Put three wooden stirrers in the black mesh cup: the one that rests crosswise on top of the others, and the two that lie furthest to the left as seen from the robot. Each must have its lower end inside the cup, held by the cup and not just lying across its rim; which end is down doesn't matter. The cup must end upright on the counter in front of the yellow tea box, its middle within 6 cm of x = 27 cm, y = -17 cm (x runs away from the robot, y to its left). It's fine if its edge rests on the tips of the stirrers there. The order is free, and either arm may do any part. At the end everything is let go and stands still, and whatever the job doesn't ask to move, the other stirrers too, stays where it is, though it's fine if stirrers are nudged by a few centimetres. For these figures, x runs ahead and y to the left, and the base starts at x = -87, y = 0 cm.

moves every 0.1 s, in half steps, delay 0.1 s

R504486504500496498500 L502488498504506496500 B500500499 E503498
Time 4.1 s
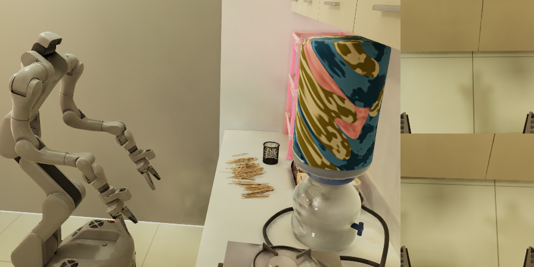C519 R422760642549587496490501401119e308655666 L440758755551586493487499401119e322655782 E500533

R507470505500490496495 L504476496507512491500
R509452511499482494460 L507460493512522484460
R512438513499478492460 L507448493516528480460
R514432513499476490460 L507444495518528478460
R512432513501476490460 L507446495518528478460
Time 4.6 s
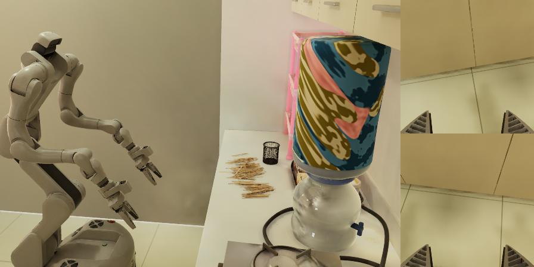C519 R426750643554584501501501400074e304656661 L442750753558581491474508404074e319654787 E500533

R512432515501476492460 L507446493520528478463
R512432513501474492475 L507444493522526477487
R514432515501474492489 L507442491522524477500
R515432510501476494500 L507442493522524477500
R519432508502476496500 L509444491524524479500
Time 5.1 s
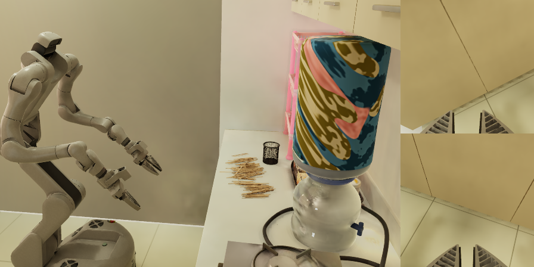C519 R430731648559579516525501403013e301654645 L445734750573568488455534417026e314649798 E500533

R525430507502474496500 L511444491526524479500
R529432507500474496500 L515440490526524479500
R531434507498476498500 L515442488526524481500
R531436508498476500500 L517442488528524483500
R534438512498474502500 L519442488530522482500
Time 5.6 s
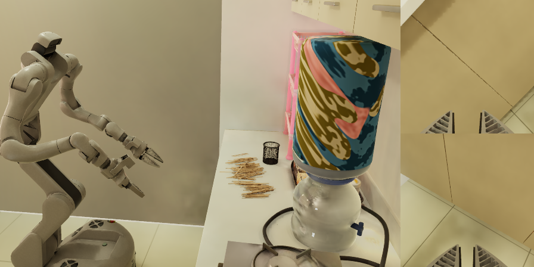C519 R436714650555578530546502411013e309651629 L448719747581557486448559439026e317644808 E500533

R535444508494474505500 L525442487530522484500
R537446504493476507500 L527444487531522486500
R540446501493476507500 L531442488531522488500
R542446499493478505500 L531444488533520490500
R544444497493478505500 L535442488533520490500
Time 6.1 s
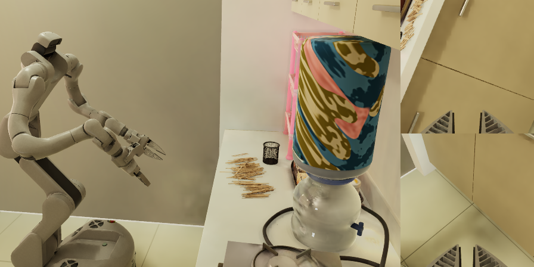C519 R442703655542582539566502425013e328643615 L453706742584551484446578469026e328640815 E500533

R542444501493478505500 L537442488533520492500
R548440498490478503500 L539440489533520492500
R548440500490478503500 L541438489533520490500
R546446495492484501500 L535448492525516491500
R540454493494488499500 L528458497517512494500
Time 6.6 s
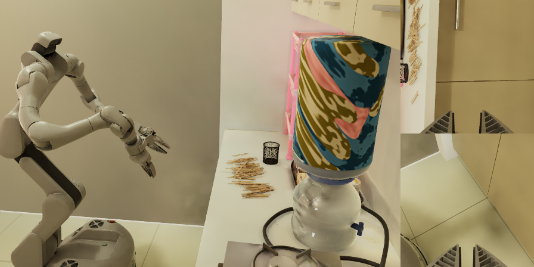C519 R449692657527587541579504439013e348631608 L460694738584551483448585503026e345635819 E500533

R524474495496494498500e527470487 L514476498510506497500
R515486494e509482489 L506488497
R508494497
R502498502
hold
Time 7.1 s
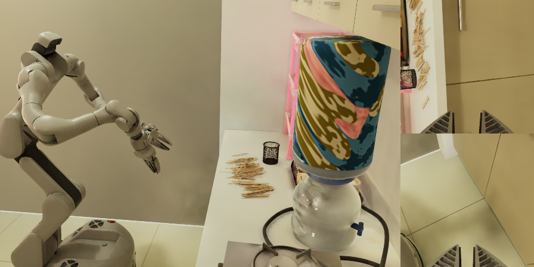C519 R453688656526588539582501442013e354626606 L462690738584551483450586510026e349632820 E500533

hold
B505500501
B510499502
B515499502
B518499502
B520499503
B521499503
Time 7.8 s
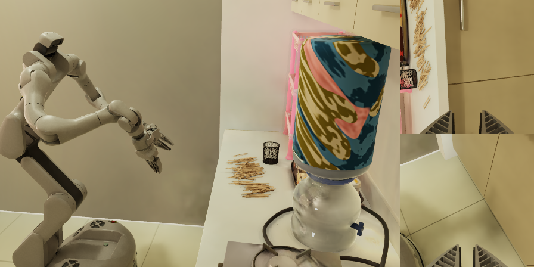C519 R456688656526588540582502442013e357626606 L465690738584551483450586510026e352632819 E500533

B521499504
B522498503
B522498503
B522498503
B522498504
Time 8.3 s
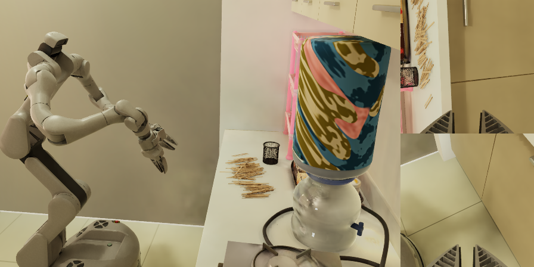C519 R462688657526588540582502443013e363626606 L470690738585551483450586510026e357632819 E500533

B521498504
B521498504
B521497503
B522497503
B522497503
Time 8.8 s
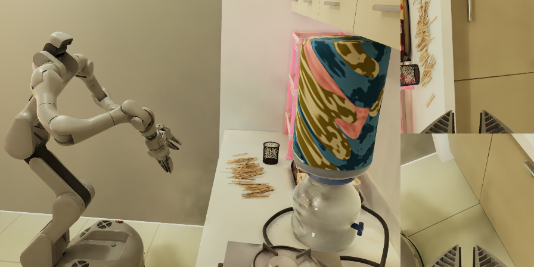C519 R469688657525588540583502444013e370626605 L476690739585551484450586509026e362632818 E500533

B522497503
B522497503
B521497504
B521497504
B521497504
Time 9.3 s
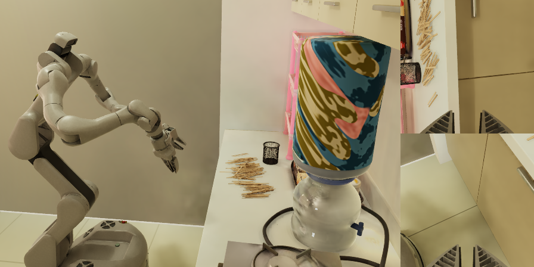C519 R475688658525588540583502445013e377626605 L482690739585551485450586509026e367632818 E500533

B521497503
B522497503
B522497503
B522497503
B522497504
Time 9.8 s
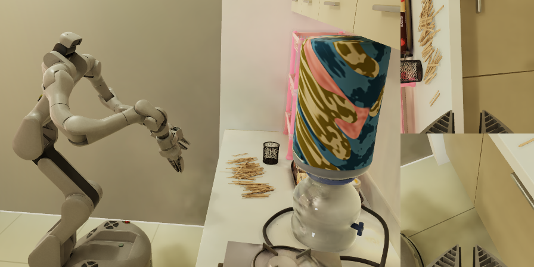C519 R481688658525588541584502445013e383626605 L487690739585551486450586508026e371632817 E500533

B521497503
B521497503
B521497503
B521497503
B522497504
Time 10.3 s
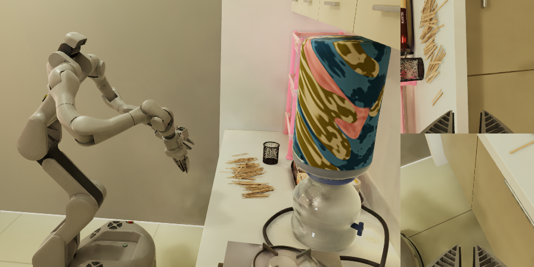C519 R488688658524588541584502446013e391626604 L494690740585551486450586508026e377632817 E500533

B522497504
B522497504
B522497503
B521497503
B521498503
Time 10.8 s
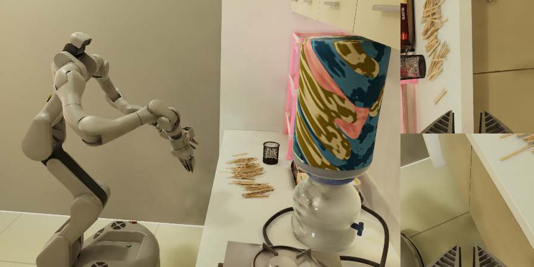C519 R494688659524588541585502447013e397626604 L499690741585551487450586507026e382632816 E500533

B521498503
B521498503
B522498504
B522498504
B522498504
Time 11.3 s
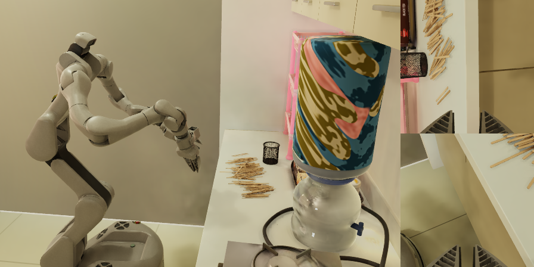C519 R500688659524588541585502447013e404626603 L504690741585551488450586507026e387632816 E500533

B522498503
B521498503
B521498503
B521498504
B521499503
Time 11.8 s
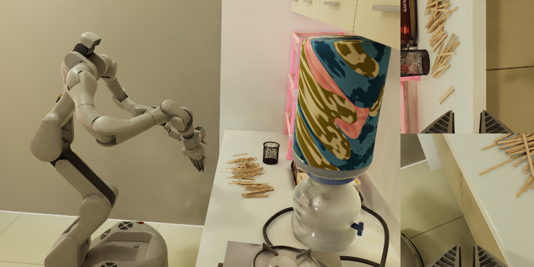C519 R508688660523588541586502448013e412626603 L511690741585551488450586507026e392632815 E500533

B522499503
B522499503
B522499504
B522499504
B521499503
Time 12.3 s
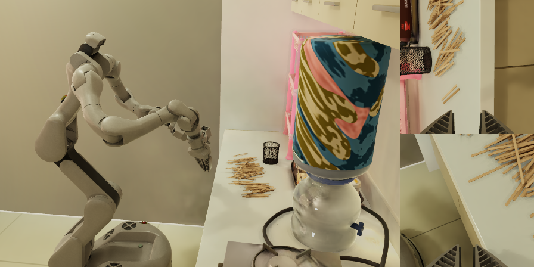C519 R514688660523588542586502449013e419626603 L517690742585551489450586506026e398632815 E500533

B521499503
B521500503
B522500504
B522500504
B522500503
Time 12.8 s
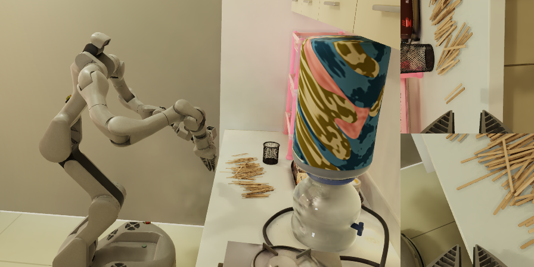C519 R520688661523588542586502450013e425626602 L522690743586551490450586506026e403632814 E500533

B522501503
B522501503
B522501504
B522501504
B522501503
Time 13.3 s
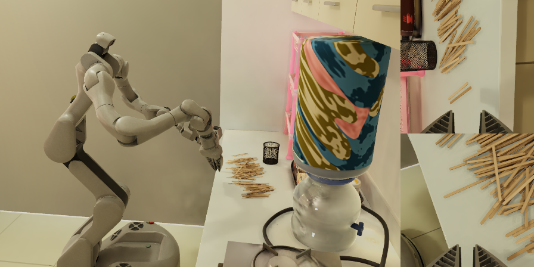C519 R527688662522588542587502450013e432626602 L528690743586551491449586505026e408632814 E500533

B522501503
B522501503
B521501504
B521501504
B521501503
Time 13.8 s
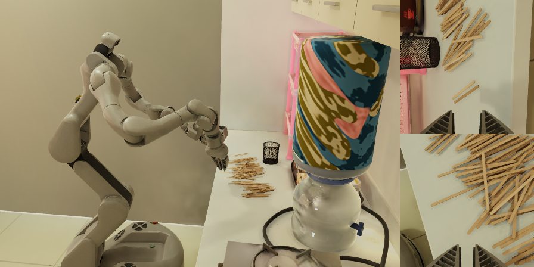C519 R533688662522588542587502451013e439626602 L533690744586551491449586505026e412632814 E500533

B522502503
B522502503
B522502504
B522501503
B517501502
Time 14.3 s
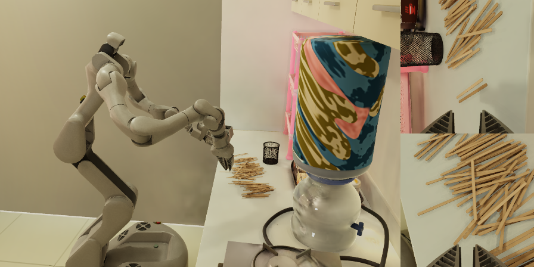C519 R540688663522588542588502452013e446626602 L539690745586551492449586504026e418632814 E500533

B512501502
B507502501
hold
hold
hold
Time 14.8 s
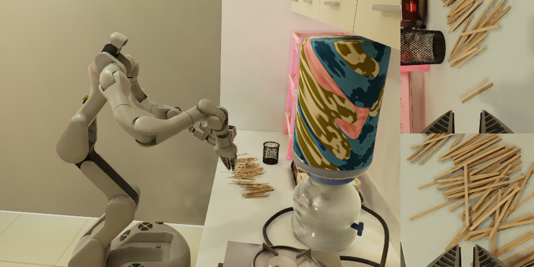C519 R543688664522588542588502452013e450626602 L542690745586551492449586504026e421632813 E500533

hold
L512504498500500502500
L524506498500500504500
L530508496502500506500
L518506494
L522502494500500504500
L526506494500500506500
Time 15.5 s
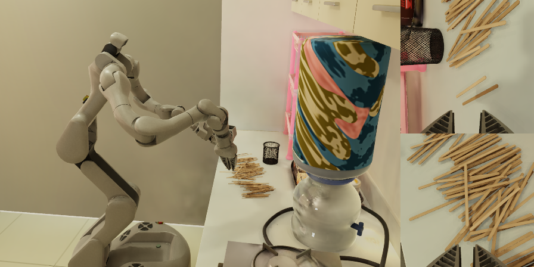C519 R543688664521588542588502452013e450626602 L547691745584554493446584505026e425633812 E500533

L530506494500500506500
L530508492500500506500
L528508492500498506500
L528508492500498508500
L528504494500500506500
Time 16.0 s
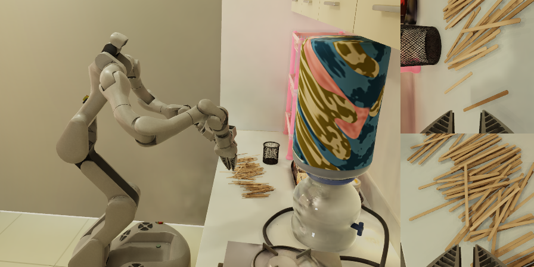C519 R543688664521588542588502452013e450626602 L554693744581559494441581505026e432633809 E500533

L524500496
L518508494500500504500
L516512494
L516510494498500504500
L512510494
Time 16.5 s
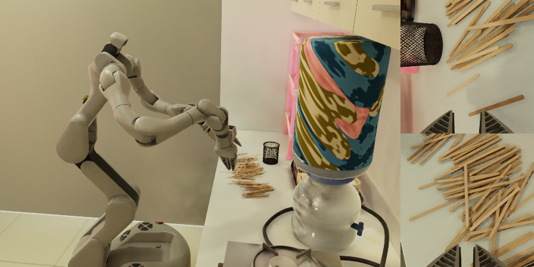C519 R543688664521588542588502452013e450626602 L559694743579561495439579504026e437633806 E500533

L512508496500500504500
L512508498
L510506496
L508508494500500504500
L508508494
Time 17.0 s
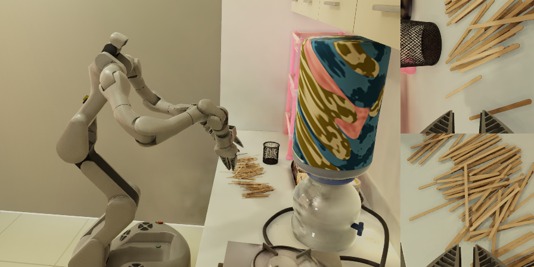C519 R543688664521588542588502452013e450626602 L562695743578563496437578504026e439633805 E500533

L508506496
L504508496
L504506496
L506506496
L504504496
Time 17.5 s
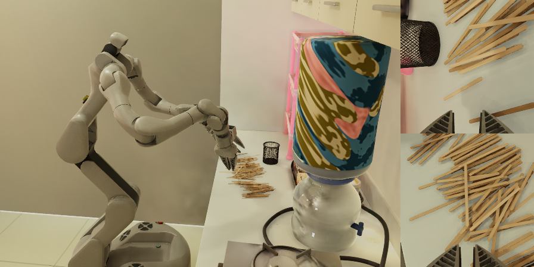C519 R543688664521588542588502452013e450626602 L563696743577564496437577504026e441633804 E500533

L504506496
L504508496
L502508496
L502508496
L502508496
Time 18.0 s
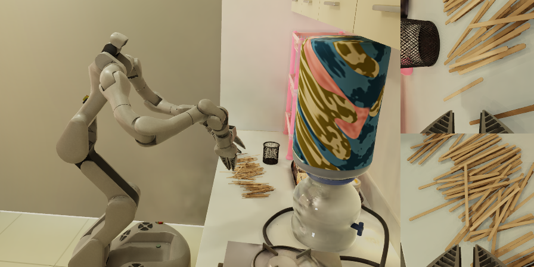C519 R543688664521588542588502452013e450626602 L564697743577563496437577504026e441634803 E500533

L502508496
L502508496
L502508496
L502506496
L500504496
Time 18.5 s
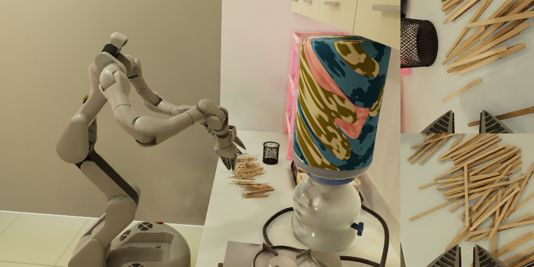C519 R543688664521588542588502452013e450626602 L565698743577564496437577504026e442634803 E500533

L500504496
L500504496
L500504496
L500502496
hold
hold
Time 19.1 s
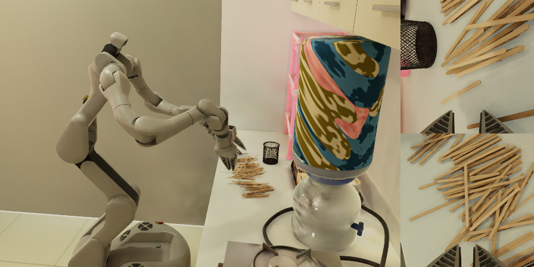C519 R543688664521588542588502452013e450626602 L565699742577564496436577504026e442634802 E500533

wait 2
L498502502
L496502502
L494502504
L494502504
L496504504
L496502506
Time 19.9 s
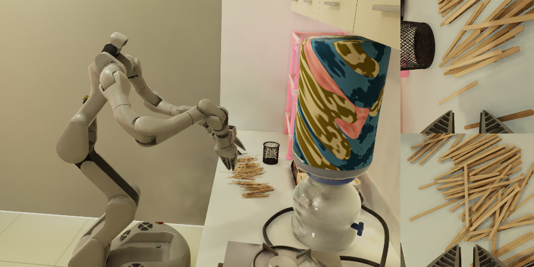C519 R543688664521588542588502452013e450626602 L564699742577564495436577504026e441634803 E500533

L494502506
L496502504
L498504504
L498504504
L498506504
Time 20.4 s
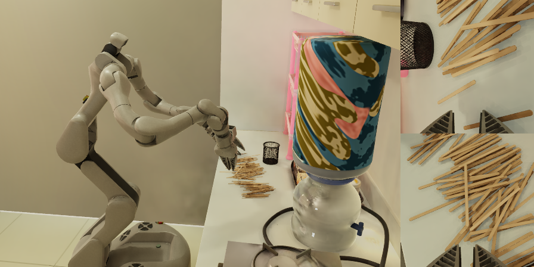C519 R543688664521588542588502452013e450626602 L564699742577563495437577504026e441634803 E500533

L498508504
L498510504
L500500500
L500500500500500500500
hold
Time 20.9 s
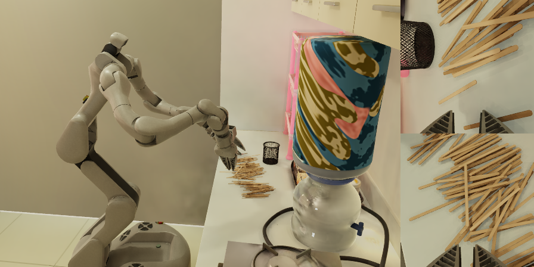C519 R543688664521588542588502452013e450626602 L564699742578563495437578505026e441634803 E500533

hold
L498504502
L498504502
L498506502
L498506502
L500506502
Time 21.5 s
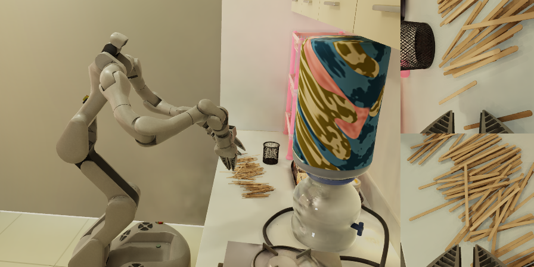C519 R543688664521588542588502452013e450626602 L564699742578563495438578505026e440634803 E500533

L498506502
L498506502
L498506502
L498506502
L498506502
L496506502
L496506502
L488506502
L480506504
L472506506
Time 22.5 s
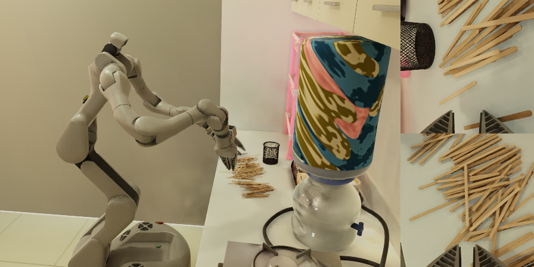C519 R543688664521588542588502452013e450626602 L564699742578562495438578505026e440635803 E500533

L468506508
L466506508
L470506508
L470506508
L468506508
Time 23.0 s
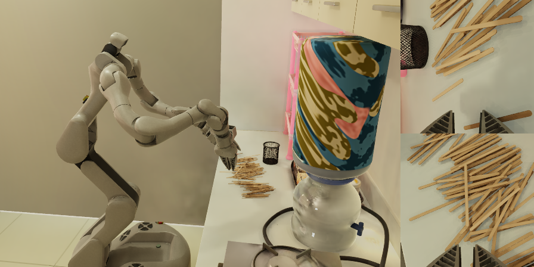C519 R543688664521588542588502452013e450626602 L557699743578562495438578505026e436635805 E500533

L466506508
L466506508
L476506506
L476506506
L470506508
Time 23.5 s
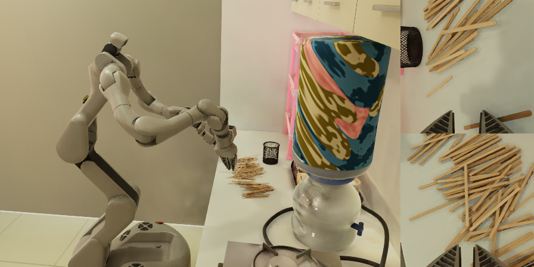C519 R543688664521588542588502452013e450626602 L551699743578562495438578505026e432635807 E500533

L466506508
L466506508
L478506506
L478506506
L472506508
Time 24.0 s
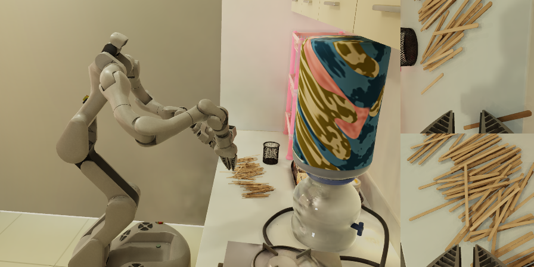C519 R543688664521588542588502452013e450626602 L545699744578562495438578505026e428634810 E500533

L466506508
L476506506
L482506506
L482506506
L482494506
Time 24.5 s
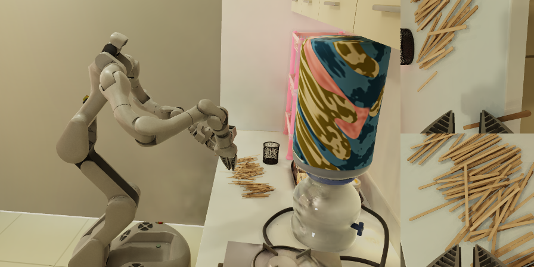C519 R543688664521588542588502452013e450626602 L540699745578562495438578505026e424634811 E500533

L484482506500500500500
L482482506500504488500
L478486508498506476500
L462504504498508478500
L460510504498508480500
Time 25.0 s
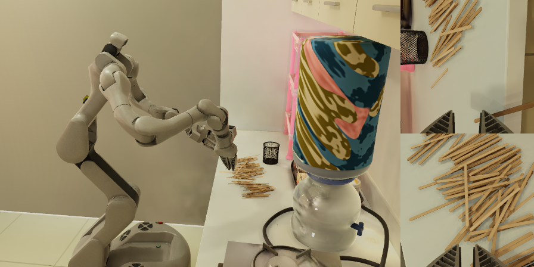C519 R543688664521588542588502452013e450626602 L536695746584553492447585505026e417632815 E500533

L462510506496508478500
L464512506498506480500
L462516506498506480500
L466510506496508476500
L468512506496508480500
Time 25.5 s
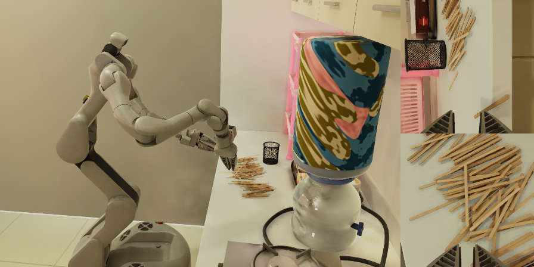C519 R543688664521588542588502452013e450626602 L528695747593533484468595505026e405630817 E500533

L470514506496506480500
L472512506494506474500
L474514504494506478500
L480526502496504484500
L490528500496502486500
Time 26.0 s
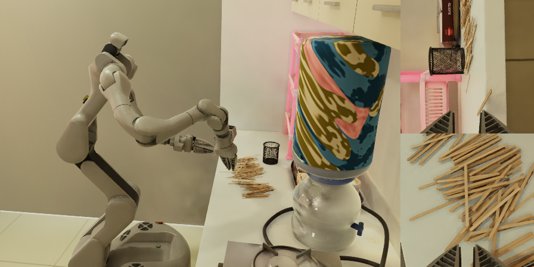C519 R543688664521588542588502452013e450626602 L522698748597512478488599502026e400632815 E500533

L498526500496502486500
L502516500498500490500
L510508494
L516504486498500496500
L518502486
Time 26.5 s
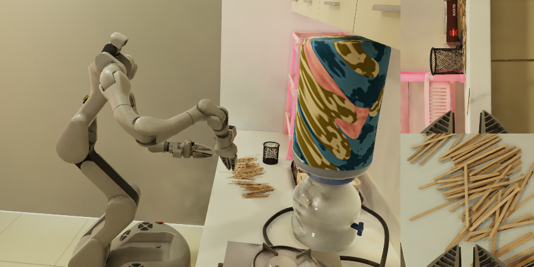C519 R543688664521588542588502452013e450626602 L521703748597504477496600500026e400638809 E500533

L516500486500502494500
L514500486
L510500490
L510494490
L510494490
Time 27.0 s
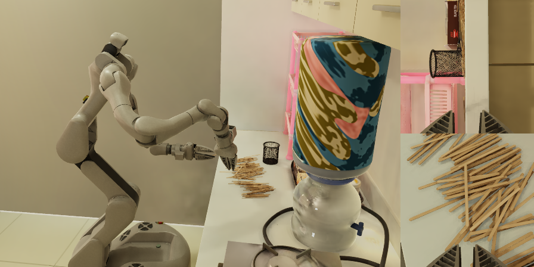C519 R543688664521588542588502452013e450626602 L524705746597502477498600500026e403640806 E500533

L510496490
L510498490
L510498490
L508498490
L506498492
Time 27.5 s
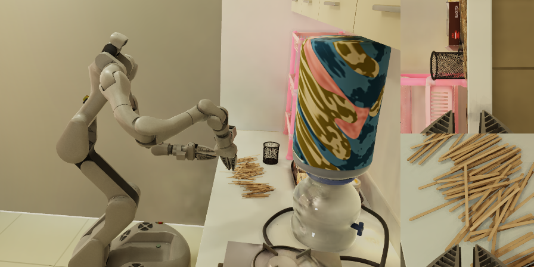C519 R543688664521588542588502452013e450626602 L526704744597501477498600499026e404641806 E500533

L506500494
L506500494
L506498492
L506498492
L506498494
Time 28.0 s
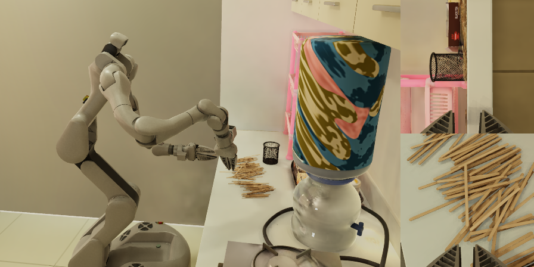C519 R543688664521588542588502452013e450626602 L528704743597501477498600499026e405642805 E500533

L506498496
L506498496
L506498494
L506500494
L506500494
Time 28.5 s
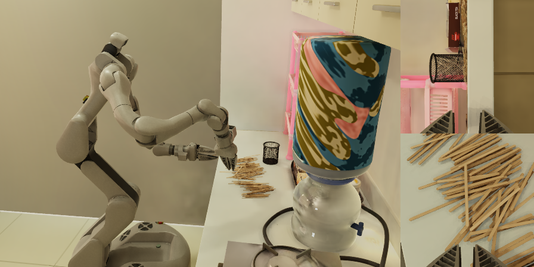C519 R543688664521588542588502452013e450626602 L529704742597501477498600499026e406642804 E500533

L506498494
L506498496
L504498498
hold
hold
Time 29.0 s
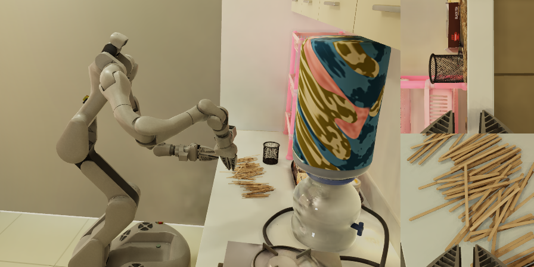C519 R543688664521588542588502452013e450626602 L530704742597501477499600499026e406642804 E500533

hold
hold
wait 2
L500500498500500500474
L500500500500500500474
L500500500500500500493
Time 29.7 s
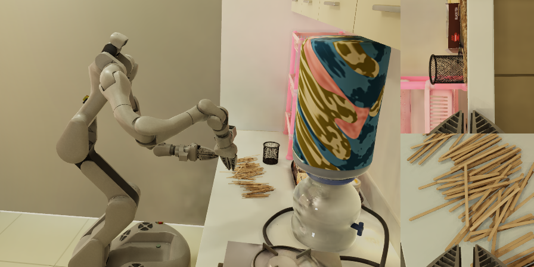C519 R543688664521588542588502452013e450626602 L530704742597501477499600500004e406642804 E500533

hold
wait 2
L500488500498500502500
L500478500496500502500
L514458496490500508500
L526446492484500514500
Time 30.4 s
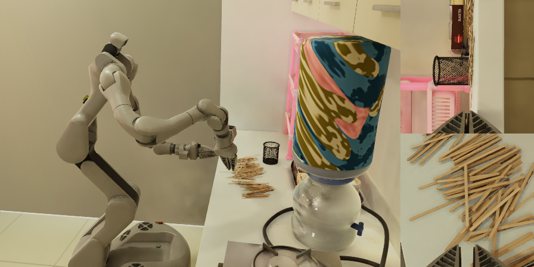C519 R543688664521588542588502452013e450626602 L530701741597502476497600497001e406641805 E500533

L546434478478500514500
L560438470476500518500
L574430464472500518500
L582424462472498518500
L586424458472496520500
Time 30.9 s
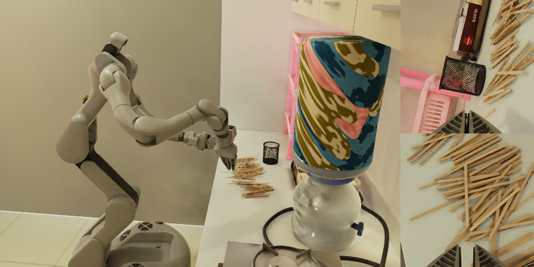C519 R543688664521588542588502452013e450626602 L544687734596514475480595477001e410638809 E500533

L590420456470496520500
L592418456470496520500
L592416458470494520500
L592414458470492518500
L592414456470492518500
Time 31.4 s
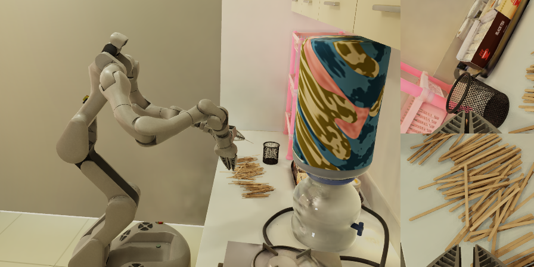C519 R543688664521588542588502452013e450626602 L565671723592528474462580454001e425641801 E500533

L592416458470492520500
L592418460472490520500
L570432468480492514500
L548448476486494508500
L524476488492498504500
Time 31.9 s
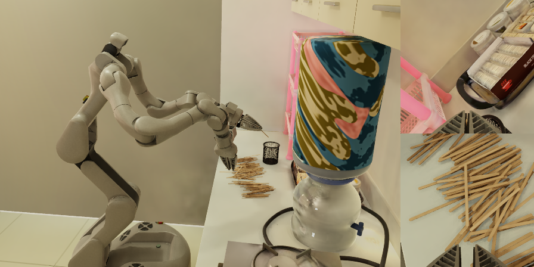C519 R543688664521588542588502452013e450626602 L585655714589538473455562436001e446641788 E500533

L510490496
hold
hold
hold
L504508500494498504500
L510518502490496508500
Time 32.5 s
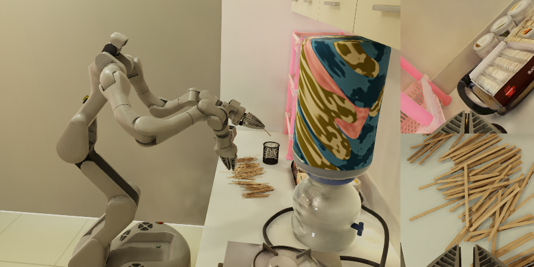C519 R543688664521588542588502452013e450626602 L587653714588538473454559434001e450640785 E500533

L512526504490496510500
L512526504490494510500
L512526504488494512500
L512526504488494512500
L508518504492496508500
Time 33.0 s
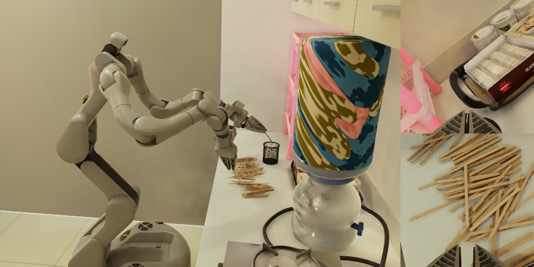C519 R543688664521588542588502452013e450626602 L590659715586544473452548427001e451640782 E500533

L508520502492496508500
L510524504490494510500
L512526504488494510500
L512526504488494510500
L510518502492494508500
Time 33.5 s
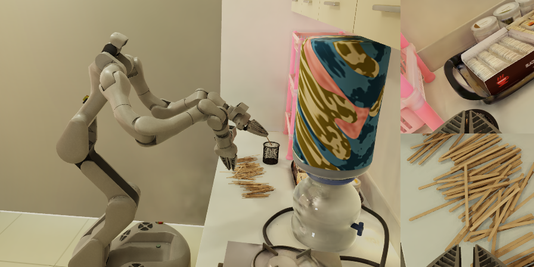C519 R543688664521588542588502452013e450626602 L592665716583548472452537421001e452640778 E500533

L510516502494494506500
L510518504492494508500
L510520504492494508500
L510518504492496508500
L508518504494496506500
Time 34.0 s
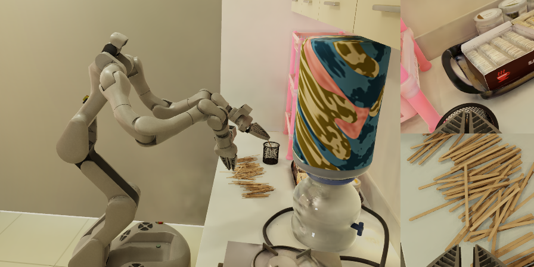C519 R543688664521588542588502452013e450626602 L595670716581552473453529416001e454640775 E500533

L508514504494496506500
L506510500494496504500
L506508502496496504500
L504510502496496504500
L506510504496496504500
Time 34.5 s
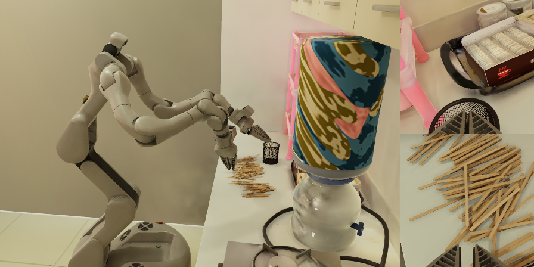C519 R543688664521588542588502452013e450626602 L596673717579554472455523414001e455639773 E500533

L504510504496496504500
L504508504
L504508504498498504500
L504508504
L504504502498498502500
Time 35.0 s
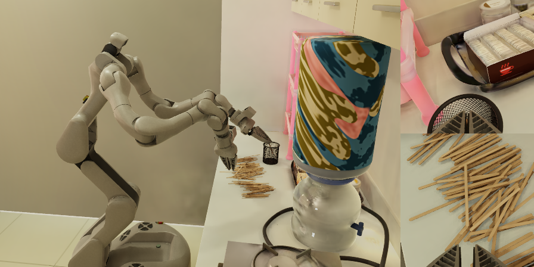C519 R543688664521588542588502452013e450626602 L597675717578556473456519412001e456639772 E500533

L502506500496498502500
L504506500496498502500
L504506502
L504502502498498502500
L504502502
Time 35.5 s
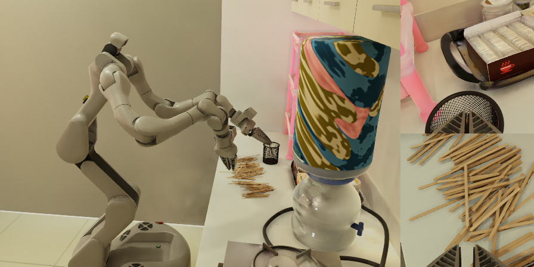C519 R543688664521588542588502452013e450626602 L598677717578557472456516411001e457638771 E500533

L504504502498496502500
L504506504
L502506502498498502500
L502506504498498504500
L502504502
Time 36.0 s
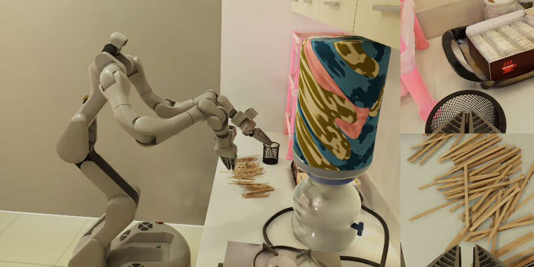C519 R543688664521588542588502452013e450626602 L599678718577558473458514410001e458638770 E500533

L502502502498498502516
L500500502498498500516
L500500502500500500511
hold
hold
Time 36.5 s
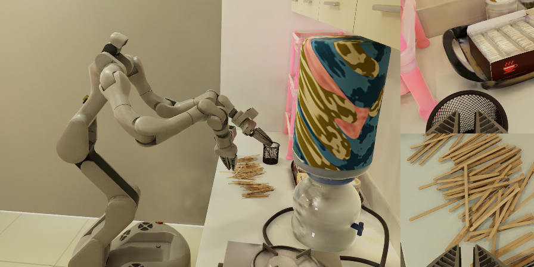C519 R543688664521588542588502452013e450626602 L599678718577558473458513410014e458638770 E500533

hold
hold
hold
hold
hold
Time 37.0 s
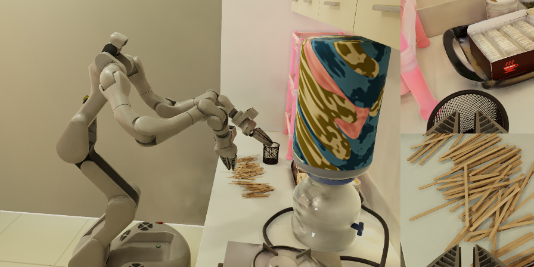C519 R543688664521588542588502452013e450626602 L599678718577558473458513410014e458638771 E500533

hold
L492494506506502498500
L484486514512504498500
L472472534522510496500
L462462548532514492500
L470472548528510492512
L478486538522506496512
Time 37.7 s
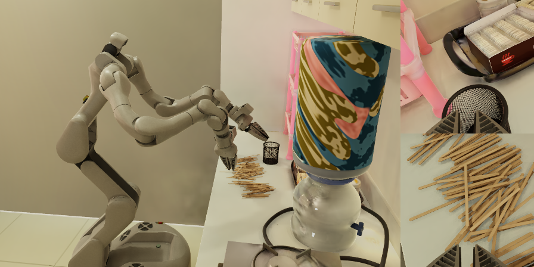C519 R543688664521588542588502452013e450626602 L593672723577559476452529417017e457636778 E500533

L482490530520506498507
L486486526518508496500
L486492528522510494500
L484502528526512494500
L490502524522510496500
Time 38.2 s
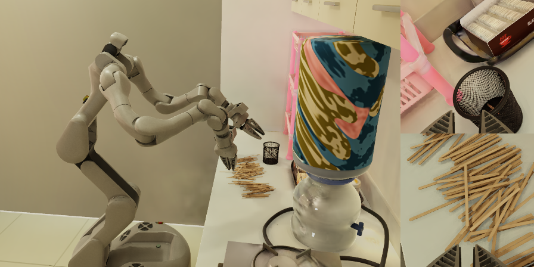C519 R543688664521588542588502452013e450626602 L587671728577561480446544429026e457633787 E500533

L494506522522510496500
L492512518524512494500e494494518
L494510516522510494500e492498512
L490520510520510498500
L490522510522512498500
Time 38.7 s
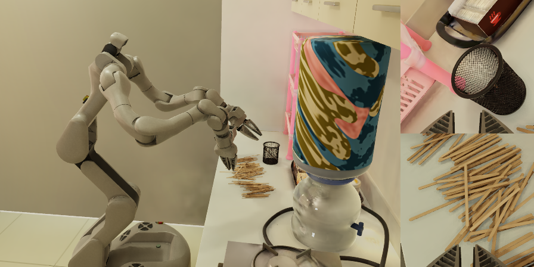C519 R543688664521588542588502452013e450626602 L584675732577563485441558444026e456630793 E500533

L496518514522512496500
L498516512522512496500
L496520512522512496500
L496520514522512496500
L500512510514508498500
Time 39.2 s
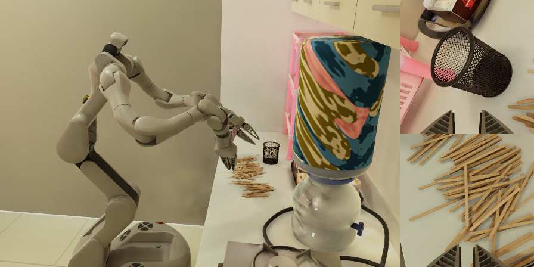C519 R543688664521588542588502452013e450626602 L581681734576564488437568463026e457627796 E500533

L500512510514508498500
L498518510520510496500e498498504
L496522510520512498500e500498504
L496516506512508500500
L498516508514508498500
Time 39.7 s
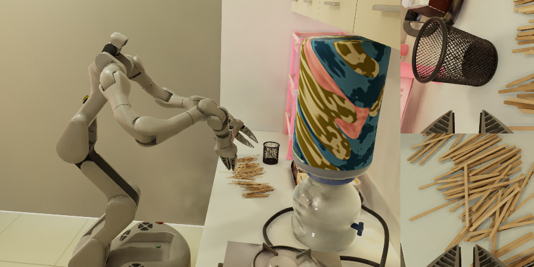C519 R543688664521588542588502452013e450626602 L580686736576564491435573479026e457626798 E500533

L500516508516508498500
L498516508516508498500
L500512508514508498500
L500510506510508500500
L504508506508506498500
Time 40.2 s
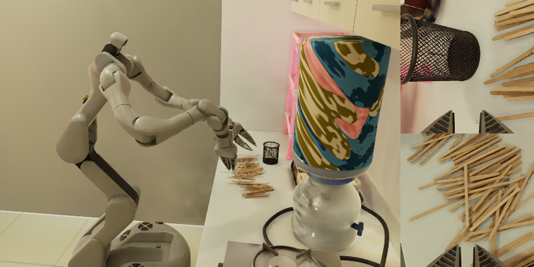C519 R543688664521588542588502452013e450626602 L579691737576565493434575492026e458624799 E500533

L504510504508504498500
L504510502508504498500
L506506502506504498500
L504506500506504498500
L504506502506502498500
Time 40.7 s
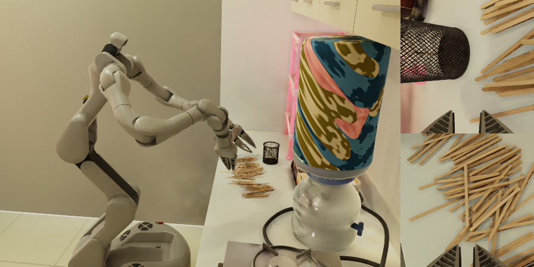C519 R543688664521588542588502452013e450626602 L579694737575566494434575499026e458624799 E500533

L506504502
L506502500504502498500
L504502498504504498500
L504502498
L504502500504502498500
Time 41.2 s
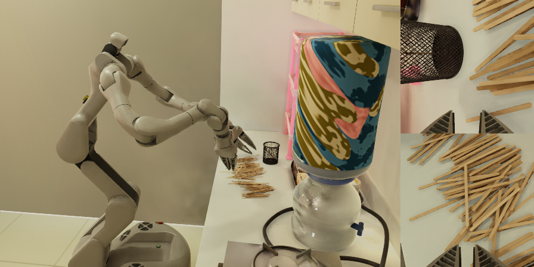C519 R543688664521588542588502452013e450626602 L579696738575566495434575502026e459624798 E500533

hold
L506498500
L506500498
L506502496
L506502496
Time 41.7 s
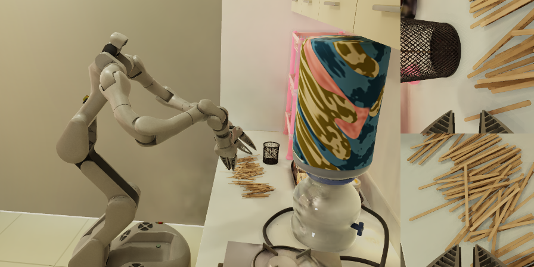C519 R543688664521588542588502452013e450626602 L579697739575566496434575503026e459624798 E500533

L506502496
L504502496
L504502496
L504504496
L504504496
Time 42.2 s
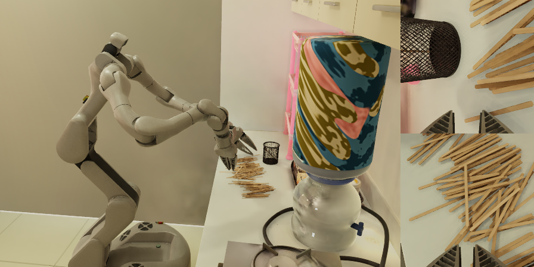C519 R543688664521588542588502452013e450626602 L580698739576565496435576504026e459624797 E500533

L502502494
L500500494
L500500496
L500500496
L502498496
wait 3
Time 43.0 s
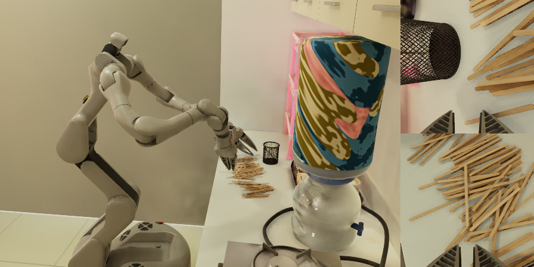C519 R543688664521588542588502452013e450626602 L581698738576565496435576504026e460624797 E500533

hold
L500502500
L498504500
L498504500
L496506500
L498508500
L498508500
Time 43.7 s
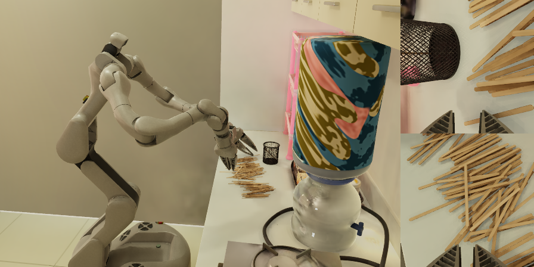C519 R543688664521588542588502452013e450626602 L581699738576565496435576504026e459624797 E500533

L498508500
L498508500
L498508500
L498508500
L496508500
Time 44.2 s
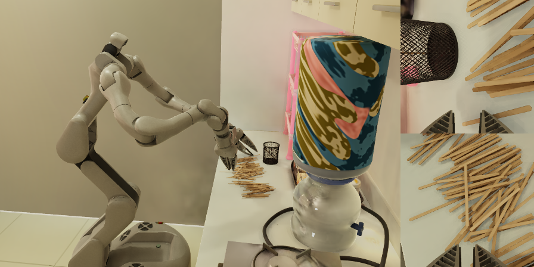C519 R543688664521588542588502452013e450626602 L581699738576564496436576504026e459625797 E500533

L500500500
hold
hold
hold
L498504500
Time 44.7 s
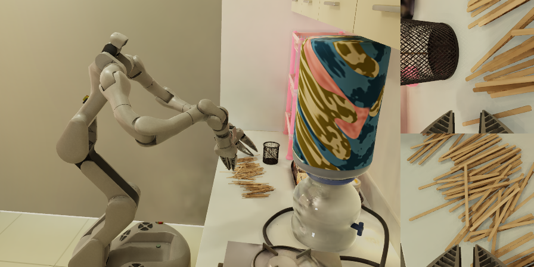C519 R543688664521588542588502452013e450626602 L581699738576565496436576504026e459625797 E500533

L498504500
L498506500
L498506500
L500506500
L500504500
L498504500
L498504500
L498506502
L496506502
L498504500
L498504500
L488504502
L478506504
L470506506
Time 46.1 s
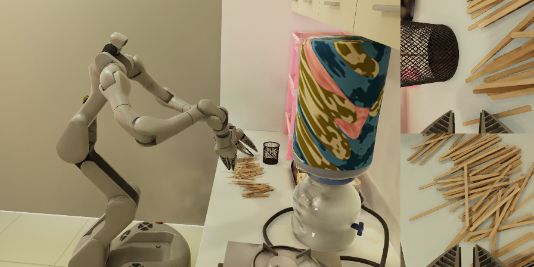C519 R543688664521588542588502452013e450626602 L580699738576564495436576504026e459625797 E500533

L468506508
L466506510
L466506510
L476506508
L476506506
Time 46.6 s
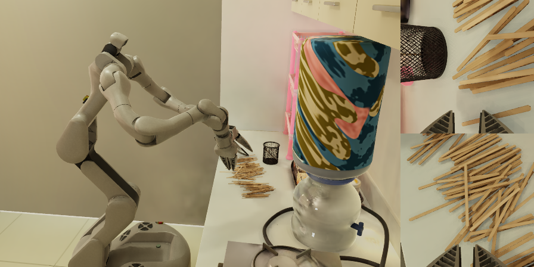C519 R543688664521588542588502452013e450626602 L574699738576565495436576503026e455626800 E500533

L470506508
L464506508
L464506508
L470506506
L470506508
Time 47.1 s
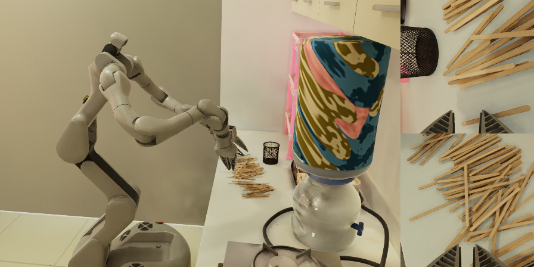C519 R543688664521588542588502452013e450626602 L567699739576565495436576503026e452626803 E500533

L468506508
L466506508
L464506508
L468506506
L470506506
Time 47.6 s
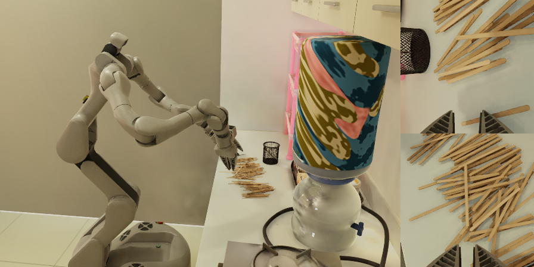C519 R543688664521588542588502452013e450626602 L560699740576564495436576503026e448627806 E500533

L468506506
L466506508
L464506508e472512510
L468506508e472512506
L468510504
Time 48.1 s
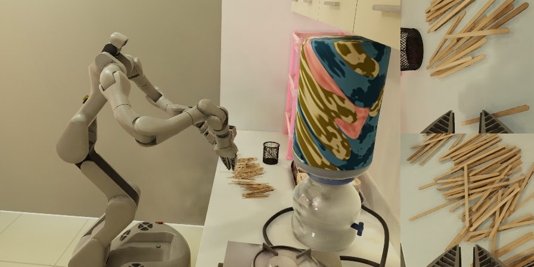C519 R543688664521588542588502452013e450626602 L553699741576564496436576504026e444628808 E500533

L466508504
L464506506
L464506508
L470506506
L470506506e472510506
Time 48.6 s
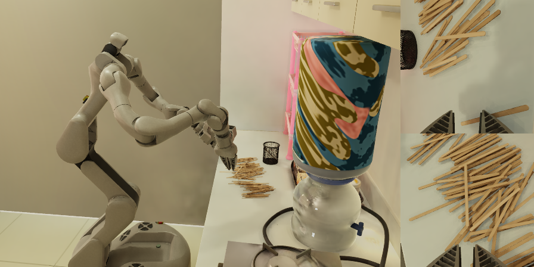C519 R543688664521588542588502452013e450626602 L547699742576564495436576504026e439628810 E500533

L466506506e468512506
L462510502
L470508502
L476506506
L476506506
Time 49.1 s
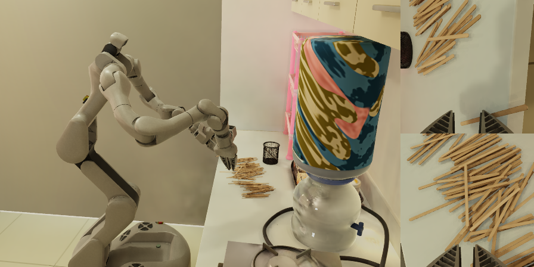C519 R543688664521588542588502452013e450626602 L540699742576564495436577504026e434630811 E500533

L478494506500500498500e476506506
L482482504e474504508
L476484502500504486500
L474488502500508474500
L462504504500508478500
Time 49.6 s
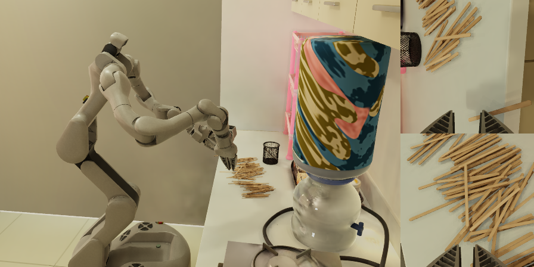C519 R543688664521588542588502452013e450626602 L536696743581558494442581504026e427630813 E500533

L462508504498508478500
L464506504496508474500
L462514506498508480500
L462514504498508480500
L468506504496508474500
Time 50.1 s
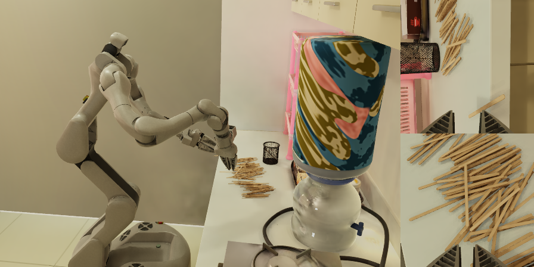C519 R543688664521588542588502452013e450626602 L529696743591538486462592505026e413630817 E500533

L468512504498508478500
L468514504496508478500
L470508504494508474500
L472512504496506478500
L482520502496504482500
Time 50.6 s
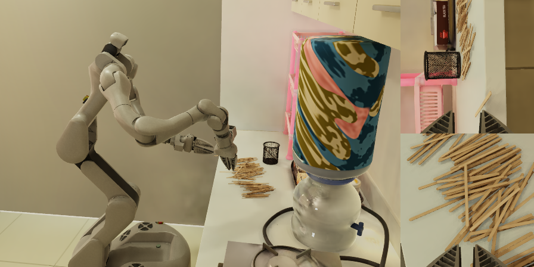C519 R543688664521588542588502452013e450626602 L522697744596516479484599503026e406631816 E500533

L488526500496502484500
L492526498496502484500
L498514498498502488500
L506508492498500494500
L512504488
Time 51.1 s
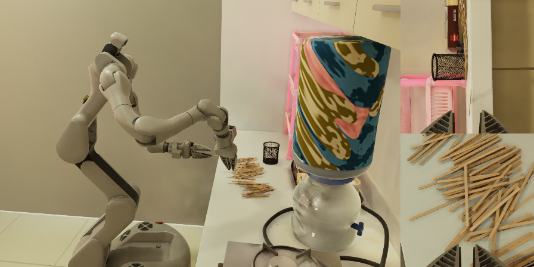C519 R543688664521588542588502452013e450626602 L520703745597504477496600501026e405637810 E500533

L514502486498500494500
L514502486500502494500
L514502486
L508496490e492510488
L506494490e490510488
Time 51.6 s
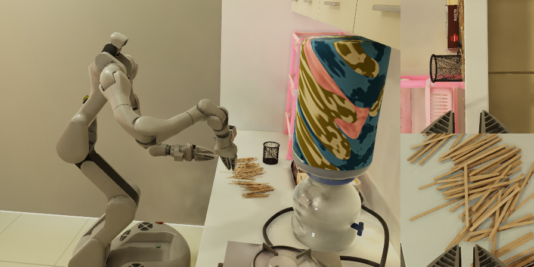C519 R543688664521588542588502452013e450626602 L524704743597501477499600500026e407640807 E500533

L502502488
L506500488
L508496490
L508496490
L506496490
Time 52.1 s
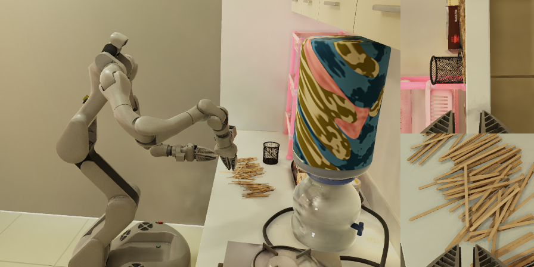C519 R543688664521588542588502452013e450626602 L526705741597501477499600500026e407642805 E500533

L506496492
L504496492
L504496492
L504496492
L504498492
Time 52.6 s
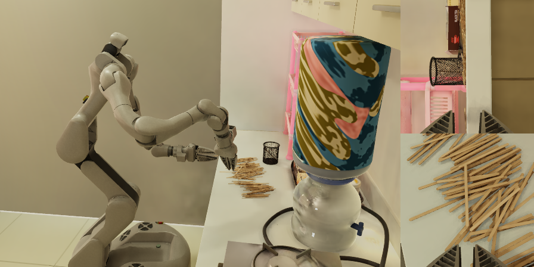C519 R543688664521588542588502452013e450626602 L527704740597501477499600500026e407642804 E500533

L502498492e496508490
L502496492e496506490
L502498492
L502498492
L504498494
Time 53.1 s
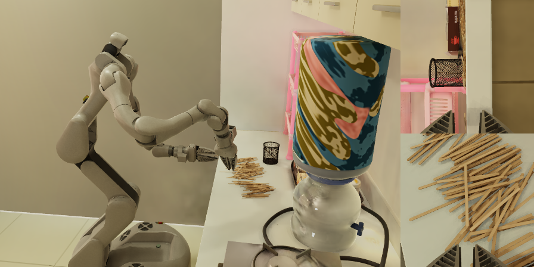C519 R543688664521588542588502452013e450626602 L528705739597501477499600500026e407643803 E500533

L504496494
L504496492
L502496492
L500496494
L498498494
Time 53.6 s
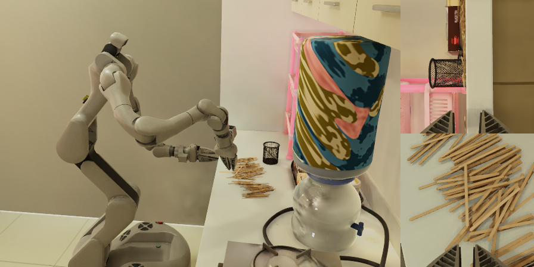C519 R543688664521588542588502452013e450626602 L529704739597501477499600500026e408643803 E500533

L498498494
hold
hold
hold
hold
L500498500498500498474
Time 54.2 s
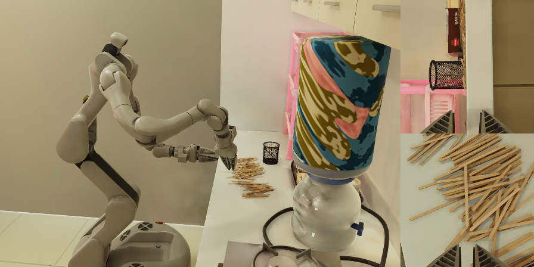C519 R543688664521588542588502452013e450626602 L529704738597501476499600500026e408643803 E500533

L500498500498500498474
L500500500500500500493
hold
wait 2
L500490502498500502500
L500478502496500504500
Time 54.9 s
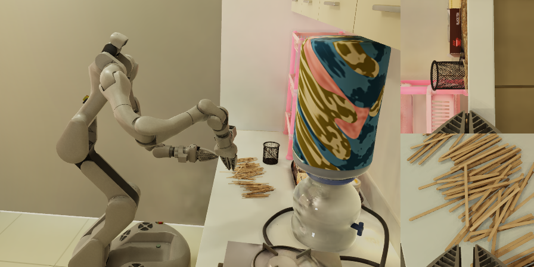C519 R543688664521588542588502452013e450626602 L529704737597500476500600500001e408643803 E500533

L514458498490498508500
L528446494484498512500
L548436482478500514500
L562436474476500518500
L574430466474500518500
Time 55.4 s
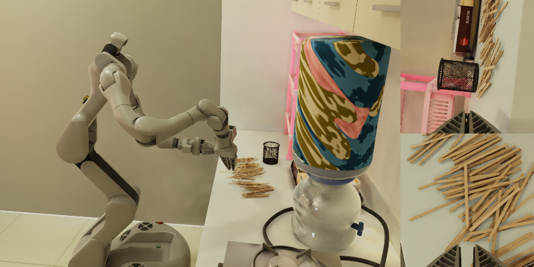C519 R543688664521588542588502452013e450626602 L536693735597508476489598486001e408640808 E500533

L580424466472500518500
L586422466472498520500
L590420462472496520500
L592418462470494520500
L592416462470494520500
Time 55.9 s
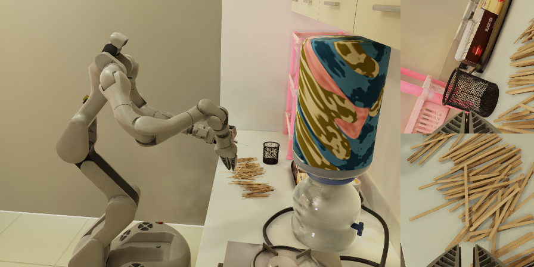C519 R543688664521588542588502452013e450626602 L556677726594522474470588463001e419640806 E500533

L592414462470492520500
L592414462470492520500
L592414462472492518500
L592418464474490518500
L570434472480492514500
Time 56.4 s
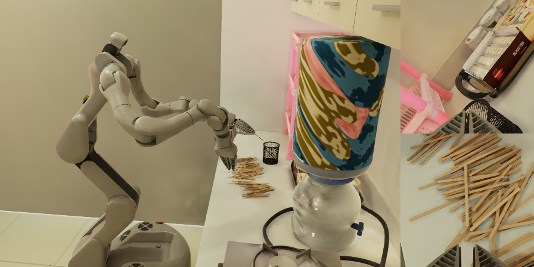C519 R543688664521588542588502452013e450626603 L578660716590534473457568441001e439641794 E500533

L550448480484494510500
L524476492492496504500
L510488498
hold
hold
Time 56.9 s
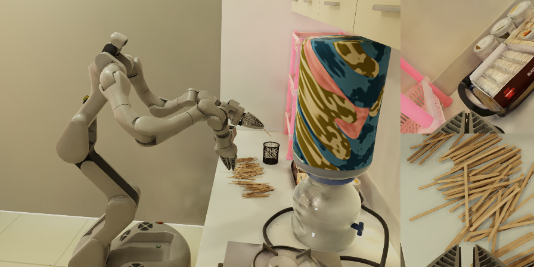C519 R543688664521588542588502452013e450626603 L586652713589537473455560434001e450639786 E500533

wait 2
L506510504498500504500
L510520506494498508500
L512524506494498508500
L512526502494498508500
L512526502492498510500
L512524500492498510500
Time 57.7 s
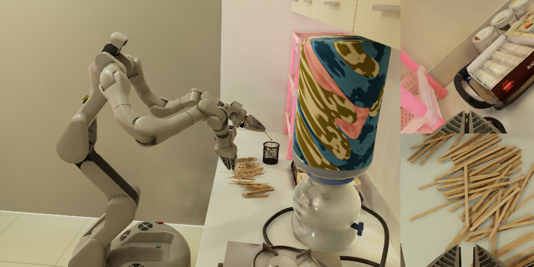C519 R543688664521588542588502452013e450626603 L589658715587541474453555431001e451639785 E500533

L510516500496500506500
L510518500496500506500
L512522504494498508500
L512524502492496510500
L512524502494498508500
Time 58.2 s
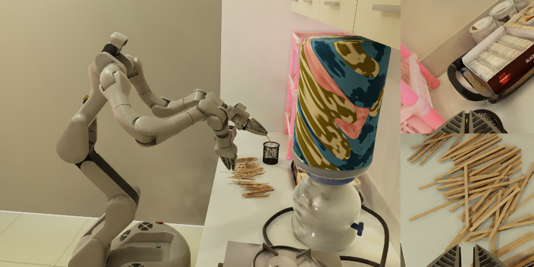C519 R543688664521588542588502452013e450626603 L592663716585546474451548427001e453638783 E500533

L508520500496498506500
L510520502494498508500
L512522502492498508500
L512524504494496508500
L512524500494498510500
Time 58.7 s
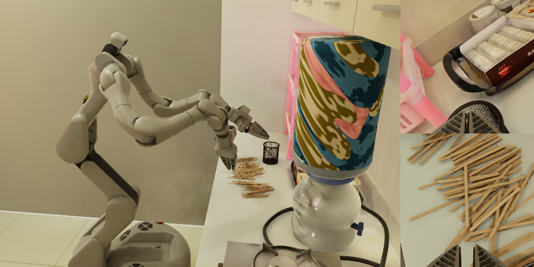C519 R543688664521588542588502452013e450626603 L594670717582551474450541424001e455637781 E500533

L510516502496498508500
L510518504496496506500
L510524502494496508500
L514526504494496508500
L512514502496498506500
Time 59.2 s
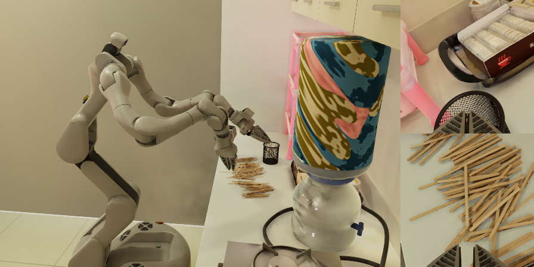C519 R543688664521588542588502452013e450626603 L597676718579556474450535421001e458636778 E500533

L508510500496498504500
L508510502496498504500
L504506500496500504516
L502498498498500500516
L500498496500500500512
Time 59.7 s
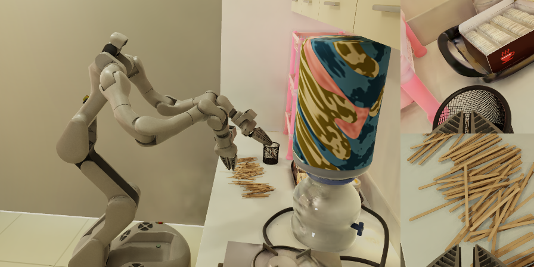C519 R543688664521588542588502452013e450626603 L599678719577558474450531419009e460635777 E500533

hold
L490490510496502500500
L480480522494502500500
L462468548490502504500
L444456562484504506500
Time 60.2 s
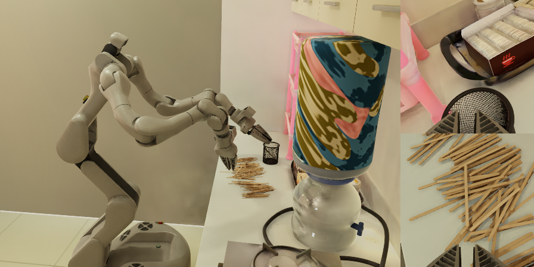C519 R543688664521588542588502452013e450626603 L596674722577557471449528419015e457635781 E500533

L440448574484502506500
L436452572486502506500
L436450570486504506500
L436452570484504508500
L436450572486504508500
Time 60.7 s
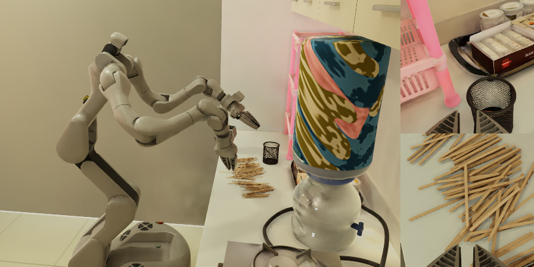C519 R543688664521588542588502452013e450626603 L582659740573555460446512417015e446635796 E500533

L436450570486504508500
L448462556488504508500
L460474540492502506500
L478488520
L492500504
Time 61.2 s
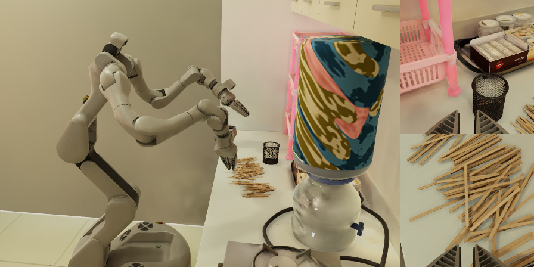C519 R543688664521588542588502452013e450626603 L570648754570554453444500417015e439632807 E500533

L496502498
L496502498
L496502498
L496502498
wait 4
R504502510
R510504520
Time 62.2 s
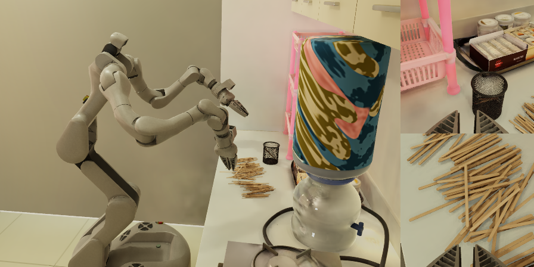C519 R543688664521588543588502452013e450626603 L569649754569555453444500417015e438632808 E500533

R514504524
R518504522
R518504522
R516504524500498500500e520492510
R516502524e520490510
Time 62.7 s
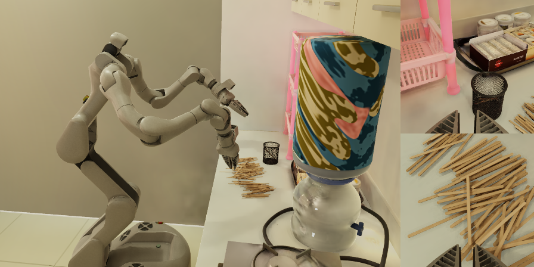C519 R546690670521588543588502453013e454627607 L569649754569555453444500417015e438632808 E500533

R520496526
R518500528
R514502524
R516502522
R516504522
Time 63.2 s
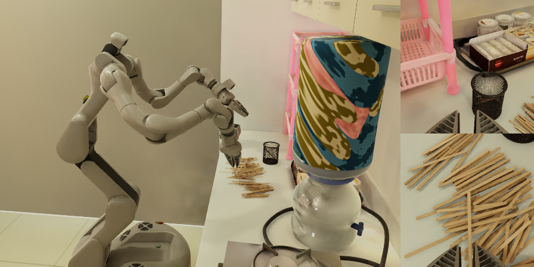C519 R549690677520588544589503454013e458626611 L569649754569555453444500417015e438632808 E500533

R516504524498498498500
R516504524
R518502526
R518504526
R516504522
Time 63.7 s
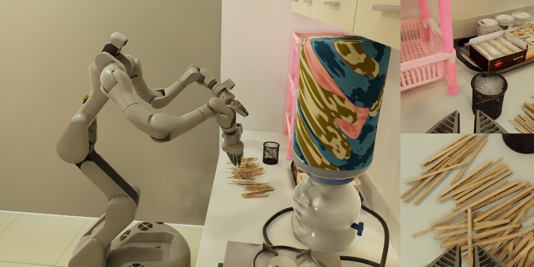C519 R552692683520588543589502454013e462626617 L569649754569555453444500417015e438632808 E500533

R514504522
R516504522
R516506522e518490518
R514504520498498500500e518490516
R512500518
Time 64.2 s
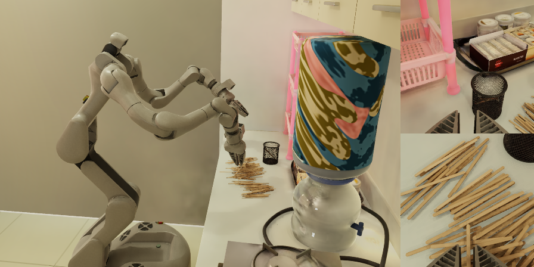C519 R555694689520588543589502454013e465626622 L569649754569555453444500417015e438632808 E500533

R512500518
R510502516
R508502510
R508504506
R508508506
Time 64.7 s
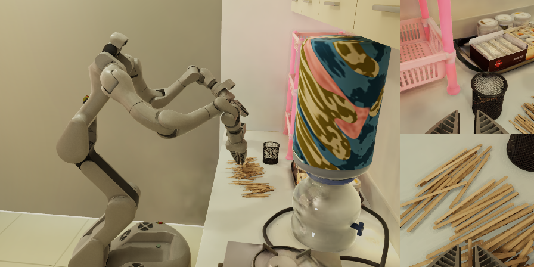C519 R557694693519588543589503455013e467625625 L569649754569555453444500417015e438632808 E500533

R508510506
R506508506
R506508504
R506508504
R504506504
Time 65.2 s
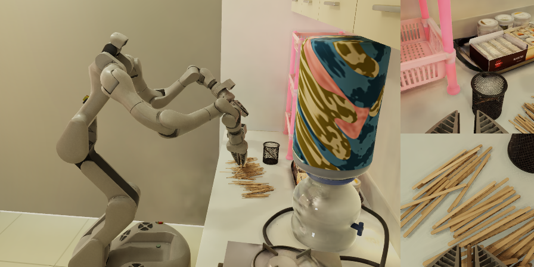C519 R558696694519588543589502455013e468626627 L569649754569555453444500417015e438632808 E500533

R504506504
R504506502
R504506500
R504506500
R504506502
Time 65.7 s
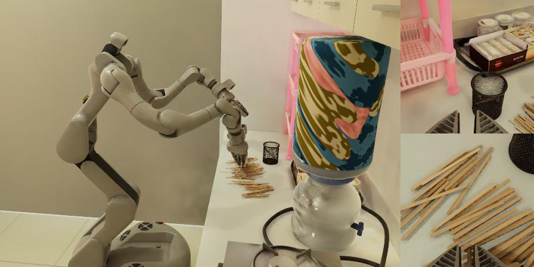C519 R559697695519588543589502455013e468626628 L569649754569555453444500417015e438632808 E500533

R504506502
R504506500
R504506498
R502506498
R502508500
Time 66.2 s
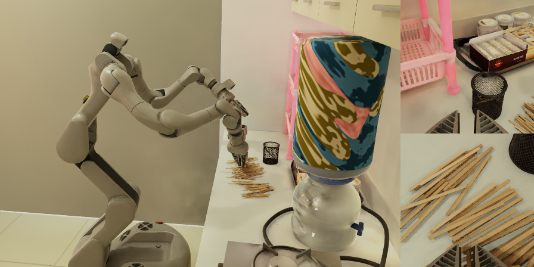C519 R559698696520588543589502455013e468626629 L569649754569555453444500417015e438632808 E500533

R502508500
R500510500e502496496
R500508498e502494496
hold
hold
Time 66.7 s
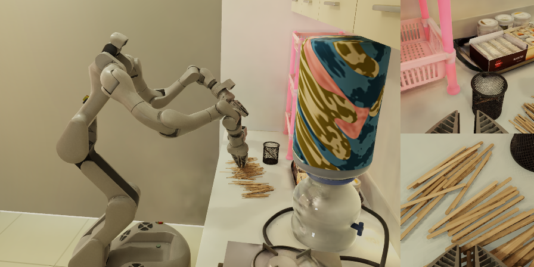C519 R559700696520588542589502455013e468626629 L569649754569555453444500417015e438632808 E500533

hold
hold
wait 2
R500500502500500500493
R500500500500500500493
hold
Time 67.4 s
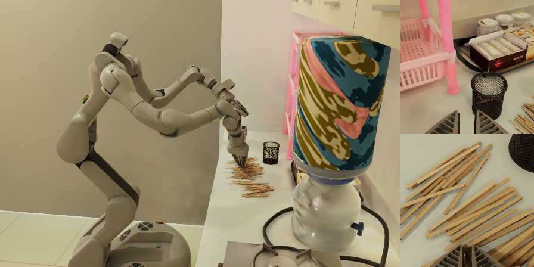C519 R560699696520588542589502455005e468626629 L569649754569555453444500417015e438632808 E500533

hold
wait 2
R500490502
R500480502504502498500
R510460506510508494500
R520450508514512492500
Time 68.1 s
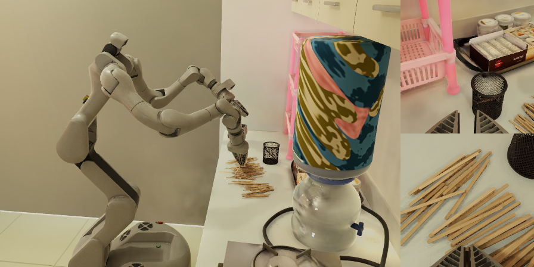C519 R561695697522587544589501454004e468626628 L569649754569555453444500417015e438632808 E500533

R532454520520514490500
R546454528524518488500
R550458538524518486500
R550458542524516486500
R552458544524516484500
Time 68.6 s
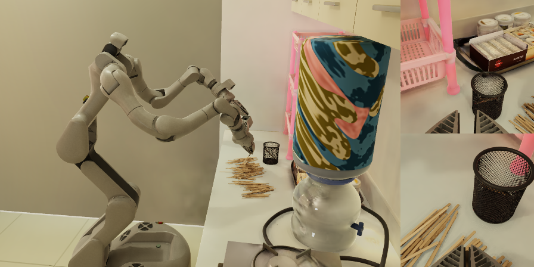C519 R573681702540574555581500441004e464631630 L569649754569555453444500417015e438632808 E500533

R556458542524518482500
R554460544524518482500
R552458544524516482500
R554458542522518482500
R556458540522518480500
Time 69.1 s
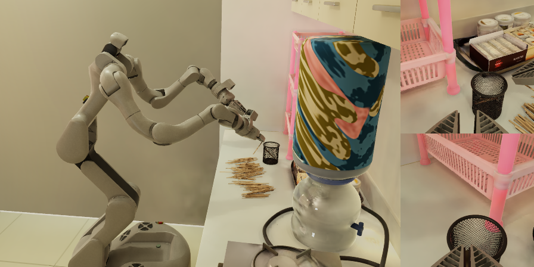C519 R589668711560553560570500429004e459637641 L569649754569555453444500417015e438632808 E500533

R558456540520518478500
R562456534518520478500
R560456536518518478500
R558456534518518478500
R544468524512514484500
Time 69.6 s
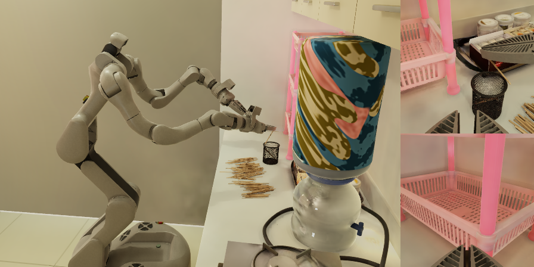C519 R604655721578528556558500419004e456640654 L569649754569555453444500417015e438632808 E500533

R530480516508510488500
R516490504504504494500
R506496500
R502498498
R502498496
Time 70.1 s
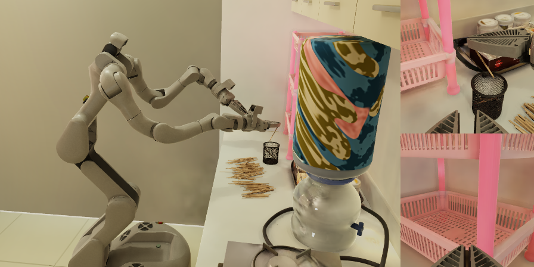C519 R609652724583520553554501416004e456639659 L569649754569555453444500417015e438632808 E500533

R502500496
R502500496
R502500496
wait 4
R498512498
R496522496500502498500
R496522496
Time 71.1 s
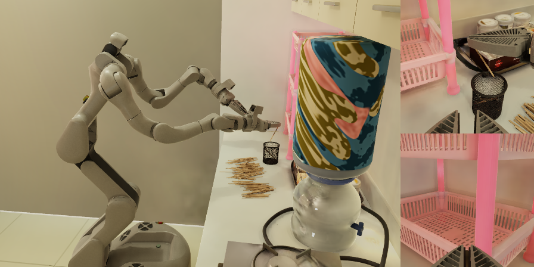C519 R610652724583519552553501415004e456639659 L569649754569555453444500417015e438632808 E500533

R494528498
R494532498500502498500
R492538496
R490540498502502500500
R490538498
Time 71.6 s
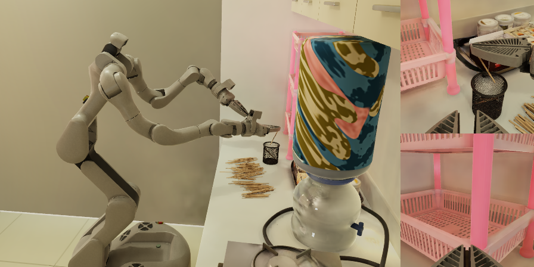C519 R609658722584517551552500414004e454641660 L569649754569555453444500417015e438632808 E500533

R492528502
R492526500500500498500
R492530500
R490540500500502500500
R490538500
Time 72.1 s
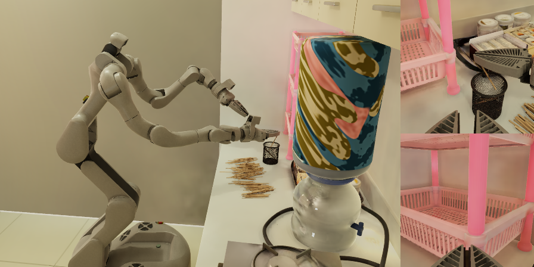C519 R608664721585515550551500414004e452642660 L569649754569555453444500417015e438632808 E500533

R490538500502500498500
R492526500
R492528502
R492530502500500500500
R490534502500502498500
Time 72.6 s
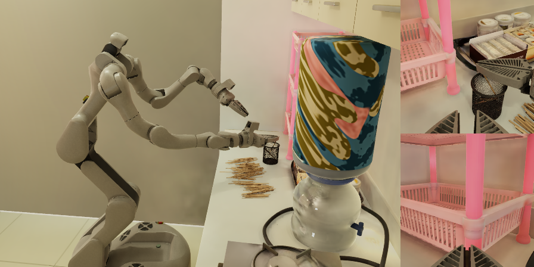C519 R607670719586514549550501413004e451642661 L569649754569555453444500417015e438632808 E500533

R490530502
R492530500
R492526500
R494516504500500500511
R496506506500500500511
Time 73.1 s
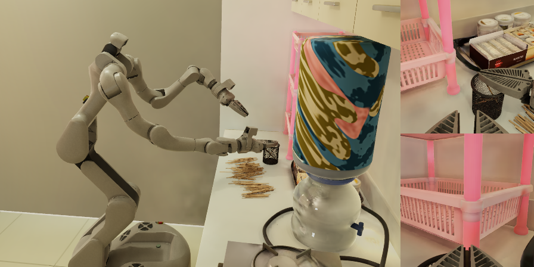C519 R606676718587513548549501413005e451642662 L569649754569555453444500417015e438632808 E500533

R498492506500500500516
R498480504500500500511
R494490500500500500540
R490506496500500500540
R490510494498500502540
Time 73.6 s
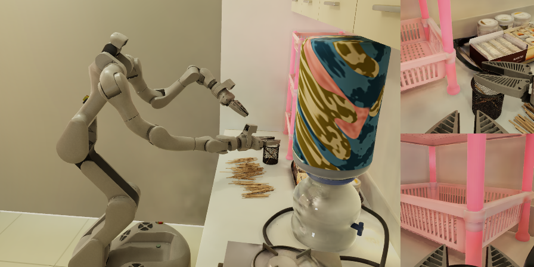C519 R606673719587512549549500413048e450643662 L569649754569555453444500417015e438632808 E500533

R490506496500500502540
R490508496500500502540
R490510494500500502533
R490508494500500502518
R490508494500500502507
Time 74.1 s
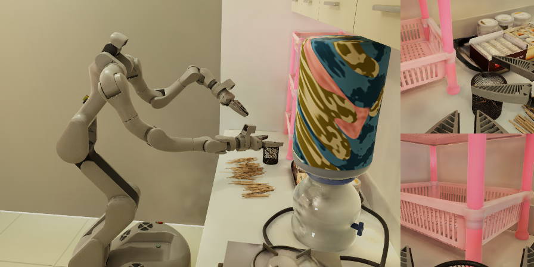C519 R604673718586512549549500413115e448644660 L569649754569555453444500417015e438632808 E500533

R492520494
R494530496498502504500
R494530498
R494526500498500504500
R494520502
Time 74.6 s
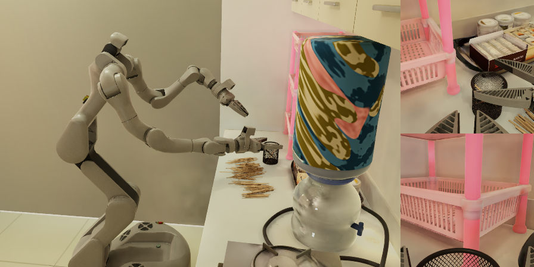C519 R603676717587513548549500413118e447645660 L569649754569555453444500417015e438632808 E500533

R494518504
R494522504498500504500
R494520504
R496518504
R496516504
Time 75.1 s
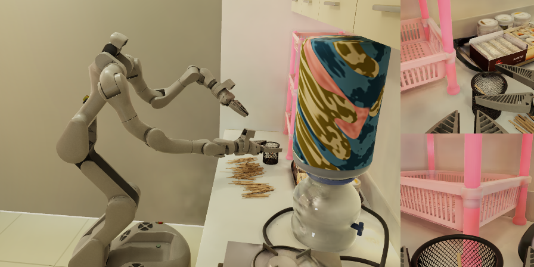C519 R603681716586516548548501412118e447645660 L569649754569555453444500417015e438632808 E500533

R496512506500500502500
R498510504
R498512504
R498512502498500502500
R498508504
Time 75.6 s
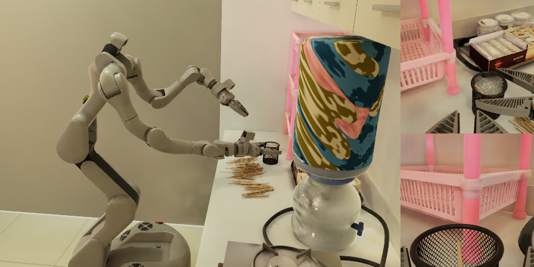C519 R602683716586517548548501412118e448644661 L569649754569555453444500417015e438632808 E500533

R498508504
R498506504
R498506504
R498506504
R496506504
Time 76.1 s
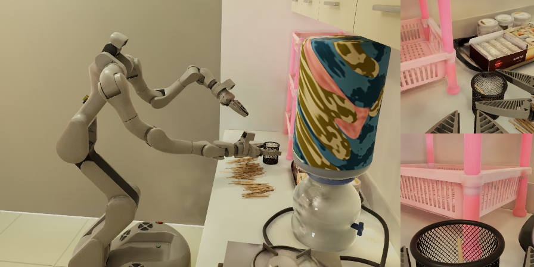C519 R602685716586518547548501412118e448644661 L569649754569555453444500417015e438632808 E500533

R498506504498500502500
R498508502
R496510504
R496510504
R496508502
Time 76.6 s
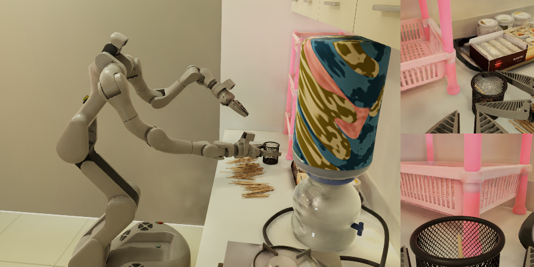C519 R602686716586519547548501412118e448644661 L569649754569555453444500417015e438632808 E500533

R498506502
R498506504
R498504504
R498500504
R498500504
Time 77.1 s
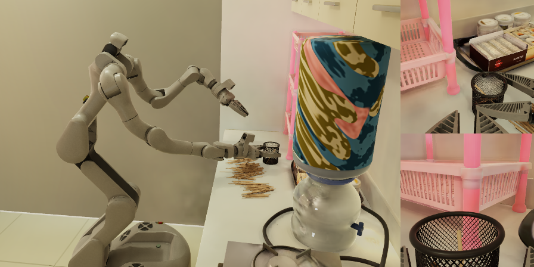C519 R602687716586519547548501412118e448644661 L569649754569555453444500417015e438632808 E500533

R498502504
R498502504
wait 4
R500500508500500502495
R500500514500500502495
R500500512500500500492
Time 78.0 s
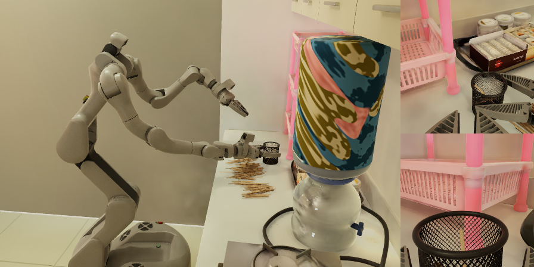C519 R602687717586519547548501412115e448644662 L569649754569555453444500417015e438632808 E500533

R500500504500500500492
R500500500500500500492
R500500500500500500492
R500502500500500500492
R500502500500500500492
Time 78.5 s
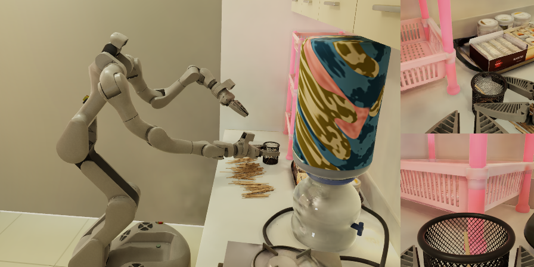C519 R602687718586519547548501412099e448643662 L569649754569555453444500417015e438632808 E500533

R500500500500500500492
R500498500500498500492
R498500500500500500492
R500500500500500500495
R500502500500500500495
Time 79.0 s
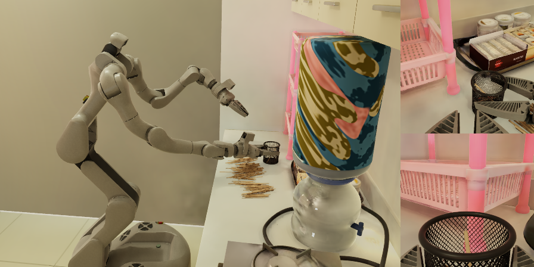C519 R602687718586519547548500412093e448644662 L569649754569555453444500417015e438632808 E500533

R498494498500500500506
R500480496
R498474474500504502500
R498470454500506502500
R500482452500506502500
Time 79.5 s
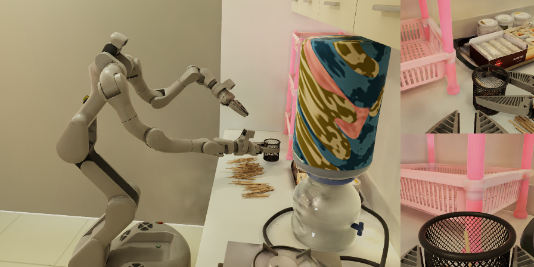C519 R602681716586519547547500412093e447645660 L569649754569555453444500417015e438632808 E500533

R500500460502506502500
R500504464502506502500
R498502464
R500500464502506500500
R500502464502506500500
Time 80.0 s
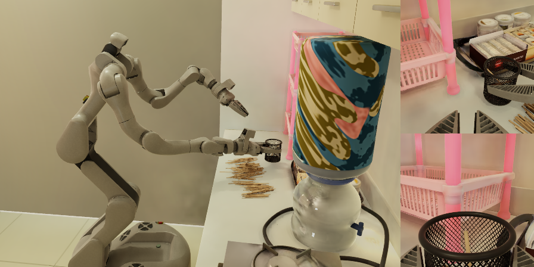C519 R602679707588519543544500410093e444647656 L569649754569555453444500417015e438632808 E500533

R500502474
R500500472502504502500
R500502468502506502500
R500504466500506502500
R500504466502506502500
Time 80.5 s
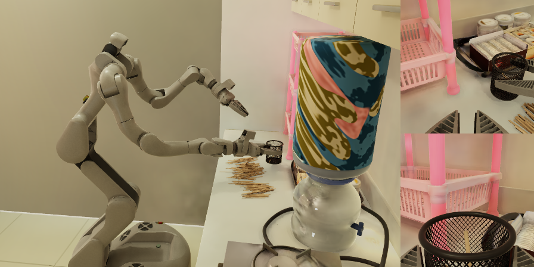C519 R602679701590519540541500409093e442648653 L569649754569555453444500417015e438632808 E500533

R500502464
R498504464502504500500
R498504464500506500500
R500502476
R500502476
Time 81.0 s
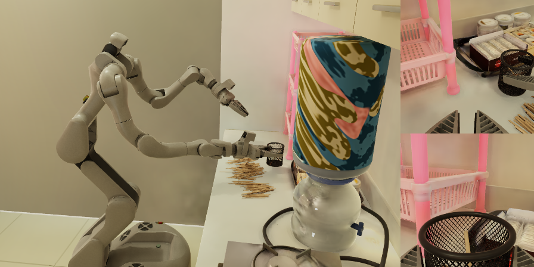C519 R602679694591519537538499407093e440649651 L569649754569555453444500417015e438632808 E500533

R500504468502504502500
R500504464502506502500
R500504466
R500506464502506500500
R500504464
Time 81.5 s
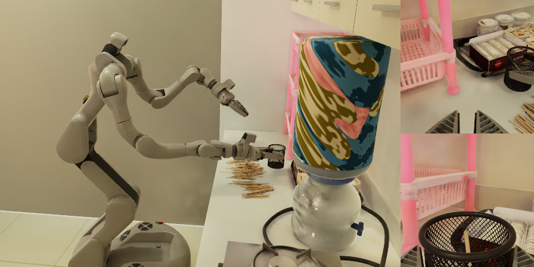C519 R602679687592519534535499406093e439650649 L569649754569555453444500417015e438632808 E500533

R498502466502504500500
R500500470502504500500
R500502472502504502500
R500500468502506502500
R498502466
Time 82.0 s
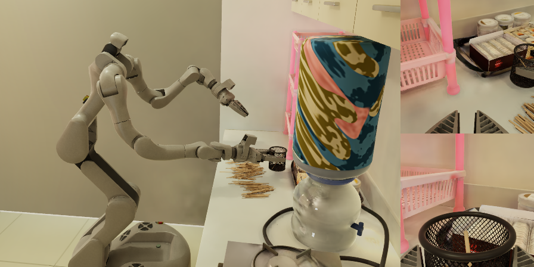C519 R603679680593519531532500405093e438650647 L569649754569555453444500417015e438632808 E500533

R498504466502506500500
R500506464e494502502
R500502466502504500500
R498504470500504500500
R498504474
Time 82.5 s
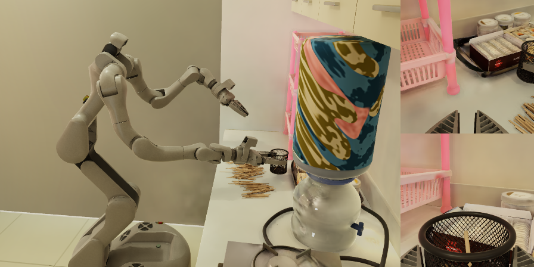C519 R603679673594519528528500404093e437651647 L569649754569555453444500417015e438632808 E500533

R500502470500504500500
R500500466500506500500
R500502464502506500500
R498504464502506500500
R498504466
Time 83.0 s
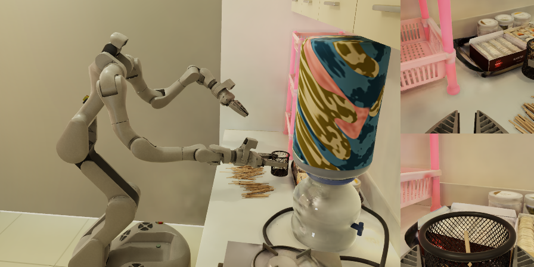C519 R603679666595519525525500403093e437651645 L569649754569555453444500417015e438632808 E500533

R500502464502506502500
R500500464
R498502478
R498506476500504500500
R498506472
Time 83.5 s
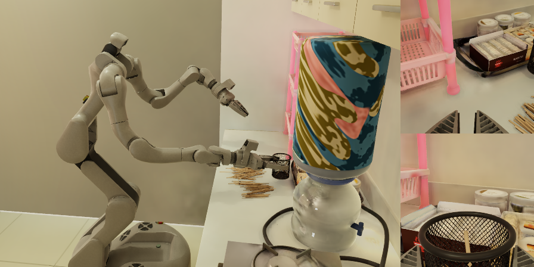C519 R603679660596519522522500402093e436651644 L569649754569555453444500417015e438632808 E500533

R500504466502506500500
R500506468
R498506474
R498504474502504500500
R500504476
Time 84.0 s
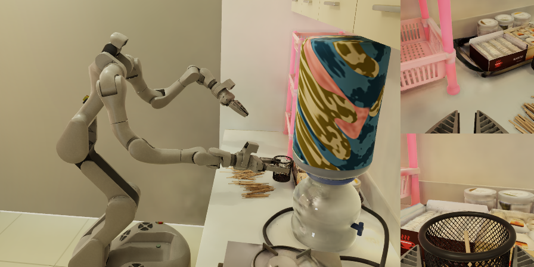C519 R603680654596519519519500402093e436651642 L569649754569555453444500417015e438632808 E500533

R500504478
R500502482
R500504488502502500500
R500508490
R500508490
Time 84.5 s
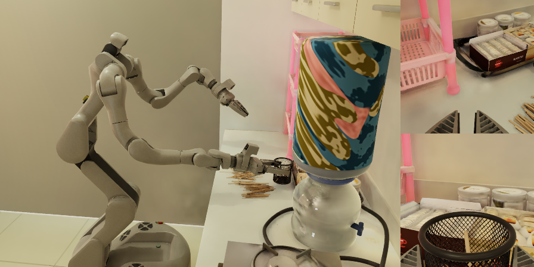C519 R603682651596519518518500402093e436651642 L569649754569555453444500417015e438632808 E500533

R500508490
R500506492500502500500
R502504492
R502502492
R502502494
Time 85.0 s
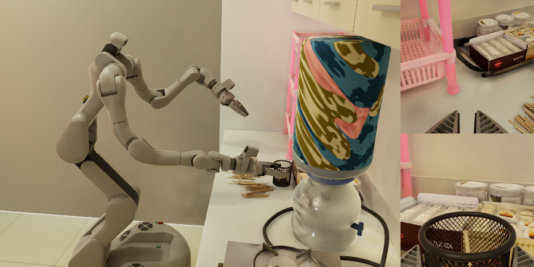C519 R602684649596520517518500402093e436651642 L569649754569555453444500417015e438632808 E500533

R502502494
R502502494
R502502496
R502500496502502498500
R502500496
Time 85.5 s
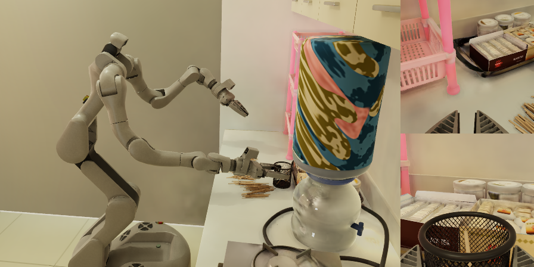C519 R602686649597520517517500401093e436651642 L569649754569555453444500417015e438632808 E500533

R502502494
R502500494
R502500496
R502502496
R502502496
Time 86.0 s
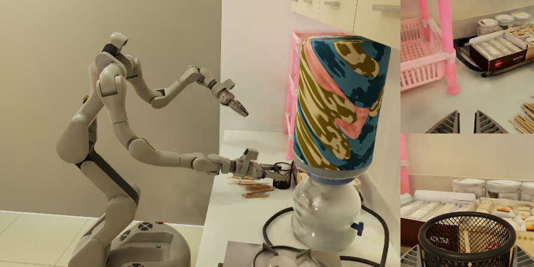C519 R602687648597519516517501401093e437651643 L569649754569555453444500417015e438632808 E500533

R502500498
hold
hold
hold
hold
R500498498500500500527
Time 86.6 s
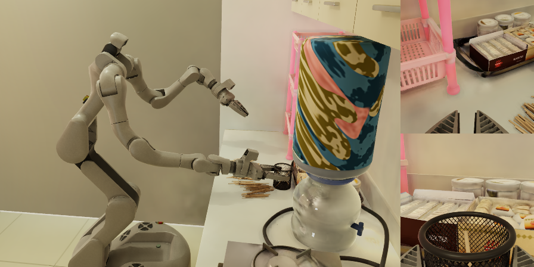C519 R603687648597519516516501401093e437651643 L569649754569555453444500417015e438632808 E500533

R500498498500500500527
R500498498500500500515
hold
R490484496498500504500
R482470496498500508500
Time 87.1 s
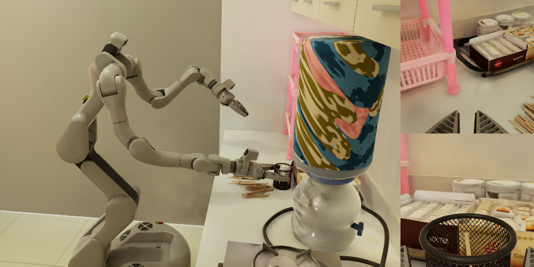C519 R603686648597519517517500401118e436651642 L569649754569555453444500417015e438632808 E500533

R458450492498502516500
R438436490498502524500
R422434492498500526500
R414440492496498524500
R410442492496498524500
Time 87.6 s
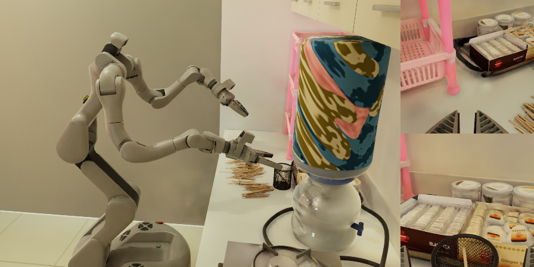C519 R590669646593535515516501401118e430652636 L569649754569555453444500417015e438632808 E500533

R412444492496500526500
R432458498498498520500
R456464502498498512500
R480482502
R494492506
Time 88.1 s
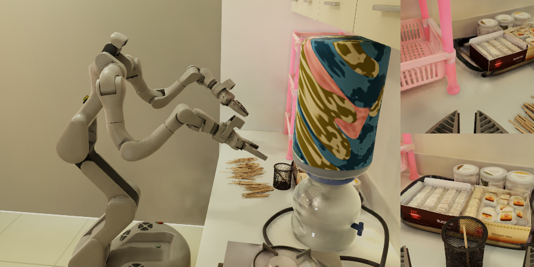C519 R574658643585550514516500401118e433651633 L569649754569555453444500417015e438632808 E500533

R498498504
R498500504
hold
hold
hold
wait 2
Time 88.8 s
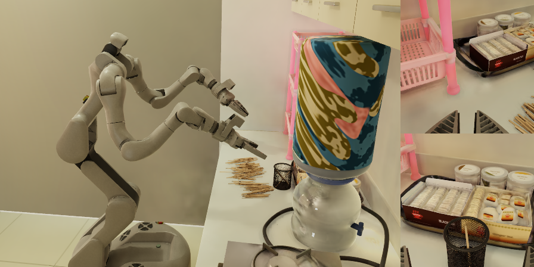C519 R573658644585550514516501401118e434651634 L569649754569555453444500417015e438632808 E500533

hold
hold
hold
hold
hold
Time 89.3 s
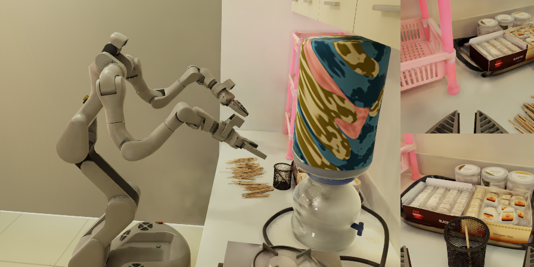C519 R573658644585550514516501401118e434651634 L569649754569555453444500417015e438632808 E500533

hold
hold
hold
hold
hold
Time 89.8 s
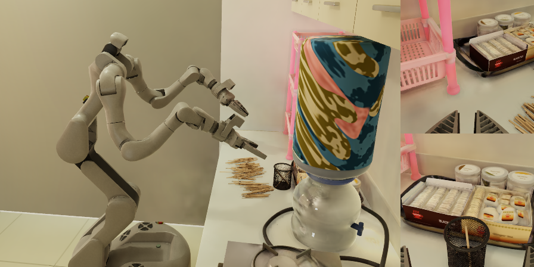C519 R573658644585550514516501401118e434651634 L569649754569555453444500417015e438632808 E500533

done
